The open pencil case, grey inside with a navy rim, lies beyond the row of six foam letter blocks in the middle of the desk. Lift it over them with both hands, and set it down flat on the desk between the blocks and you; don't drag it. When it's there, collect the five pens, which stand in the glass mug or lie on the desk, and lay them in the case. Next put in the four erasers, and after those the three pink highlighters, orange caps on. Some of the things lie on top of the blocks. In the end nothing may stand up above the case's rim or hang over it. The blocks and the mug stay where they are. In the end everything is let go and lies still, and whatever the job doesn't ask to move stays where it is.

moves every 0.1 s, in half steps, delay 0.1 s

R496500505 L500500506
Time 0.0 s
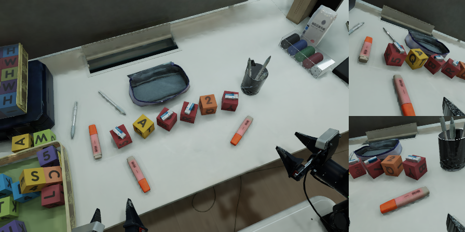C561 R579663318439521577579524556088 L463661273489520597589458518088

R489500511499500497500 L500502515497500501500
R480496522498502495500 L499496530494498504500
R475490531500504494500 L496492542493496506500
R466482542502506494493 L496484554496494511493
R461478549502506494493 L495482562496494511493
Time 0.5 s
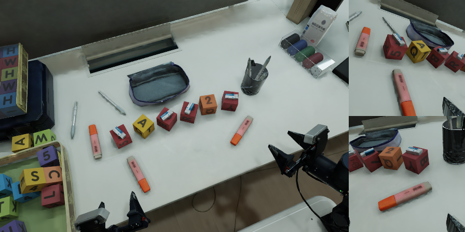C561 R575666322440530575580523555086 L465665279491529595589460521086

R451478558501508492491 L494482575493494512491
R444480564499508491494 L495482584489494513494
R430484578497508486490 L496486602483494515489
R420488589491510484492 L497492617479494515492
R412490596490510481488 L497496628474494516488
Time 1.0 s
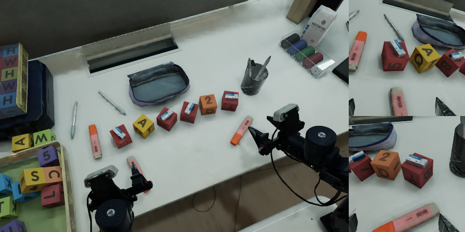C561 R561666336447541574585515551071 L465664299485542589591471529072

R410498598487510478492 L498500630472494517491
R414504593486510475489 L499506622468496515487
R418506588484510474492 L500510614466496515491
R425504580484510474489 L499510605469496513489
R432506574485510477493 L498510596469496513493
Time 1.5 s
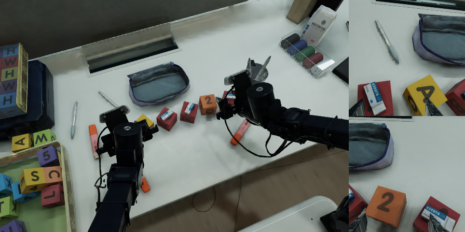C561 R538665359461557572589504545053 L465665331477559577593489536053

R439506566487510478491 L498508587471496512491
R443506563487510480494 L498508581473496513494
R450502555488508480492 L498508570474498511492
R456502551490508483495 L498506564477498510494
R465504540491506484494 L496504552479498509494
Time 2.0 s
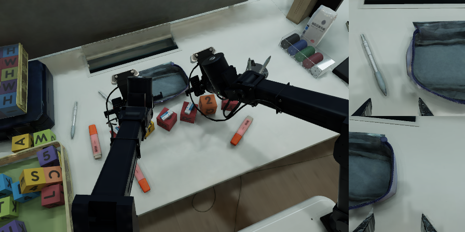C561 R521666376474569568591494541040 L466666354471571564592504538040

R472502534491506486500 L496504542482498508500
R483500521494504489500 L497502525484498507500
R493500512497504492500 L495500513490498504500
R500496504 L495498502494498504500
R504494501 L496496499
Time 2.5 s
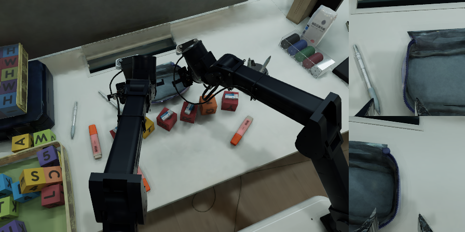C561 R514667383481574564591489540035 L466667363468576556592511538036

R504492501 L497494497
R503492503 L497494497
R504492501 L496494499
R506492502 L496494499
R504492501 L496494499
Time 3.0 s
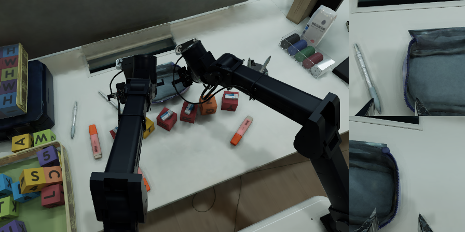C561 R514668383482574564591488540035 L466668363467577555592512538036

R502494501 L498494499
R502494501 L500494500
R500494500 L500496500
R500494500
R500494500
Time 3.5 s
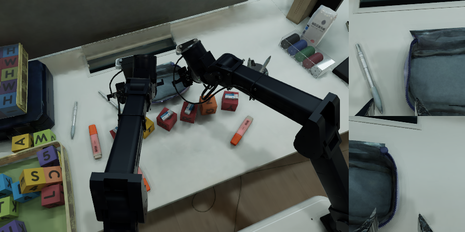C561 R515668383483574564591487539035 L466667363466577555591513539036

R500496500
hold
hold
hold
R496520511 L498518510
R490540520 L496538520
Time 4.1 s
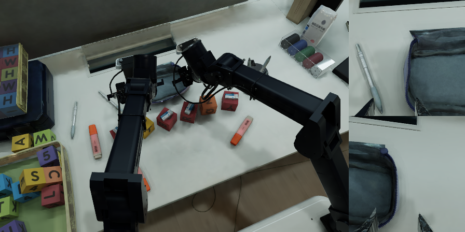C561 R515667383482574565591488539035 L466667363466576555591513539036

R484572535 L491570533
R483596543498496499500 L487594538500498500500
R485582537 L485580533
R484560528 L485558526
R486536520 L489536522
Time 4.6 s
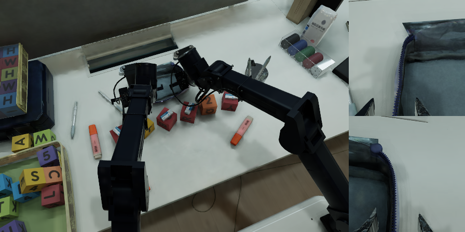C561 R513682390483574565591488539035 L464683369465577554591513539036

R486532514 L493532519
R493524508 L498524510
R495516502 L500514506
R496510500499498502465 L500508504501502498464
R496510500498498499465 L501510503499502497464
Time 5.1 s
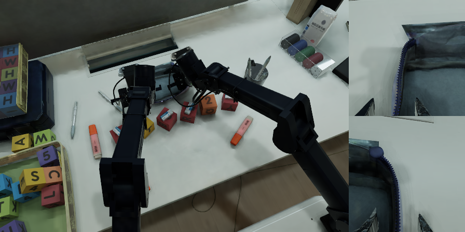C561 R511686392482574565591488539028 L463686372465576555591513540029

R498510499498498499480 L502512501499502497478
R500510496498498499494 L502512501499502497495
R500510496498498499494 L504510501499502497495
R500508496496498499494 L504510501499502497495
R500508496 L504510501
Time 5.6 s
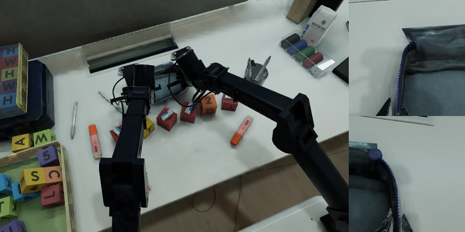C561 R510686393481573566591488539007 L462686372464575555591513540006

R500510496 L504510500
R500508496 L503508499
R500508496 L503508499
R500492494 L503492497
R503476493 L504476495
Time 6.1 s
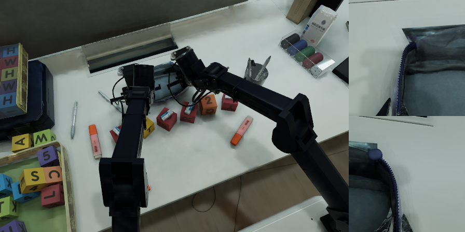C561 R510685393482573566591488539007 L462686372465575556591513540006

R507442483 L508442486
R508408480 L508408480
R510380474 L508382473
R511374472509500506494 L510374470506500502495
R513404468507500505494 L509404467
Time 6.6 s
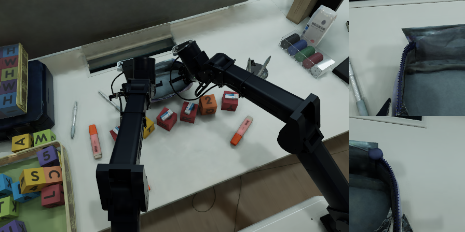C561 R513673388483576563591488540007 L465674368466577554591513539006

R511434466 L510434465
R506460481 L504462478
R498470495506500502494 L498472493
R495474502506500502494 L496476500506498500495
R495472502507500503494 L496476500506498500495
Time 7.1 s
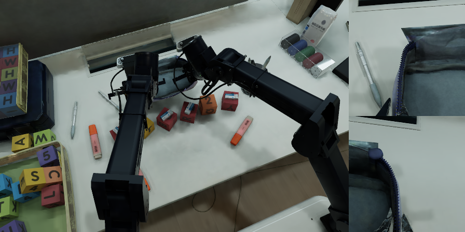C561 R515665383483576563591488540007 L467666362467578553592513538006

R494474504507500505494 L495476502506498502495
R496476505507500505494 L497478503506498502495
R498478506506500502494 L497482503
R499484504 L499488502
R499490502 L499494502
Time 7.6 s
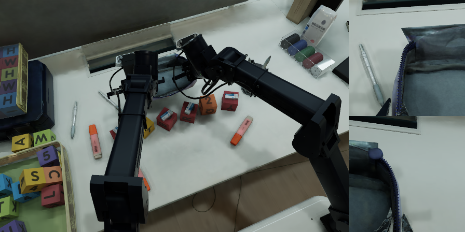C561 R515663383482575564591488540007 L467663362466577554591513539006

R500496500
R500496500
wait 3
R503498488 L504500489
R507500477 L510502476
R519502447 L519504447
R527504427 L525504426
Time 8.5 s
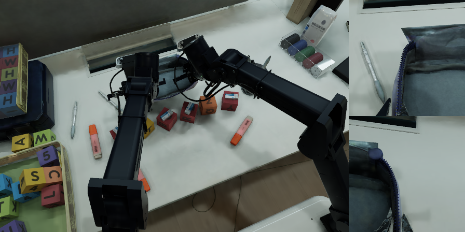C561 R516662380482575564591488540007 L468663359467577555591512539006

R535502402 L533502406
R539502391503502503494 L538500393503500503495
R543504381 L539502384
R541506381 L540504383
R541512381 L542512383
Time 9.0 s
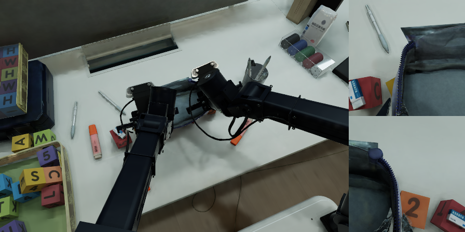C561 R526662354482573565591488539007 L477662333467576555592512538006

R543520381499502502494 L539518384501500503495
R535548400 L533546401
R529574417 L526570418
R518596449 L515594450
R508600475 L505598476
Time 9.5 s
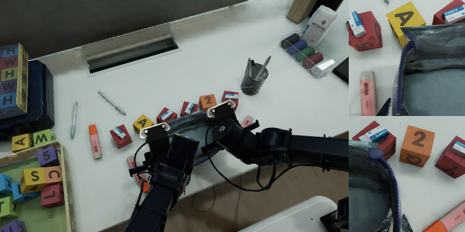C561 R535671329481573566591488539007 L486671309467576556592512537006

R500582494 L500580494
R499564497 L498560499
R497544501 L496540500
R497534501 L496532500
R498522499 L496520500
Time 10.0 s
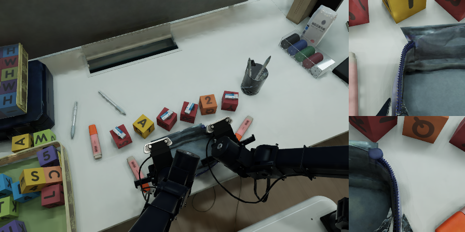C561 R535685327481572566592489539007 L487686307467576557592512537006

R501518498 L496514499
R502518494494500498520 L496514494497500503521
R502518494494500498520 L496516494497500503521
R503516497497500497514 L497516492495500502516
R507512503 L494518487492500503500
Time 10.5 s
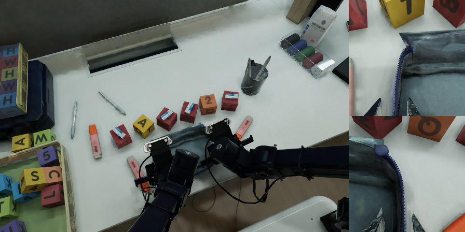C561 R534687327479573565591490540025 L487686308467574559592511538024

R507506503 L494514489494500504500
R505502504 L497510492
R506502502 L497504497
R506502502 L497502497
R504502501 L497502497
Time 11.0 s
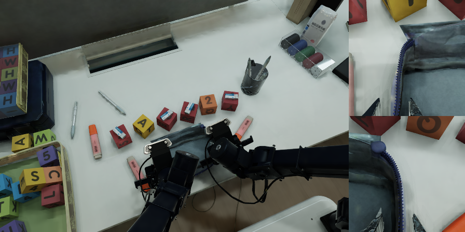C561 R535687327480573565591490539025 L487687307467575557592512538026

R507482494 L499484491
R509462488 L501464486
R517424490502506501500 L500426489500496500500
R522394494507510505500 L499398497503494497500
R552408536521526506500 L471418540504484495500
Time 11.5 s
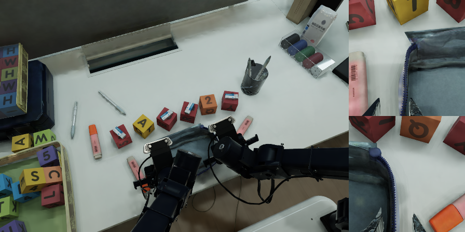C561 R537678325482573566592488537025 L487679305466576556592513538026

R578438574533540509500 L445454579504476495500
R589458600542546512500 L431482604503472493500
R582456603546544518500 L435490610506474491500
R566456593546534520505 L436490612508476490505
R556458582544528520505 L436488612508474490505
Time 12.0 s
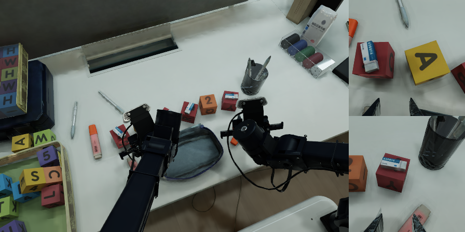C561 R555667343501551586599490504027 L473670326458575550583509556027

R547462572540520518500 L439486609508474490505
R544464567538518517500 L442488602507476492500
R539466559535514516500 L451510586507480492500
R535468553533510515500 L456528573507482494500
R523472539525506512500 L476538544504490495500
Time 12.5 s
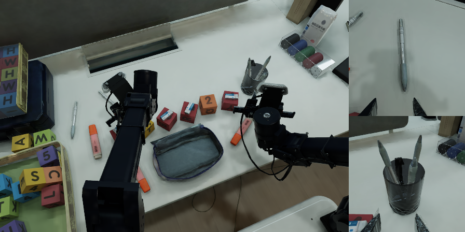C561 R568662358513525596599503486030 L459671351451575545570502571032

R512476529520502510500 L492536520503496497500
R500484515510498506500 L500514511505498498500
R495490507505496504500 L504500510507500498500
R492492503503494503500 L503492508507500498500
R492494503501494503500 L503490508
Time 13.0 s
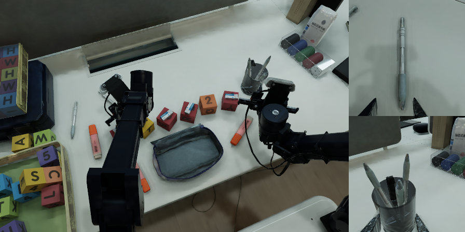C561 R572660363516517597598508482030 L456678354450576543567502574032

R492494503 L503488508
R492494503 L503488508
R495492502 L502488507
R497494501 L500490504
R497496501 L501492503
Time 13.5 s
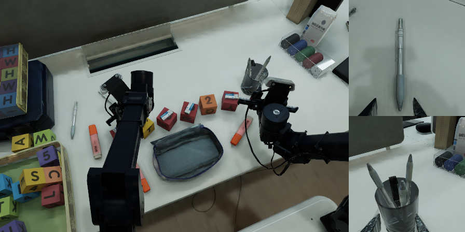C561 R571659363514517598598509484030 L456678355450575544567501574032

L501494503
hold
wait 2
R504506523503500499500
R509512547505502498500
R511516558505502498500
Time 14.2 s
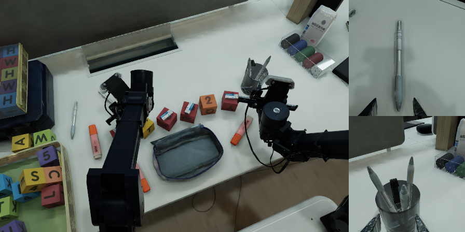C561 R571660366514516598598509484030 L456677355451575545567500574032

R508512557
R506510545
R506510535503498499500
R502506518
R500502506
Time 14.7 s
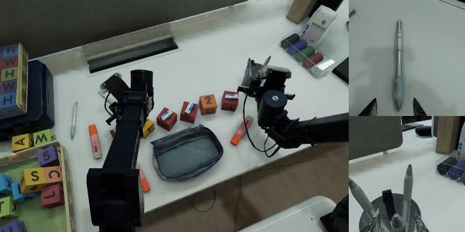C561 R574663377515514598598508484030 L456677355451575545567500574032

R497498501502500501470
R497500501500500500470
R498502499500500500484
R500504500500500500490
R500502500500500500490
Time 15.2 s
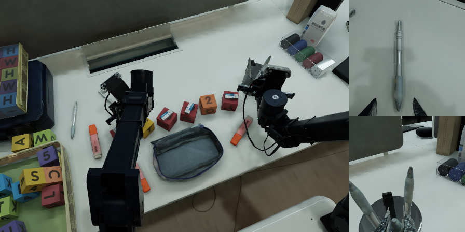C561 R573663378515513598598508484011 L456677355451575545567500574032

R500502500500500500490
R500502500
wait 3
R501482498
R501462498
R501426498
R500402500
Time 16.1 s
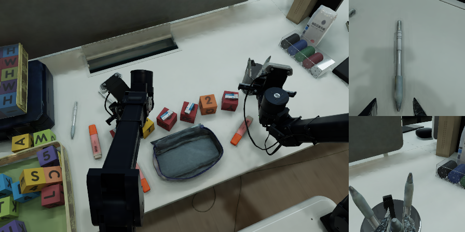C561 R574658377515514598598508484011 L456677355451575545567500574032

R503390499
R503390499
R493416486489500506490
R481440473480500513490
R467492459468500526490
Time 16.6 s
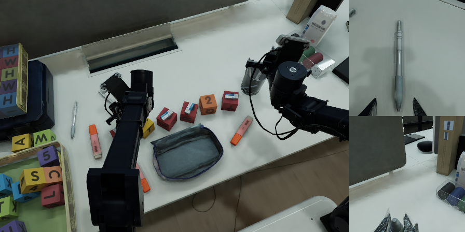C561 R572634377514516598598511484011 L456677355451575545567500574032

R462528450461502534490
R455554441453506537490
R450556435451508543490
R441566427444512549490
R434574418436516552490
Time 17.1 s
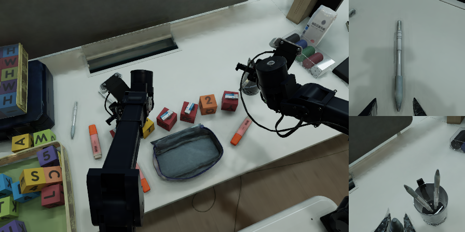C561 R560640364506549587592532476011 L456677355451575545567500574032

R428578409430520552490
R428578405426524550490
R428576405423530547490
R426574404422532544490
R425572401422534540490
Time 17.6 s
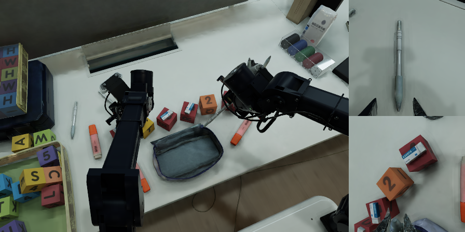C561 R541657344490587548570541441011 L456677355451575545567500574032

R423568401421534536490
R425562406424532530490
R430556412425532526490
R447540432441524518490
R462526450457518511490
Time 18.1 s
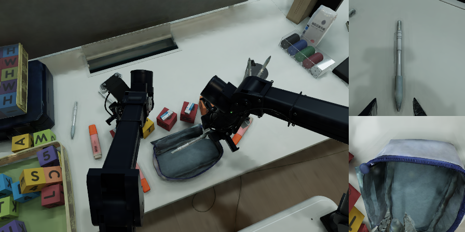C561 R523673323472596498544510411011 L456677355451575545567500574032

R480508475477510504490
R494498489488506502490
R502494494
R504496495
R504496495
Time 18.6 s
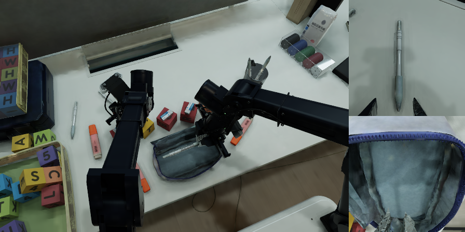C561 R519675319468594487538500407011 L456677355451575545567500574032

R504496495
R503496497
R503496499
R501496498
hold
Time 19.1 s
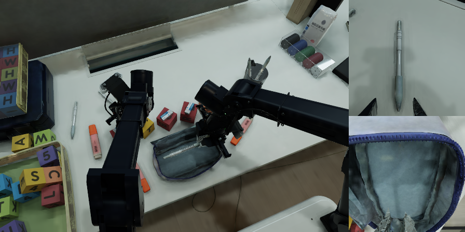C561 R519675319469594486537498407011 L456677355451575545567500574032

hold
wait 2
R499520502 L490514509
R499542502500498500490 L480530518
R496564500 L466556532
R489576500502496501490 L453576537
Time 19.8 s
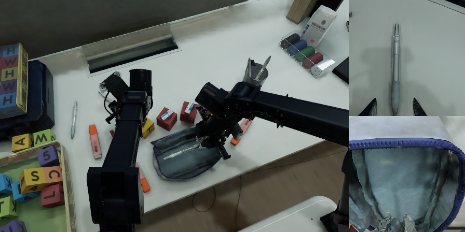C561 R519679318469594486537498407011 L455679358451574546567499574032

R482562497 L461566534
R478542496 L472548528
R484522496502498501514 L481532520
R494514500501500498509 L487530516
R501510503501500498506 L492522510
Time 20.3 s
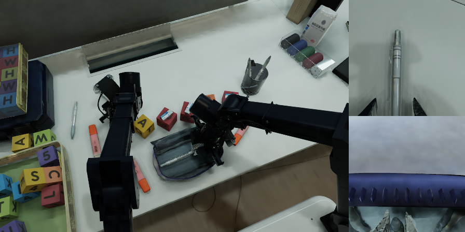C561 R516689317468594486539499408016 L447690364451574545567499575032

R501508503 L496516505
R502508501 L497510501498500499468
R502508501 L498512499497500501468
R502508501 L499514497496500500482
R502506501 L499514497496500500488
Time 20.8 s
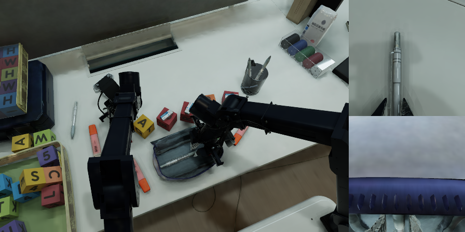C561 R516689317468594486539499408020 L447691366451574546567498574013

L500512496496500500488
L500512494496502500488
R500478500 L500512494
R502458501 L500512496
R510418508505498498500 L500512494
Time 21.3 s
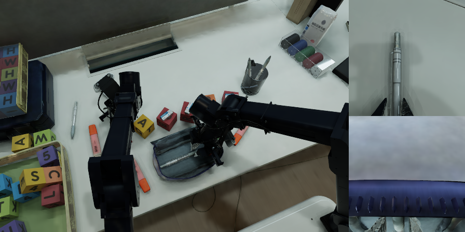C561 R516688317469594485539499408020 L447691366450574546567499574013

R519390516510496496500 L500510494
R554404547534486485500 L500494494
R586436575551478475500 L500478494
R605460598563472467504 L509436488496506499490
R606464602563468465500 L515396489501514498490
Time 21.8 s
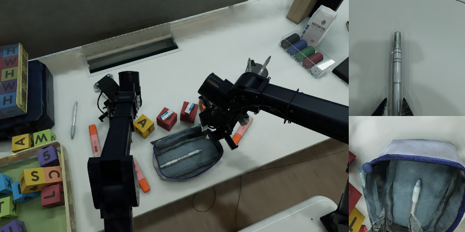C561 R526670328478597505548515414020 L447690364451576543568501574013

R603464603563468460505 L540380479506538500490
R600462606564468459500 L561394466508558501490
R599460608563470454500 L583430460508578501490
R598456610562470452500 L593450460510586502490
R598454610561474449505 L598460459513590501490
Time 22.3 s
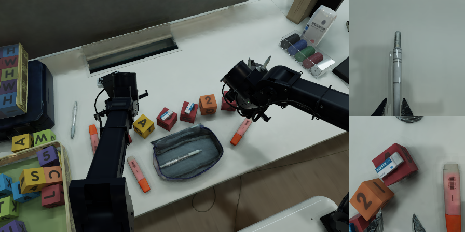C561 R551664351502588547574530440025 L458674353473578556591501542013

R597450609560476446505 L598462459513592501490
R584452598552480450505 L597462457513592501490
R573452587546484454500 L596464452513592501490
R550460563534488468500 L598466448511592500490
R534466544526492478500 L599470445508592501490
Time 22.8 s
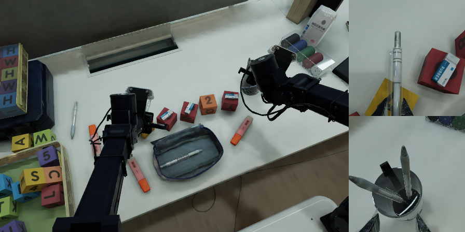C561 R572658373520561577592517464032 L478671339519577561596498473013

R515474523515496489500 L600474438508592501490
R504480510509500495500 L601476435507594498490
R500484504 L593488438507588498490
R501486503 L589504443508584497490
R501488503 L560528462505556498490
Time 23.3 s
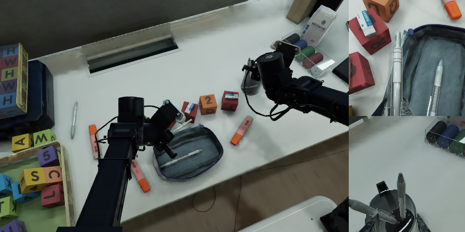C561 R575655377521553582594512467032 L498669324554576535556498417013

R501488503 L533534483505530498490
R501490503 L515516500506512496490
R499492502 L508498507508506497490
R499494502 L508486507508504497490
R499494502 L508486507506502496490
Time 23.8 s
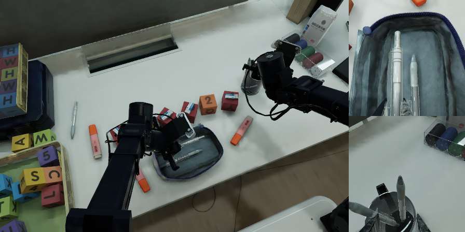C561 R575655377522553582594512467032 L504676320560576524539498408013

L508486507506502496490
L508486507506500496490
L504488506
L503490503
L502494501
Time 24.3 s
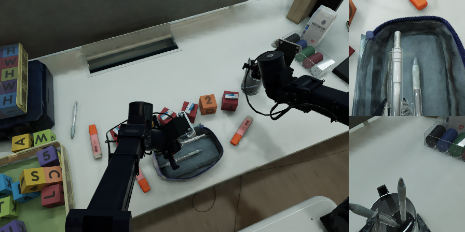C561 R575654377522552582594513467032 L504675321561575525538500408013

hold
hold
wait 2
R504510512 L500522500
R507520526 L500544500
R509534542 L496562500
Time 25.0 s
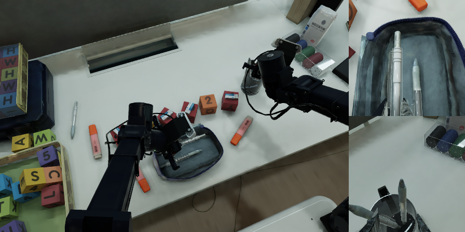C561 R575654378522551583593513467032 L504677321561575526539501408013

R510544551 L490572498
R506538545 L484556496
R503528536 L482540497
R498520527 L489520500502502501514
R499518523 L496512500500502500508
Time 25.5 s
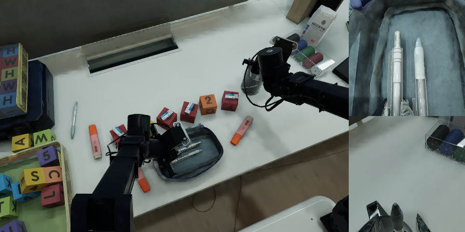C561 R578661388523552582593512466032 L502688320561575526539500408013

R497514512 L498506499500502500505
R496510505 L500506500
R495508502499496502468 L500506500
R495508502499496502468 L498506499
R496508500497498501482 L500482500
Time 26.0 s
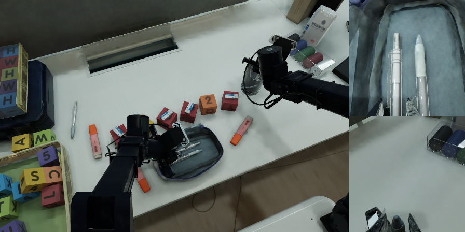C561 R578662390523551583593513467015 L502689320561575526539500408021

R498510499497498501490 L500458500
R498510499497498501490 L487422501494496504500
R498508499497498501490 L473396504491490507500
R499490497 L421422514480470522500
R499474497 L380460521469452535500
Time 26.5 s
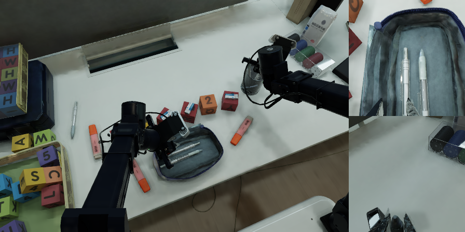C561 R578662390522551583594513467011 L498674322558576527542500409021

R499440497 L355488524464440542504
R503406499 L355498524466436542500
R503386497 L357498525472434543505
R504388495 L354494526479432543500
R495402479494502504490 L353492528488430542505
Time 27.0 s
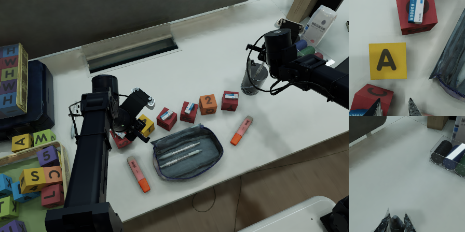C561 R577646391521552583594514468011 L467668331519594528578503438025

R485412462487504510490 L352490527492428542500
R458472427474508526490 L353488530500428543500
R437530400463512539490 L353486528505430543500
R426568387454516544490 L366502524510438540505
R428564388454520544490 L376518520511444537505
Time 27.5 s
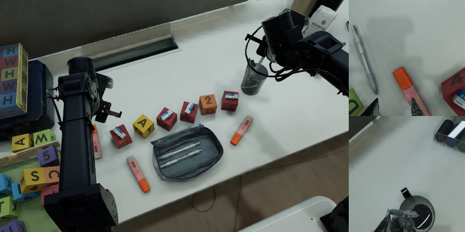C561 R568638377513569571589523461011 L435665340475593527594530485030

R429562390455524542490 L421532516509462525500
R429562390456526541490 L458536507507480516500
R427560391454526540490 L484520502503492508500
R427562391453526537490 L490500503503496508500
R428564390450528534490 L490486503504496506500
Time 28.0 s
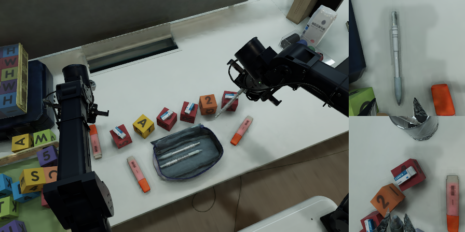C561 R549653351496591541571531437011 L423674342459588523591541505033

R428562390449528531490 L492488499502496507500
R428560390448528529490 L494486500502496505500
R425560391448528527490 L493488497502496505500
R427554398449526525490 L494488498
R432550406453524522490 L496492499
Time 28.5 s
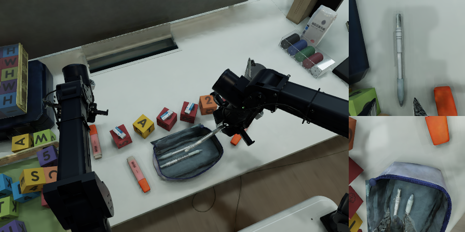C561 R531668325478598504551515415011 L422673343457587524590542506033

R450534431464520516490
R463522451475516509490
R480508475487508506490
R493504491495504502490
hold
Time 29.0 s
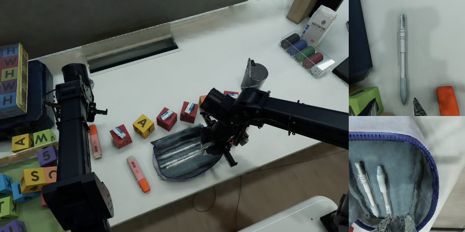C561 R522675313469594487540500408011 L422673342456587524590543507033

hold
R503498497
R503498497
R503498497
R503498497
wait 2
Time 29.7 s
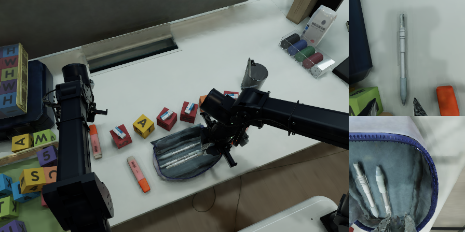C561 R522675312469594486539499408011 L422673342456587524590543507033

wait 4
R500522500 L491518507
R500542500 L480534512
R491560501 L469562518
R484572502 L458582520
R479558498 L462572519
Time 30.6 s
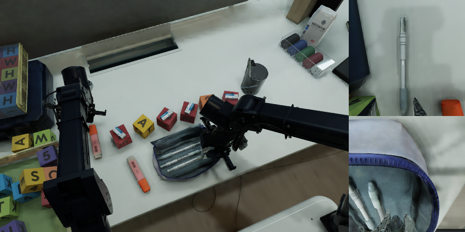C561 R522683312469594486539499408011 L418679345456586524590544508033

R475538497 L474554518
R481516499502498501514 L483536515
R491508501500500500509 L487532512
R497504503500500500506 L493524506
R497504503 L497516503
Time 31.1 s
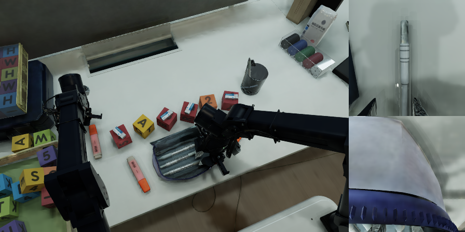C561 R519689311469594485539499408020 L413689347456586524589544508033

R497504503 L504512501498502499467
R497502503 L508514501498502499467
R499480502 L508516501498500499481
R500458500 L511516500497500497494
R509422510508496497500 L510520497495502496500
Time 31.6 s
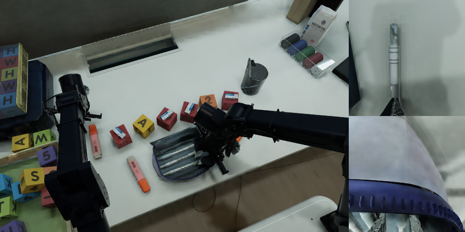C561 R519688311469594485539498408020 L412689348454586524589545509000

R516396519516492493500 L506516496
R540414552536480480500 L505496498
R560446577554470468500 L505480498
R572472595563464456500 L517456474
R572476602564462452500 L526440450
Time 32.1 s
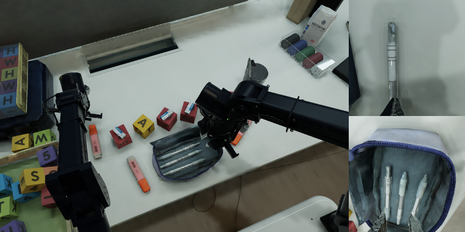C561 R524670321481598504552514416020 L413687347455586523589544508000

R567476602561462449506 L548418437501508496500
R567476602558462446506 L565410433503514493500
R566474604555464442505 L599434447501532487500
R565472608556466440500 L622458458498546482500
R565472608552468434500 L642486472495558479500
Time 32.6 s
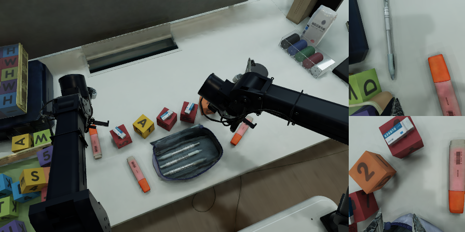C561 R539665344510588546581520445026 L428669332462588528592540497000

R563468607551472432500 L646494478494562476500
R562466604549476431505 L646502480492564477500
R560464599547478430505 L647508477489564478500
R549466584540484438500 L648516473487564480500
R537466569533490449500 L649518471485564479500
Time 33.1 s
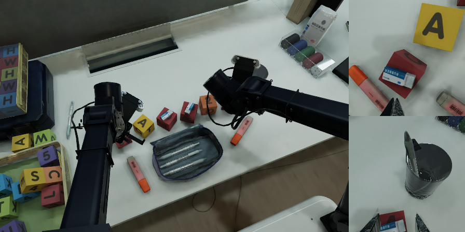C561 R553660367533556576594490467031 L462667326492594534584525452000

R525470546525496465500 L646522468484562481500
R518478531516498476500 L646526468481562482500
R511486515510500487500 L637532468481558484500
R508490507507502494500 L628534469480556486500
R506492502503504497500 L596526476483542489500
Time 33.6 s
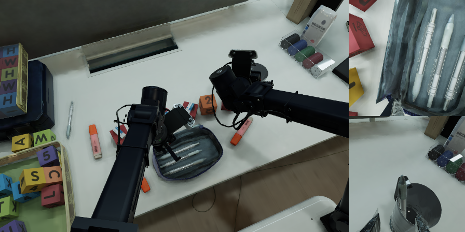C561 R557657375538539584592475470031 L494671321518596521554508417000

R506492502503504497500 L568522480487530490500
R506492500503504497500 L533514487491516494500
R506492502505504498500 L514508493495508496500
R504494501 L506506496495504496500
L506506496495502496500
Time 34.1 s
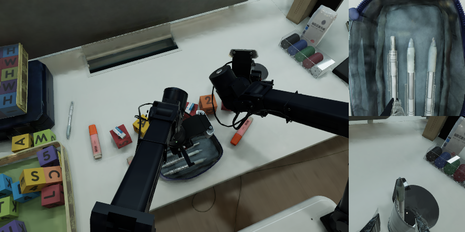C561 R558656376539537584592474469031 L505674318523596513540502408000

L507506494495502496500
L505506493495502496500
L504506495
L503504497
hold
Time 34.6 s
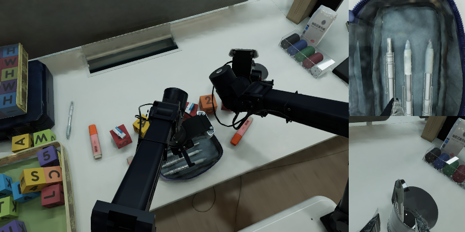C561 R558655376540536584591474468031 L506674318525596511539500408000

hold
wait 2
R507510514 L497478501
R513518527497500501500 L493456502499498502500
R519526544 L458440509500480504514
R518530552495498502500 L424438513499462508507
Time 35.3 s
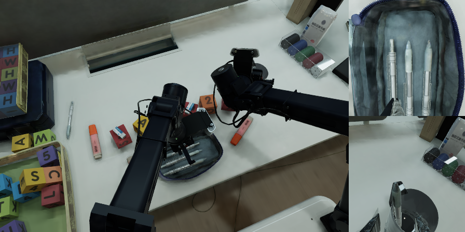C561 R560658379541536584591473467031 L505669319525596511540500408001

R514522546 L382458522502440512506
R509514536 L364478528506430513500
R502508527 L356496533509426510506
R497508523 L357502536513426510505
R495504513 L358504538517426507508
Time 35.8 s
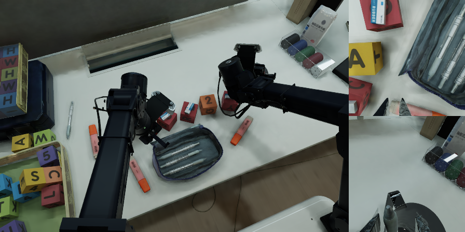C561 R565663387542538583590472467031 L477663324510597522577506437011

R494500509 L360506539519426506506
R494498504500498504469 L360512539523426503508
R494498504500498504469 L360520539525428501506
R494498504499496504483 L360526539527430498508
R494498504499496504490 L359526541529430497506
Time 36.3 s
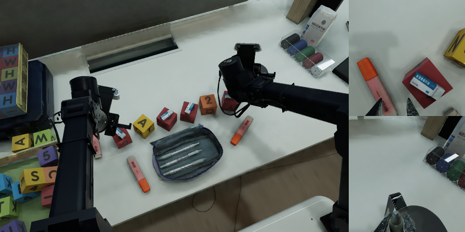C561 R565664388541538583591473468011 L445668332492593537599512490022

R495498502499498502490 L368526540530436495507
R497498501500500500490 L376526537530440495505
R498480499 L406516530525454497500
R501464498 L433506523522466500500
R501430498 L464496516514482501500
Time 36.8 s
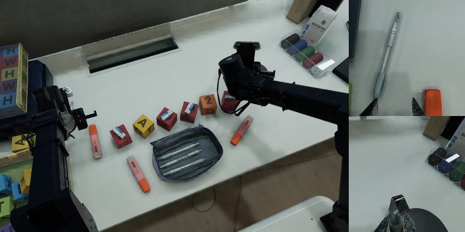C561 R564662389540539583591473469011 L419676338479586547593504535030

R503402497 L483494510507492503500
R504386495 L494496504
R505386493 L492496503
R495412479494502509490 L494494504
R486434464488504519490 L494494504
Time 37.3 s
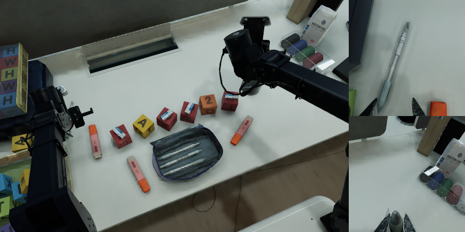C561 R564639389540539583591475468011 L417676339477584549592502539030

R463494436474508537490 L495494502
R450544415466512553490 L495496502
R436588395453518563490 L497498501
R432588389451526569490
R429584386449532568490
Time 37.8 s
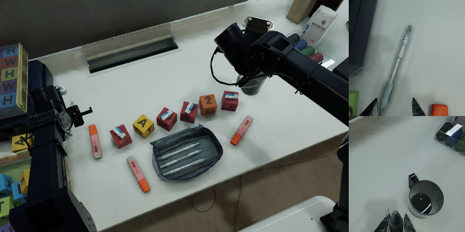C561 R552641373526568569593502463011 L416675340476584549591503540030

R429582386448536566490
R426580387443540561490
R426580387440540558490
R427578385438542553490
R425574386437542550490
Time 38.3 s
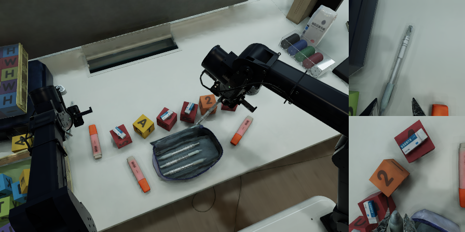C561 R535660346499596528571521432011 L416675340475583549591503540030

R424560393438542547490
R426556400439540540490
R442540423452530528490
R457528444464522520490
R479516470479512509490
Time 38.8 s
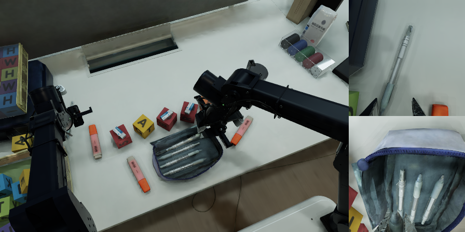C561 R519673325472596490543504410011 L416675340475583549591503540030

R493506484490506504490
R501502492
R503502493
R502496494
R500496494
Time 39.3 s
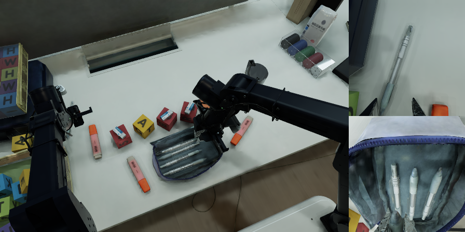C561 R518675323469594487539500408011 L416675340475583549591503540030

R502498494
R501500496
hold
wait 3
R501518498 L494516510
R500536500 L490532520
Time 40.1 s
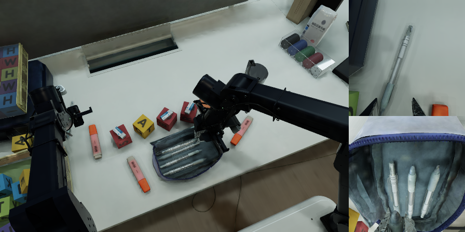C561 R518675322469594486539499408011 L416675340475583549591503540030

R493554502 L482558534500498500500
R487566501 L474568544
R482554497 L476558540
R475532497 L482542529503498499500
R480512501502500501514 L485526522
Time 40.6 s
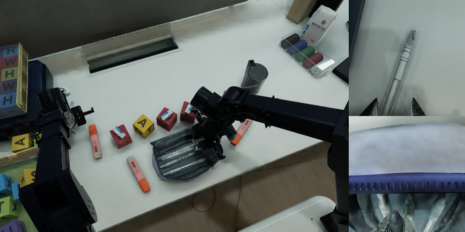C561 R517686320469594485540498408011 L412689348475584548591503541030

R490506503501500498509 L488522519
R498502506501500498506 L494512510
R500504504 L497510501
R500506504 L501510498496500499470
R500506504 L501510498496500499470
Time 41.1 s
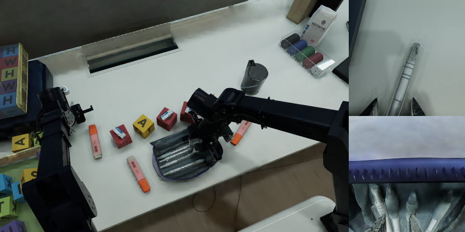C561 R515687320469594485540498408020 L410691351474583550591503542024

R502482505 L502510494496500499483
R501460503 L503510493496500499490
R510424508502502501500 L502510494496500499490
R519396516503506499500 L502510494496500499490
R549408550506516496505 L502494494
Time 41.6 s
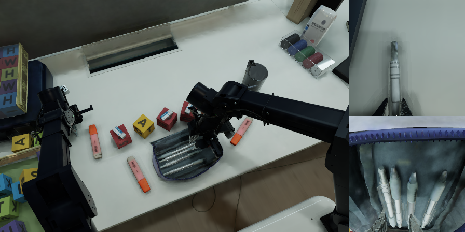C561 R515678321469594485539498408020 L410691351474582551591503542011

R581438577506524491505 L502478494
R599464597507530488508 L507440494
R598470599508530490505 L510404497502504501490
R595470598509530493507 L540378492507520503490
R593468597511530494505 L571372483509534504490
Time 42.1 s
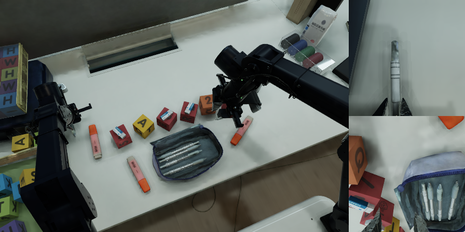C561 R533665341472596496518501402030 L412683348476585546591503541011

R588470593511528494507 L610414473506552500490
R580474586509524495505 L631450468504562500490
R560486560506518496505 L636472466506564500490
R544492541503512497500 L635470468511564500490
R520496519 L635470470513566501490
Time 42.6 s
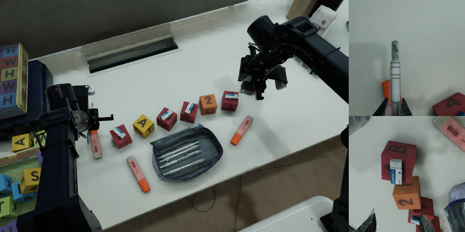C561 R551659361475596509497508400039 L438672337498586550600501502011

R506500507 L635474468511566500490
L636482466511566500490
L635486463509566499490
L635490463510566497490
L637494459508564497490
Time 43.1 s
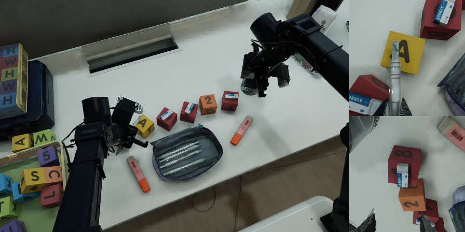C561 R552659363476597509496509400040 L470671326525586545588500453011

L637498458508564497490
L637500458508564497490
L629500461506560496490
L621502462506558496490
L591502471506544496490
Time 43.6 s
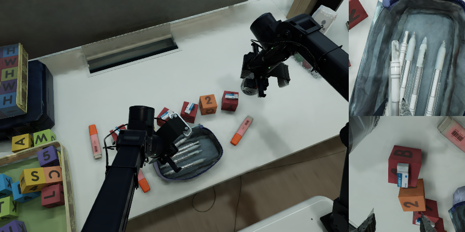C561 R552659363476597509496509400040 L500674315544585528555499417011

L565500483504532495490
L534494496504516495490
L516490502504506495490
L510486508507502494490
L508486507507502494490
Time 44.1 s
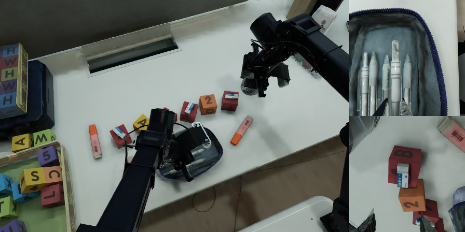C561 R552659363476597509496509400040 L510676311548585520540498409011

L508486507507502494490
L510484508507502494490
L506486507506502496490
L504492506
L503494503
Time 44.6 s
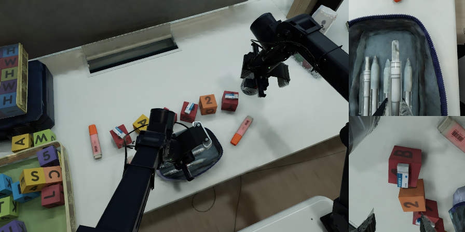C561 R552659363476597509496509400040 L511675312550584521540499408011

L501496503
hold
hold
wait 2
R495520502 L500518500
R491542507 L500536500
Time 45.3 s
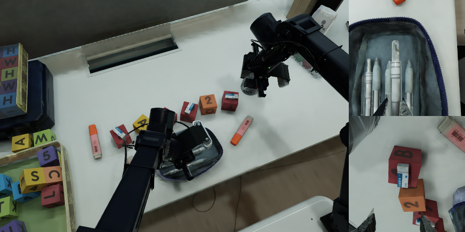C561 R552659363476597509496509400040 L511675312551583522539500408011

R483568510500504500500 L495558496
R479584515 L491570494
R479572515 L485556494
R481552514 L479536494
R487532510 L487518495500500500514
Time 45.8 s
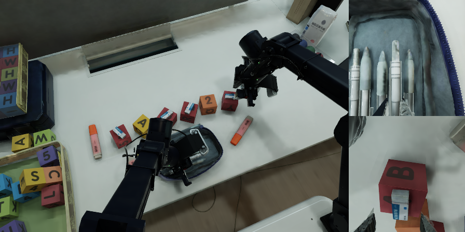C561 R550675364477597508495508400040 L509686311551583522539500408011

R491528507 L495510496497500501509
R494516504 L499506497498500499506
R495506502 L500506496
R496502499502502501460 L500508496
R498502495502502501460 L500508496
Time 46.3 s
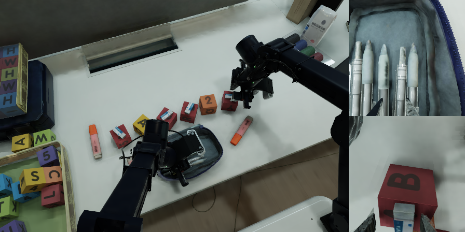C561 R549680366476597509495509400032 L508687311551583523540501408020

R498500495502502501475 L500482496
R498496495502502501483 L500456496
R499494497502502501483 L487414512499494502500
R499494497502500501483 L474388526497490503500
R498480499 L443410557493474506510
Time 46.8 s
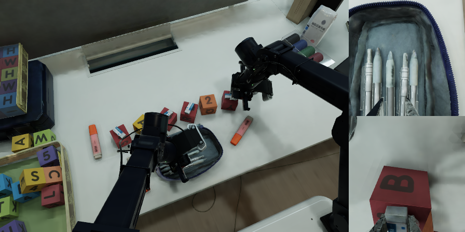C561 R548680365477597510495509401018 L507676313551583523540501408020

R498464499 L414444582490460509510
R492432488499498502490 L403474593487454510513
R487410478498494499490 L408478591490456509509
R459428434494478498490 L433482566493466506508
R438462396491466496490 L453488544494476504500
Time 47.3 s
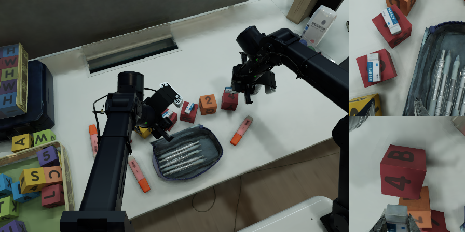C561 R546668363476597510498510400018 L490662335539586534564501423036

R423502375486458497490 L473496519495486502500
R423522379488458497490 L488502504495494502500
R429538392489460500490 L494504498
R434542405490464503490 L494502498
R449532433494474504490 L494502500
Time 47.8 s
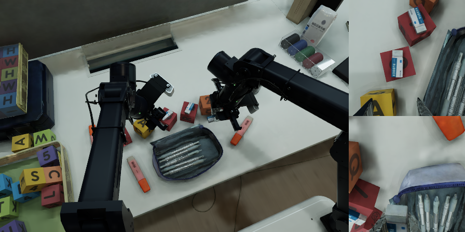C561 R530671336480598494529500404018 L486661339536587535569500428039

R463526453496482505490 L496502500
R480518479497490503490
R492508493
R497502497
hold
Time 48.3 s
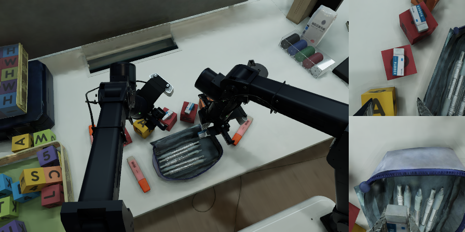C561 R524675328479597490540499408018 L485661339535587534570500429039

hold
R496524499 L506518507
R496546499 L514534514500502500500
R502554501 L526560527502506501500
R507548505 L532574534503506499500
R504526506501502503514 L529564531
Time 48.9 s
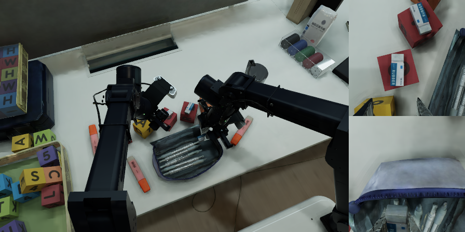C561 R524683328479597489540498408018 L488669342536587533569500428039

R500510504501500503511 L520544525
R497502501500500500508 L513526520
L513524516
L509514510
L504504506
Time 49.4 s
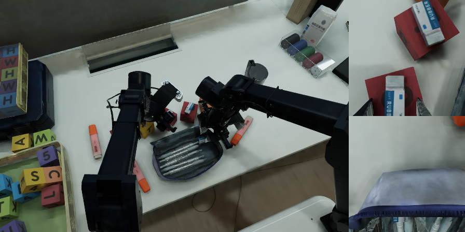C561 R525685329478597490540499408028 L492679346536587533568500427039

R503480499 L501500503502502501461
R501460498 L499500502502502501461
R514424501502496501500 L499500502502502501475
R529398503504492500500 L499500502500500500484
R575420512513476494507 L501500503500500500484
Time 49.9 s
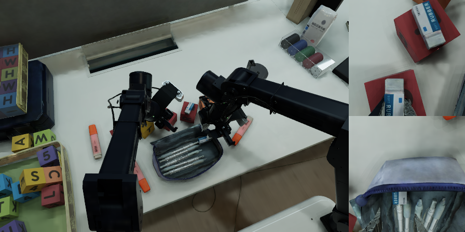C561 R525676329479597489541499409028 L492679346536587534568500427016

R618462523519464490507 L500500500500500500484
R643494531523456485510 L500484500
R639500536525450486507 L500470500
R624498534524450488509 L511442487500504500490
R616498533522452487506 L523424475500508500490
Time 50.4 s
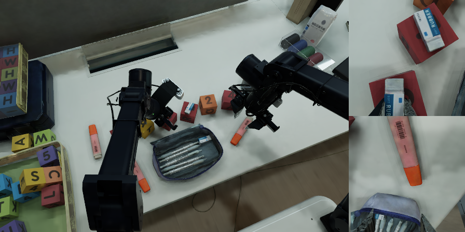C561 R553668334487599497565506424041 L492676346536587533568500427016

R587498526517464490505 L563446445500518500490
R562500518514472493500 L592480420500526500490
R529500509508484497500 L610514408497530501490
R510498506505492498500 L607518414503530499490
R502498505 L595514424505526498490
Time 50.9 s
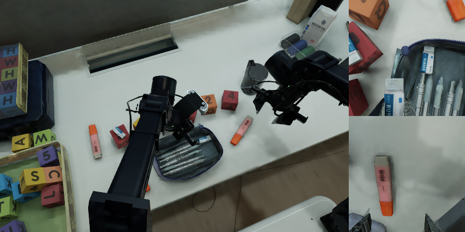C561 R569668338492600503580509440047 L510672330541588524554498416016

R501498503 L587512431507526498490
R501498503 L567508451505518498490
R501498503 L548504465505514498490
L523498485503506497490
L507494498
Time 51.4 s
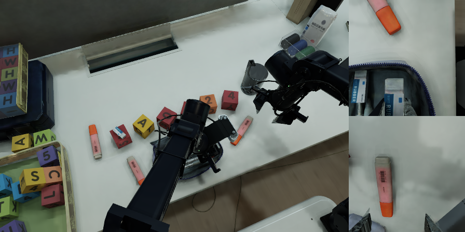C561 R570668339492600504580509441047 L527676316545587519540499408016

L501492503
L502492501
L502492501
L502492501
L502494501
L502496501
L502496501
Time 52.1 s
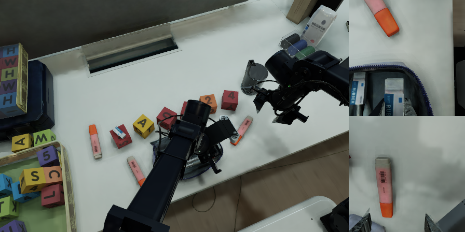C561 R570668339492600505580509441047 L527675316545587519539500408016

hold
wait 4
L500516500
L500532500
L500552500
L502566501
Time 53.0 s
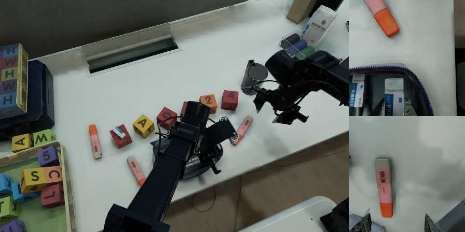C561 R570668339492600505580509441047 L527677316546587520539500408016

L506558502
L507540503
L505522504499500502514
L502514501499500502512
L501510498499500502509
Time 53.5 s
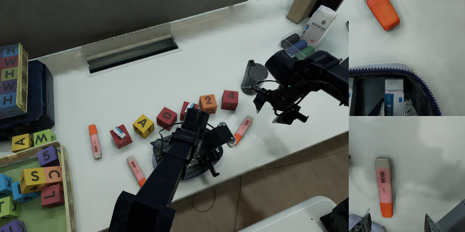C561 R570668339492600505580509441047 L528686317546586520539500408022

L501510498
L500510496
L500510496
L499508497
L498506499
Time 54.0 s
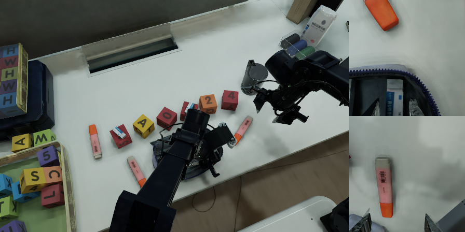C561 R570668339492600505580509441047 L528686317546587520539500408027

L498504499
hold
L500480500
L500458500
L487418501495490502500
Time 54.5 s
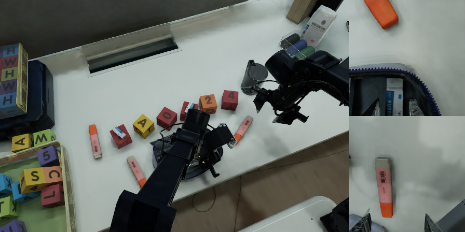C561 R570668339492600505580509441047 L528686317545587519539500408027

L472390500491480505500
L441414502482454508500
L413452502471432512500
L399482505469420513505
L402484504473418513505
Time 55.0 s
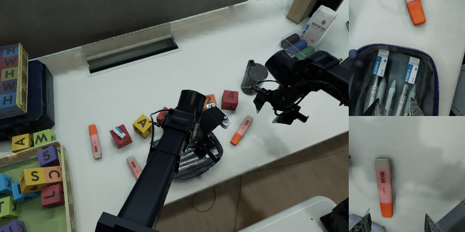C561 R570668339492600505580509441047 L517668319534592522565494424028

L405484505478416511500
L405482507484414513500
L402482508489414513500
L403482507493414512500
L402484508498414510505
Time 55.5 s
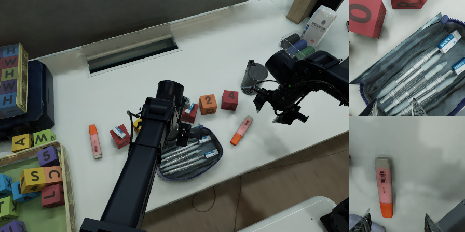C561 R570668339492600505580509441047 L496665321510597523598495481031

L402484508500412511505
L402484508506412511505
L403486507508414512500
L409486507513420510500
L411484508515424510500
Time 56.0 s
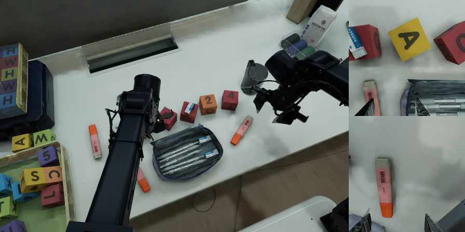C561 R570668339492600505580509441047 L476662324486596525589501546037

L432486508514442508500
L451490504512458507500
L473494502507476505500
L487496501503490503500
L492496499
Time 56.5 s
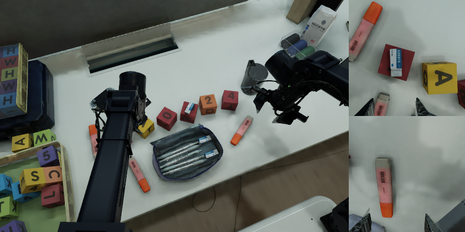C561 R570668339492600505580509441047 L465660326473593526568499574037

L493496497
L494496498
L494496498
L494496498
L496498499
hold
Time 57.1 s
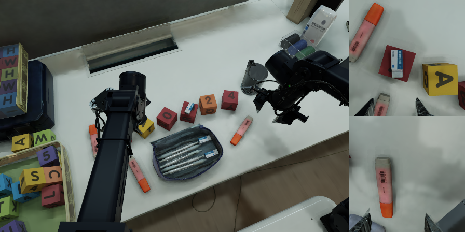C561 R570668339492600505580509441047 L464660326472593526567500574037

hold
hold
R475506499 L494516504
R451512493 L487536510
R438516495 L477562519
R441514496 L472582528
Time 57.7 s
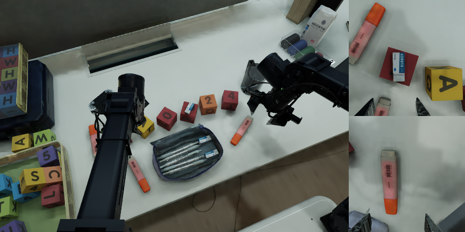C561 R564669337492600504581509442047 L462664326471592525566500575037

R465508501 L477574525
R488502504 L485556522
R500500504 L493538519
L494534515
L498522510
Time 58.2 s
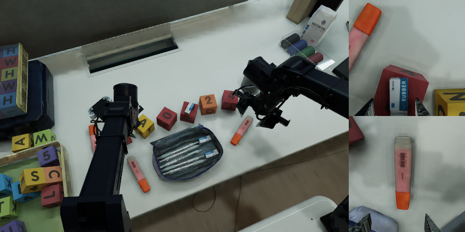C561 R558671337492600505581509442047 L457677330471592525566501575037

L502512505
L503506503501500498463
L504506501501500498463
L504506501499500497477
L504506501499502497484
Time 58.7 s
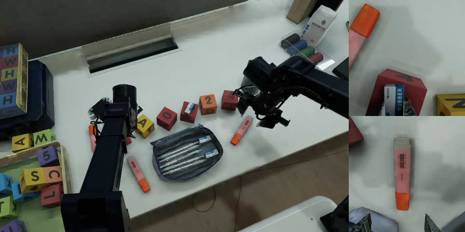C561 R558671337492600505581509441047 L457679331471592525566500575017

L504504501499502497484
L504502501500500500484
hold
hold
hold
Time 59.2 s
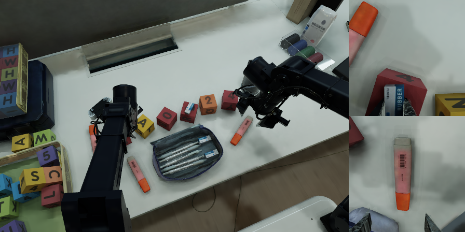C561 R558671337492600505581509441047 L457679331471592525566500575016

hold
L497484501
L497470501
L512444496496512499490
L527422491492522499490
L563442486484548496490
L591474482479570494490
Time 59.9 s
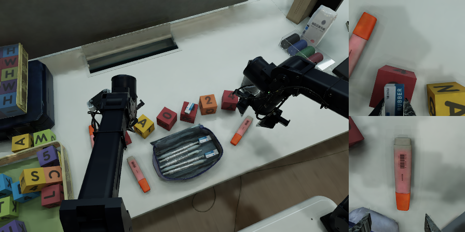C561 R558671337492600505581509441047 L460669331474593526572501569016

L605502479477582493490
L602508482481584493490
L598510485486584492490
L601512484488586493490
L601514484492586493490
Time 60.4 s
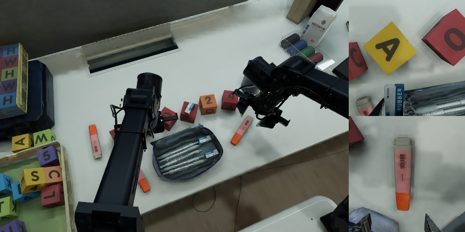C561 R558671337492600505581509441047 L482669328494597523599503513016

L603514485495588491490
L602512487500586489490
L604512487505586487490
L603510489510586487490
L603512489511586487490
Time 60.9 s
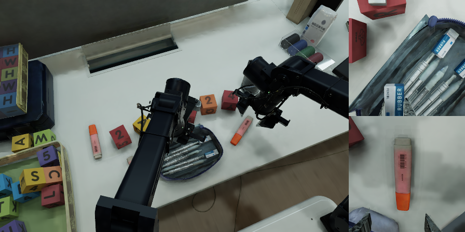C561 R558671337492600505581509441047 L505672325515597519586497449016

L597512489516580487490
L593508487517576485490
L571504494515558489490
L552502495511542489490
L529500498507522494490
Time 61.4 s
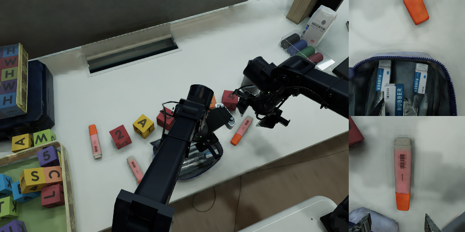C561 R558671337492600505581509441047 L523675323532594516546499411016

L516498498502510494490
L510498497
L507496498
L507496498
L508496497
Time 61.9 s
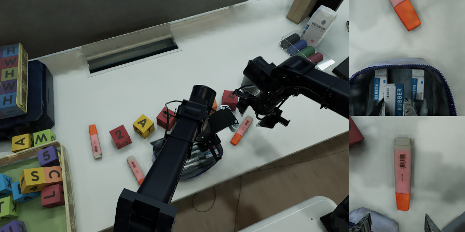C561 R558671337492600505581509441047 L525675323534593515540501409016

L505498498
hold
hold
hold
hold
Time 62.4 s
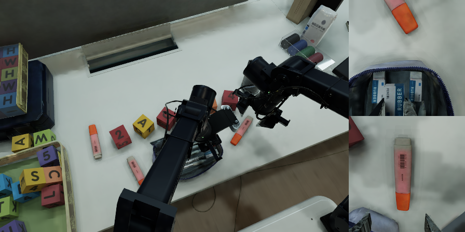C561 R558671337492600505581509441047 L526675323535592515540500408016

R525494503 L500516500
R549488507 L500532500
R560484507 L501550503
R558486501 L505560504
R532494495 L506550507
R511498494 L508534507
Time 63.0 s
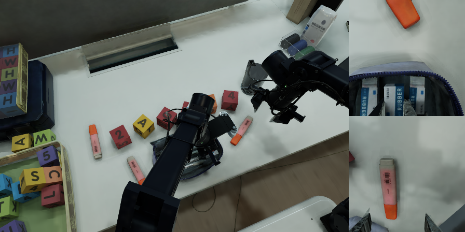C561 R569668340493600506579509440047 L526684323535593514539499408016

R497500490 L507514505503500499514
R497500490 L504506501502500501512
R497500492 L502502501500500500509
R497498492
R498500493
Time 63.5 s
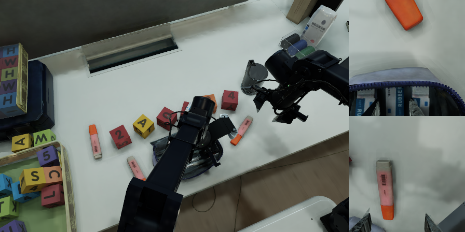C561 R570668339493600505580509440047 L527687323536592515539500408027

hold
hold
hold
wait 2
L498476499
L498454499
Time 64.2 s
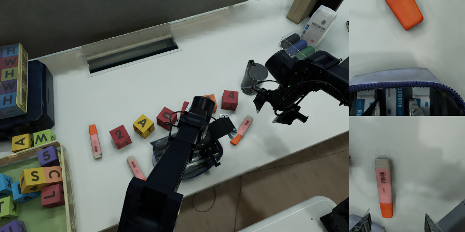C561 R570668339492600505580509441047 L527687323536592515539500408027

L488416508502488501500
L476386518502478501500
L447400548504450500507
L418432566505426498507
L408460575507416494508
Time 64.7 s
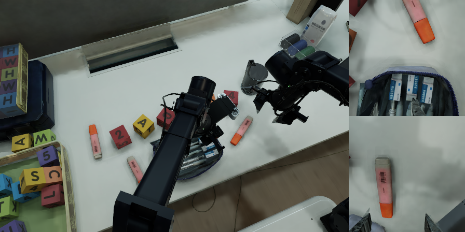C561 R570668339492600505580509441047 L523668330533591524556501417031

L416462576511420489505
L439466562513438490505
L457472548512456492500
L479482526507476494500
L490488513505488498500
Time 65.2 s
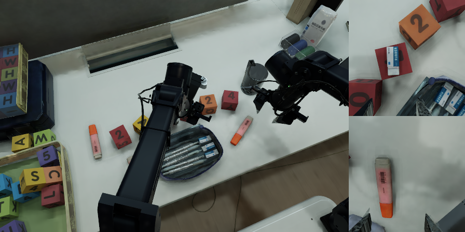C561 R570668339492600505580509441047 L508662342523588542588500453039

L493496506
L493496506
L494496504
L494496504
L494496504
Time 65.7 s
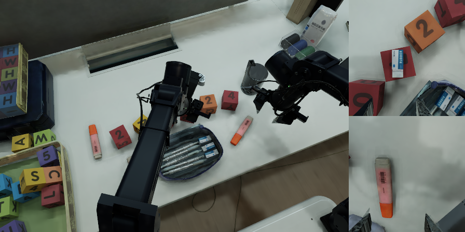C561 R570668339492600505580509441047 L507662343522587544590500456039

L497496501
hold
hold
hold
hold
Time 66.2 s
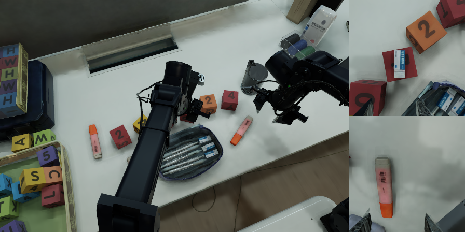C561 R570668339492600505580509441047 L507661344521587544590500456039

hold
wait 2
R475504499 L504518510
R450510495 L510536519
R439514495 L515564532500502500500
R445514498 L521580539
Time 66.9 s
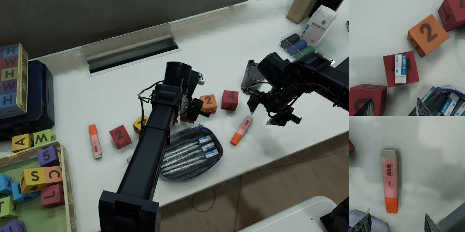C561 R564669337492600504581509443047 L508665346521587545590501456039

R469508503 L521568534
R491504507 L517550528
R502502507 L512530524
R502502507 L510528519
R502502507 L507520509
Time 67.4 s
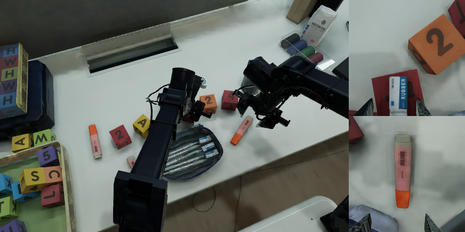C561 R558671337492600504581509442047 L511677352522587545590501456039

R502500505 L505512504
L504504501500502500461
L504504501500502500461
L504506501498502499476
L502504501498500499484
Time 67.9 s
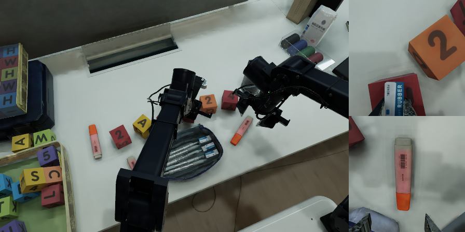C561 R558671337492600505581509441047 L511679353522587545590501456017

L501504496498500499484
L501502496498500499484
hold
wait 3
L501484498
L501468498
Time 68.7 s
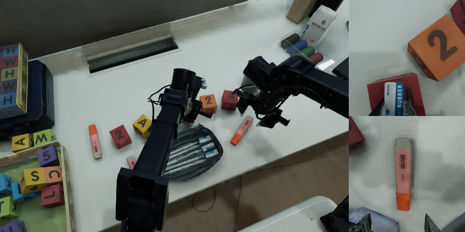C561 R558671337492600505581509441047 L512679353522587544589500455017

L508442484499512502490
L515424467499522504490
L535454423499550504490
L551494389499572504490
L557526383500580500490
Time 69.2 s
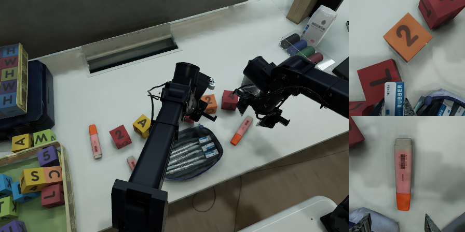C561 R558671337492600505581509441047 L516669343529588537579500439017

L557528395505578498490
L542514426509560495490
L531506450509544495490
L515498478509522495490
L506496496506510496490
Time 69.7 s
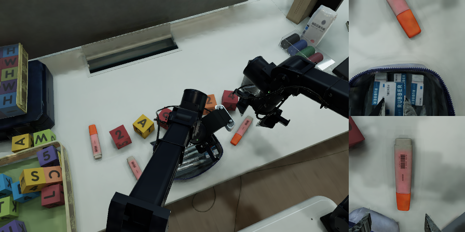C561 R558671337492600505581509441047 L525675323544588519542498409017

L502492505505504498490
L501494503
L501494503
L500494504
L501496503
L501496503
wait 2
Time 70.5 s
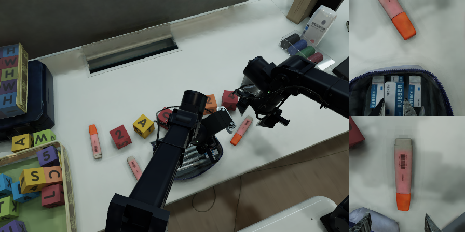C561 R558671337492600505581509441047 L526675323545587519539500408017

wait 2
L502512490
L503526482
R500520504491498507500 L507546471
R502538512481498514500 L511560466
R497566514471496523500 L513550479
R490584509468494526500 L510536496
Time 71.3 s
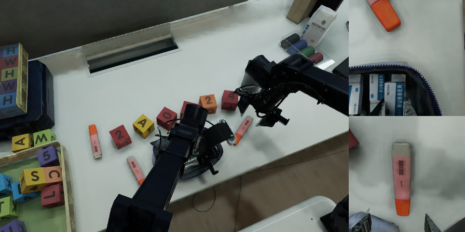C561 R559676339488599497580508440047 L527683317546587518538499407017

R483574500479494520500 L505520504502496501514
R479554494493494512500 L500516500499496504512
R479534494500496506500 L496514499497498503509
R483532493 L496514499
R489518496 L496512499
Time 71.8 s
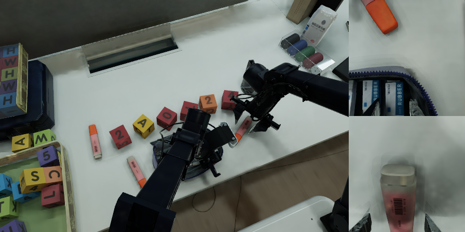C561 R558690340480597486580508441047 L529685317547586520539501408027

R493506497 L497510497
R495502496499500504460 L497486497
R496502494499500504460 L496464499
R497502492499498504467 L485426494495490502500
R501502492499498502476 L474400490490480504500
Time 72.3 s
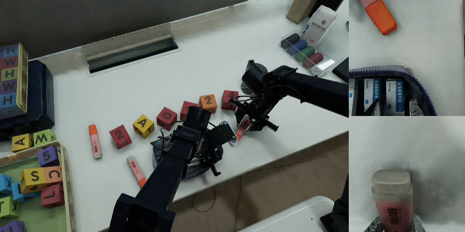C561 R557692339479597486580508441025 L528681317546587519539499408027

R501502492499500502476 L444426478478456506505
R501502492497500501476 L418468468466436510505
R501484492 L402500465461424512506
R501468492 L404506464465422512500
R495428491 L406506465470422512506
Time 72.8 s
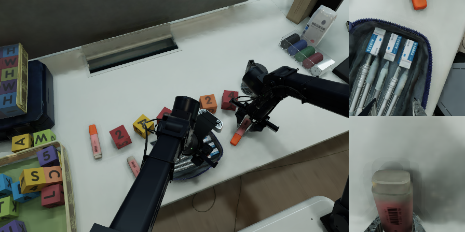C561 R558691339479597486580508441025 L514669312533593518573487433033

R488396493499502502490 L407504468473420513500
R453388477497512501490 L407504468478418513506
R421398460494522498490 L408504466480418513500
R388438447491534496490 L407502468483416515505
R375474446490542494490 L406504467487416516500
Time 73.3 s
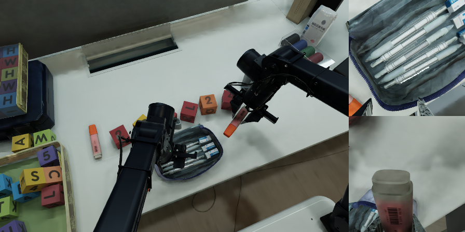C561 R545669336478597488575509435025 L493670305513598515599488492041

R370508448488546493490 L411504469492420516505
R368516452490548494490 L417502471494426515500
R376526460491546496490 L438502478497444512500
R384532461493544497490 L454500482498460510500
R414526472494534498490 L475500488498478506500
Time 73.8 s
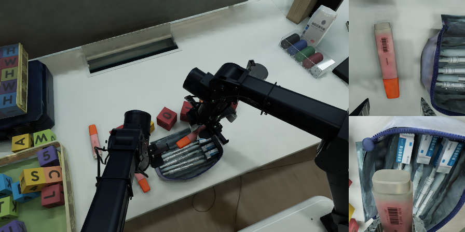C561 R514671323478597488552501414025 L477670299496599512589498545046

R440518483496524499490 L488500493499490504500
R472506495498514499490 L494500493
R494502500501508498490 L494500493
L493500495
R502496501 L493500495
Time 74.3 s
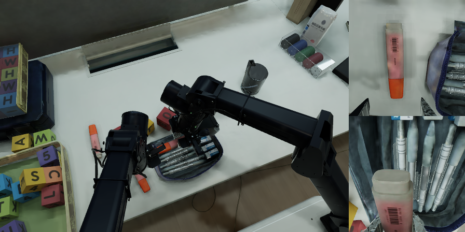C561 R503675320478597489539498408025 L475670299495599512586498551046

L495500496
R502496501 L497500497
hold
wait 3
R500512500
R500528500
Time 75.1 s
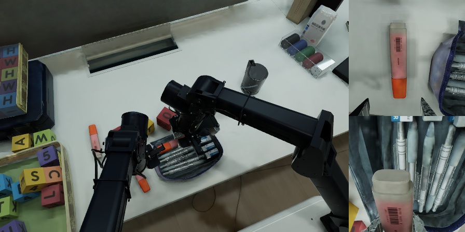C561 R503676320478597489539498408025 L474670298493599511586500551046

R495546502
R490552503
R486542503
R485530500
R487518499501500503514
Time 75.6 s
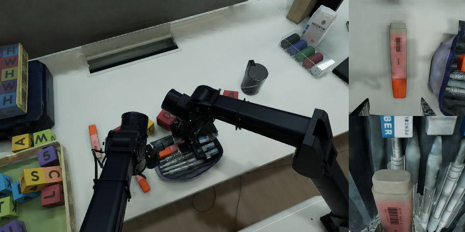C561 R503684320478597489539499408025 L474670298493599511586500551046

R494514498499498502511
R496510499500498500509
R496506499
R498504499
R498506499
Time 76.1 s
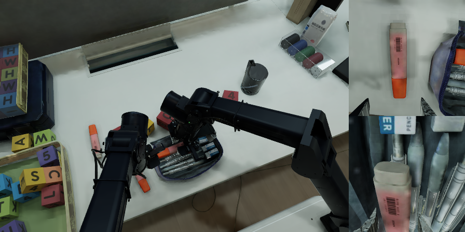C561 R502686320478597490539499408035 L474670298493599511586500551046

R498506499
R498504499
hold
hold
R500480500
R500460500
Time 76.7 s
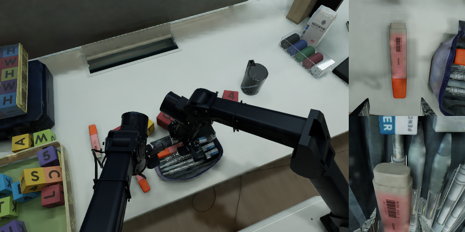C561 R502686320478597490539499408035 L474670298493599511586500551046

R513426499 L499520504
R527402498503496499500 L498540506
R563414504511488500500 L495568513
R596438512522480500500 L493586519502502501500
R618464523529474498500 L493576519
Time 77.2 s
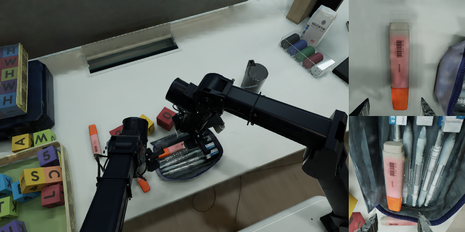C561 R509670319478597492544502410035 L474679298493599510586501552046

R620472528532470500500 L495556517
R623474527533466498506 L498538516
R626474529535466499506 L497534512
R629474527534466496505 L499520508
R629474527535466494500 L500508506
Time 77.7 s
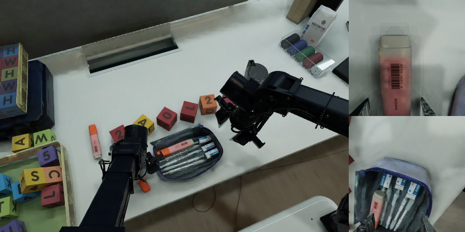C561 R540663324480598508564520426041 L473691300493599511586500551046

R619478526533466492500 L500502504501502498460
R610480522530468490500 L501502503500502500460
R581484519523476492500 L503502503500502500468
R557490514517482494500 L503502503501502498477
R527496508510490497500 L501502503501502498477
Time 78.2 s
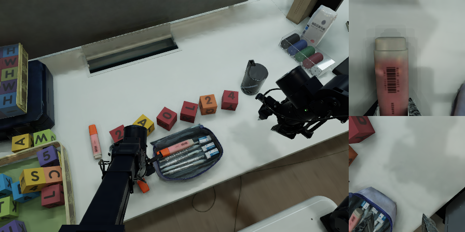C561 R566658328480595524579530446042 L472691301493599511586500551024

R510498506504494500500 L503502503501502498477
R500500504 L504488501
L502472501
L503436499500504500490
L507406498500508500490
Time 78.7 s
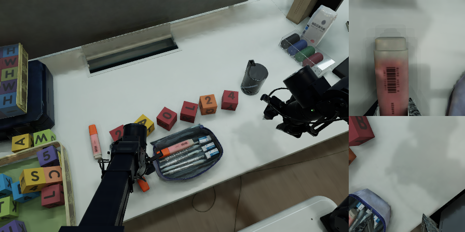C561 R568658329480595526581530450042 L473688301494599511586500550024

L527396498500534500490
L547402495497560501490
L560436496496578500490
L561466498497584501490
L560488500497586501490
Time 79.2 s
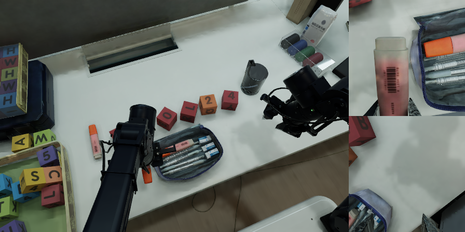C561 R568658329480595526581531450042 L481668303499599514599499515024

L561498503497586501490
L563506504497586501490
L562510505500586500490
L564514506500586500490
L564516508500586500490
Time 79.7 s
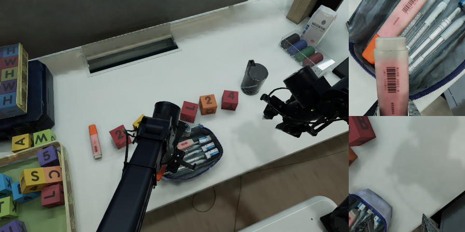C561 R568658329480594526581531450042 L495669304506599511586500450024

L562520507501582498490
L556520505501578498490
L543514506501558498490
L533508504501542498490
L516502502501522498490
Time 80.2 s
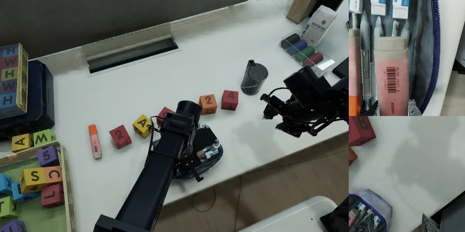C561 R568658329480594526581531450042 L506674307511599506546500411024

L507498498501510498490
L503496497
L503496497
L503496497
L503496497
L503496499
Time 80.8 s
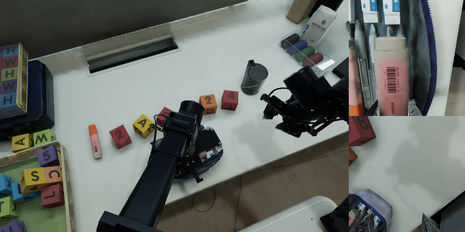C561 R568658329480594526581531450042 L507675307511599505540500408024

L503496499
hold
hold
hold
hold
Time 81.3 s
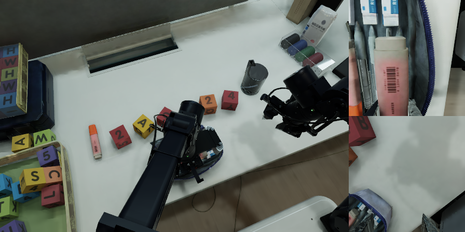C561 R568658329480594526581531450042 L508674307512599505539500408024

L500526500
L499550502
L496558500
L491556501
L495532502500500500514
L496514505500500500512
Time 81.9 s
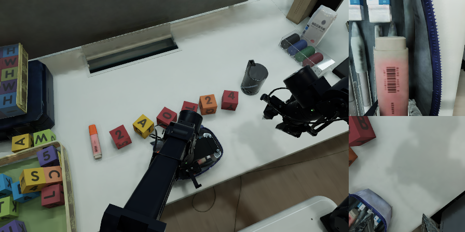C561 R568658329480594526581531450042 L507684305512599505539500408025

L499504504500500500510
L499504502
L499504502
L499504502
L499504502
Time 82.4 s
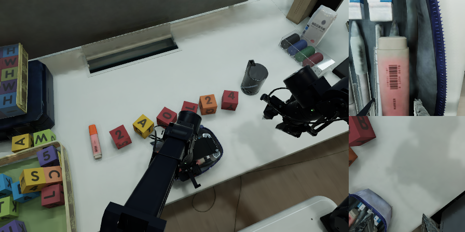C561 R568658329480594526581531450042 L507685306512599505539500408035

hold
hold
hold
L500478500
L498456499
L483422500500492500500
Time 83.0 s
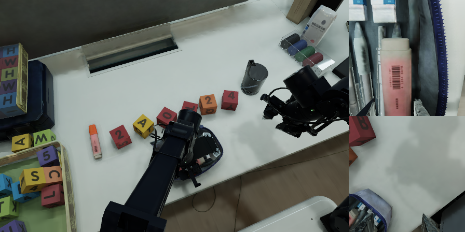C561 R568658329480594526581531450042 L507683306512599505539500408035

L468398500499482502500
L421426510499454502500
L383470514498430506500
L360498522500416506506
L363502525504416506506
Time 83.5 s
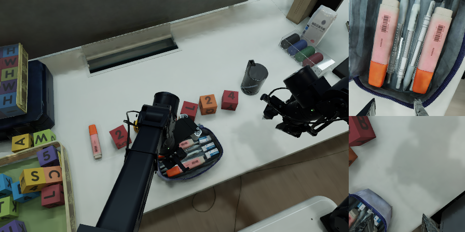C561 R568658329480594526581531450042 L491669310509599509566501425036

L366502529510416502506
L365502530511416500500
L365500532513414499500
L366502533513416499500
L373504532514420497505
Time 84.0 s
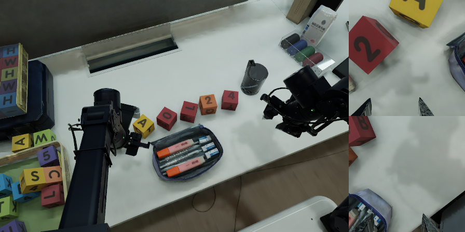C561 R568658329480594526581531450042 L460670317499598519598504482042

L381502530515426495505
L411500523512444496500
L438500516510460497500
L471500508504478500500
L490500504502490501500
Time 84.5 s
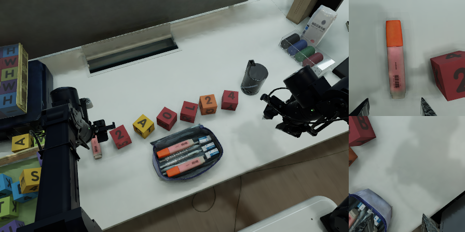C561 R568658329480594526581531450042 L438671322492596525596500528046

L497498503
hold
hold
hold
hold
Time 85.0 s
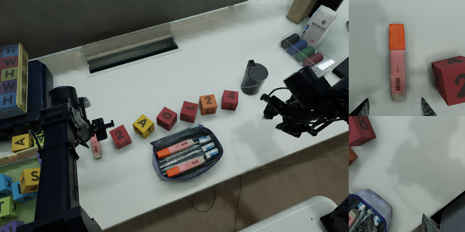C561 R568658329480594526581531450042 L438671322492596526595500531046

L496520505
L494538510
L491566518
L491582522
L490572520
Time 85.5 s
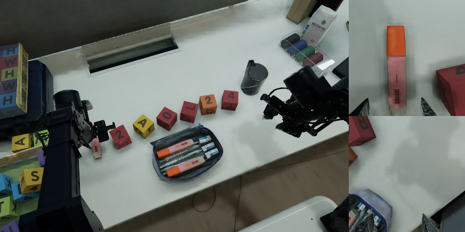C561 R568658329480594526581531450042 L437680324492597525595500531046

L491552518
L492534516
L494530510
L496518505
L496506500
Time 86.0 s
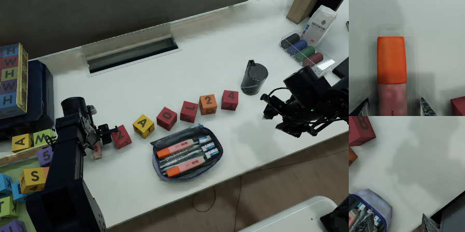C561 R568658329480594526581531450042 L436691328492596525595500531046

L496500499500500500460
L496502499500500500460
L498500499500500500468
L498500499500500500477
L498502499500500500477
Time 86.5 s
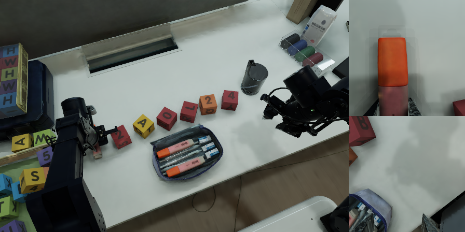C561 R568658329480594526581531450042 L436691328492596526595500531024

L498500499500500500477
hold
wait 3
L502484501
L502466501
L509426499500504500490
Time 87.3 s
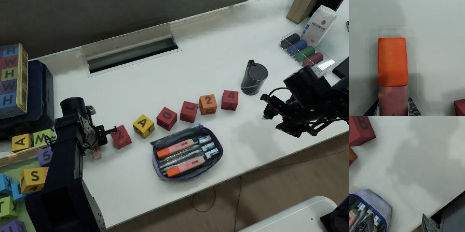C561 R568658329480594526581531450042 L435690328492596525595500531024

L515392495502508501490
L555386487502532501490
L595400477500556500490
L634440471496576499490
L645466469498586499490
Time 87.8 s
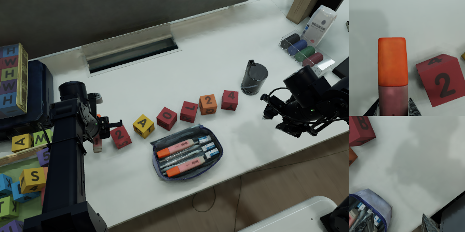C561 R568658329480594526581531450042 L446669325497596527600501509024

L646492468498590499490
L646500468500592500490
L645508469503592499490
L647512470503592499490
L640518474503586499490
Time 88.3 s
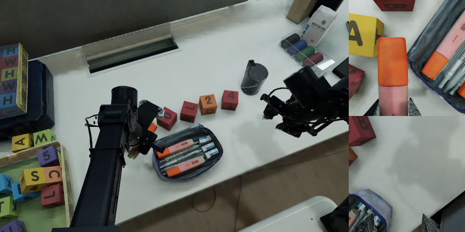C561 R568658329480594526581531450042 L480669318515597521581500441024

L633522475503582499490
L599524479501564498490
L571518485499546497490
L535506494501524498490
L514500497501510498490
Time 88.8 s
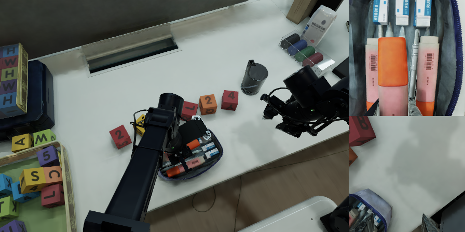C561 R568658329480594526581531450042 L503674314523597511542500409024

L505496498
L505496498
L505496498
L505496498
L504496500
L503498499
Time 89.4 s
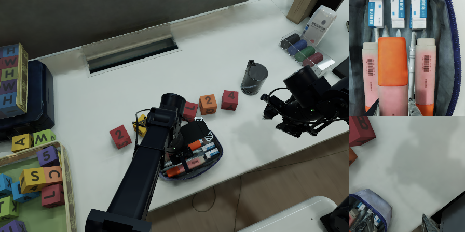C561 R568658329480594526581531450042 L504674314523597511540500408024

hold
hold
hold
L500516500
L500536500
L496542499
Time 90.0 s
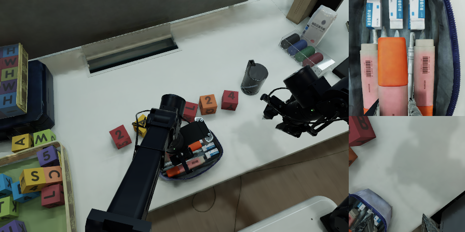C561 R568658329480594526581531450042 L504676313524596510539500408024

L491542501
L493526502501500498514
L496512505501500498512
L499506504500500500510
L499506502
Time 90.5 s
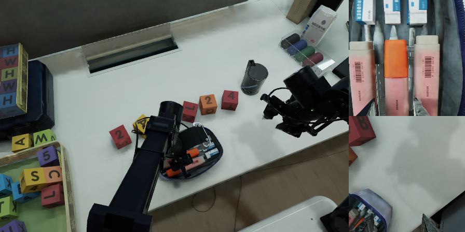C561 R568658329480594526581531450042 L504681313525596511539500408035

L499506502
L497506501
L497504501
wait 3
L499480502
L499460502
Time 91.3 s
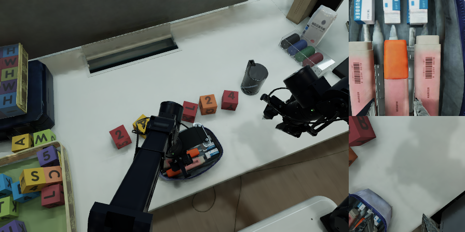C561 R568658329480594526581531450042 L504681313525596511539500408035

L488424491
L480398481500498504500
L442410457508494512500
L406442433513492520500
L384468424516490526507
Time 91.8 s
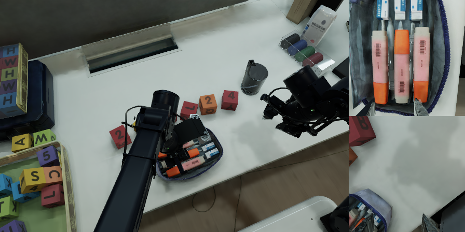C561 R568658329480594526581531450042 L497664309521597516541506409035

L384474430519492527507
L391478438520494525506
L397478444519496523500
L426484460514498519500
L449488471510498513500
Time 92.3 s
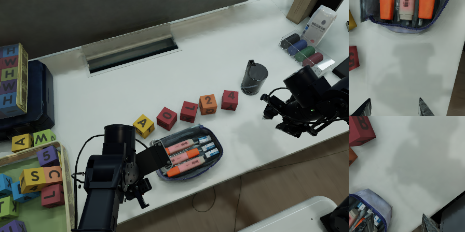C561 R568658329480594526581531450042 L471657293501595530545526415043

L475496486506500507500
L489500496
hold
hold
hold
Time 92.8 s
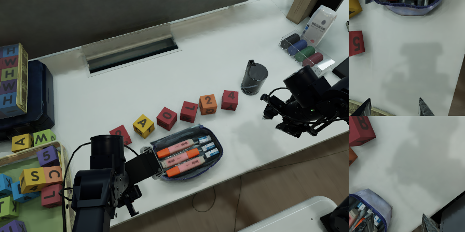C561 R568658329480594526581531450042 L467656290497594533544531416043

hold
hold
hold
hold
hold
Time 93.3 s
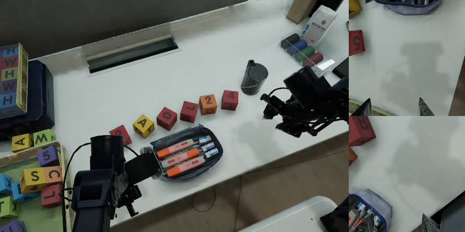C561 R568658329480594526581531450042 L467657290497594534544532416043

hold
hold
hold
hold
hold
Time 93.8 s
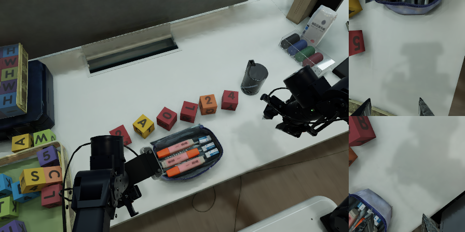C561 R568658329480594526581531450042 L467657290497594534544532416043

done
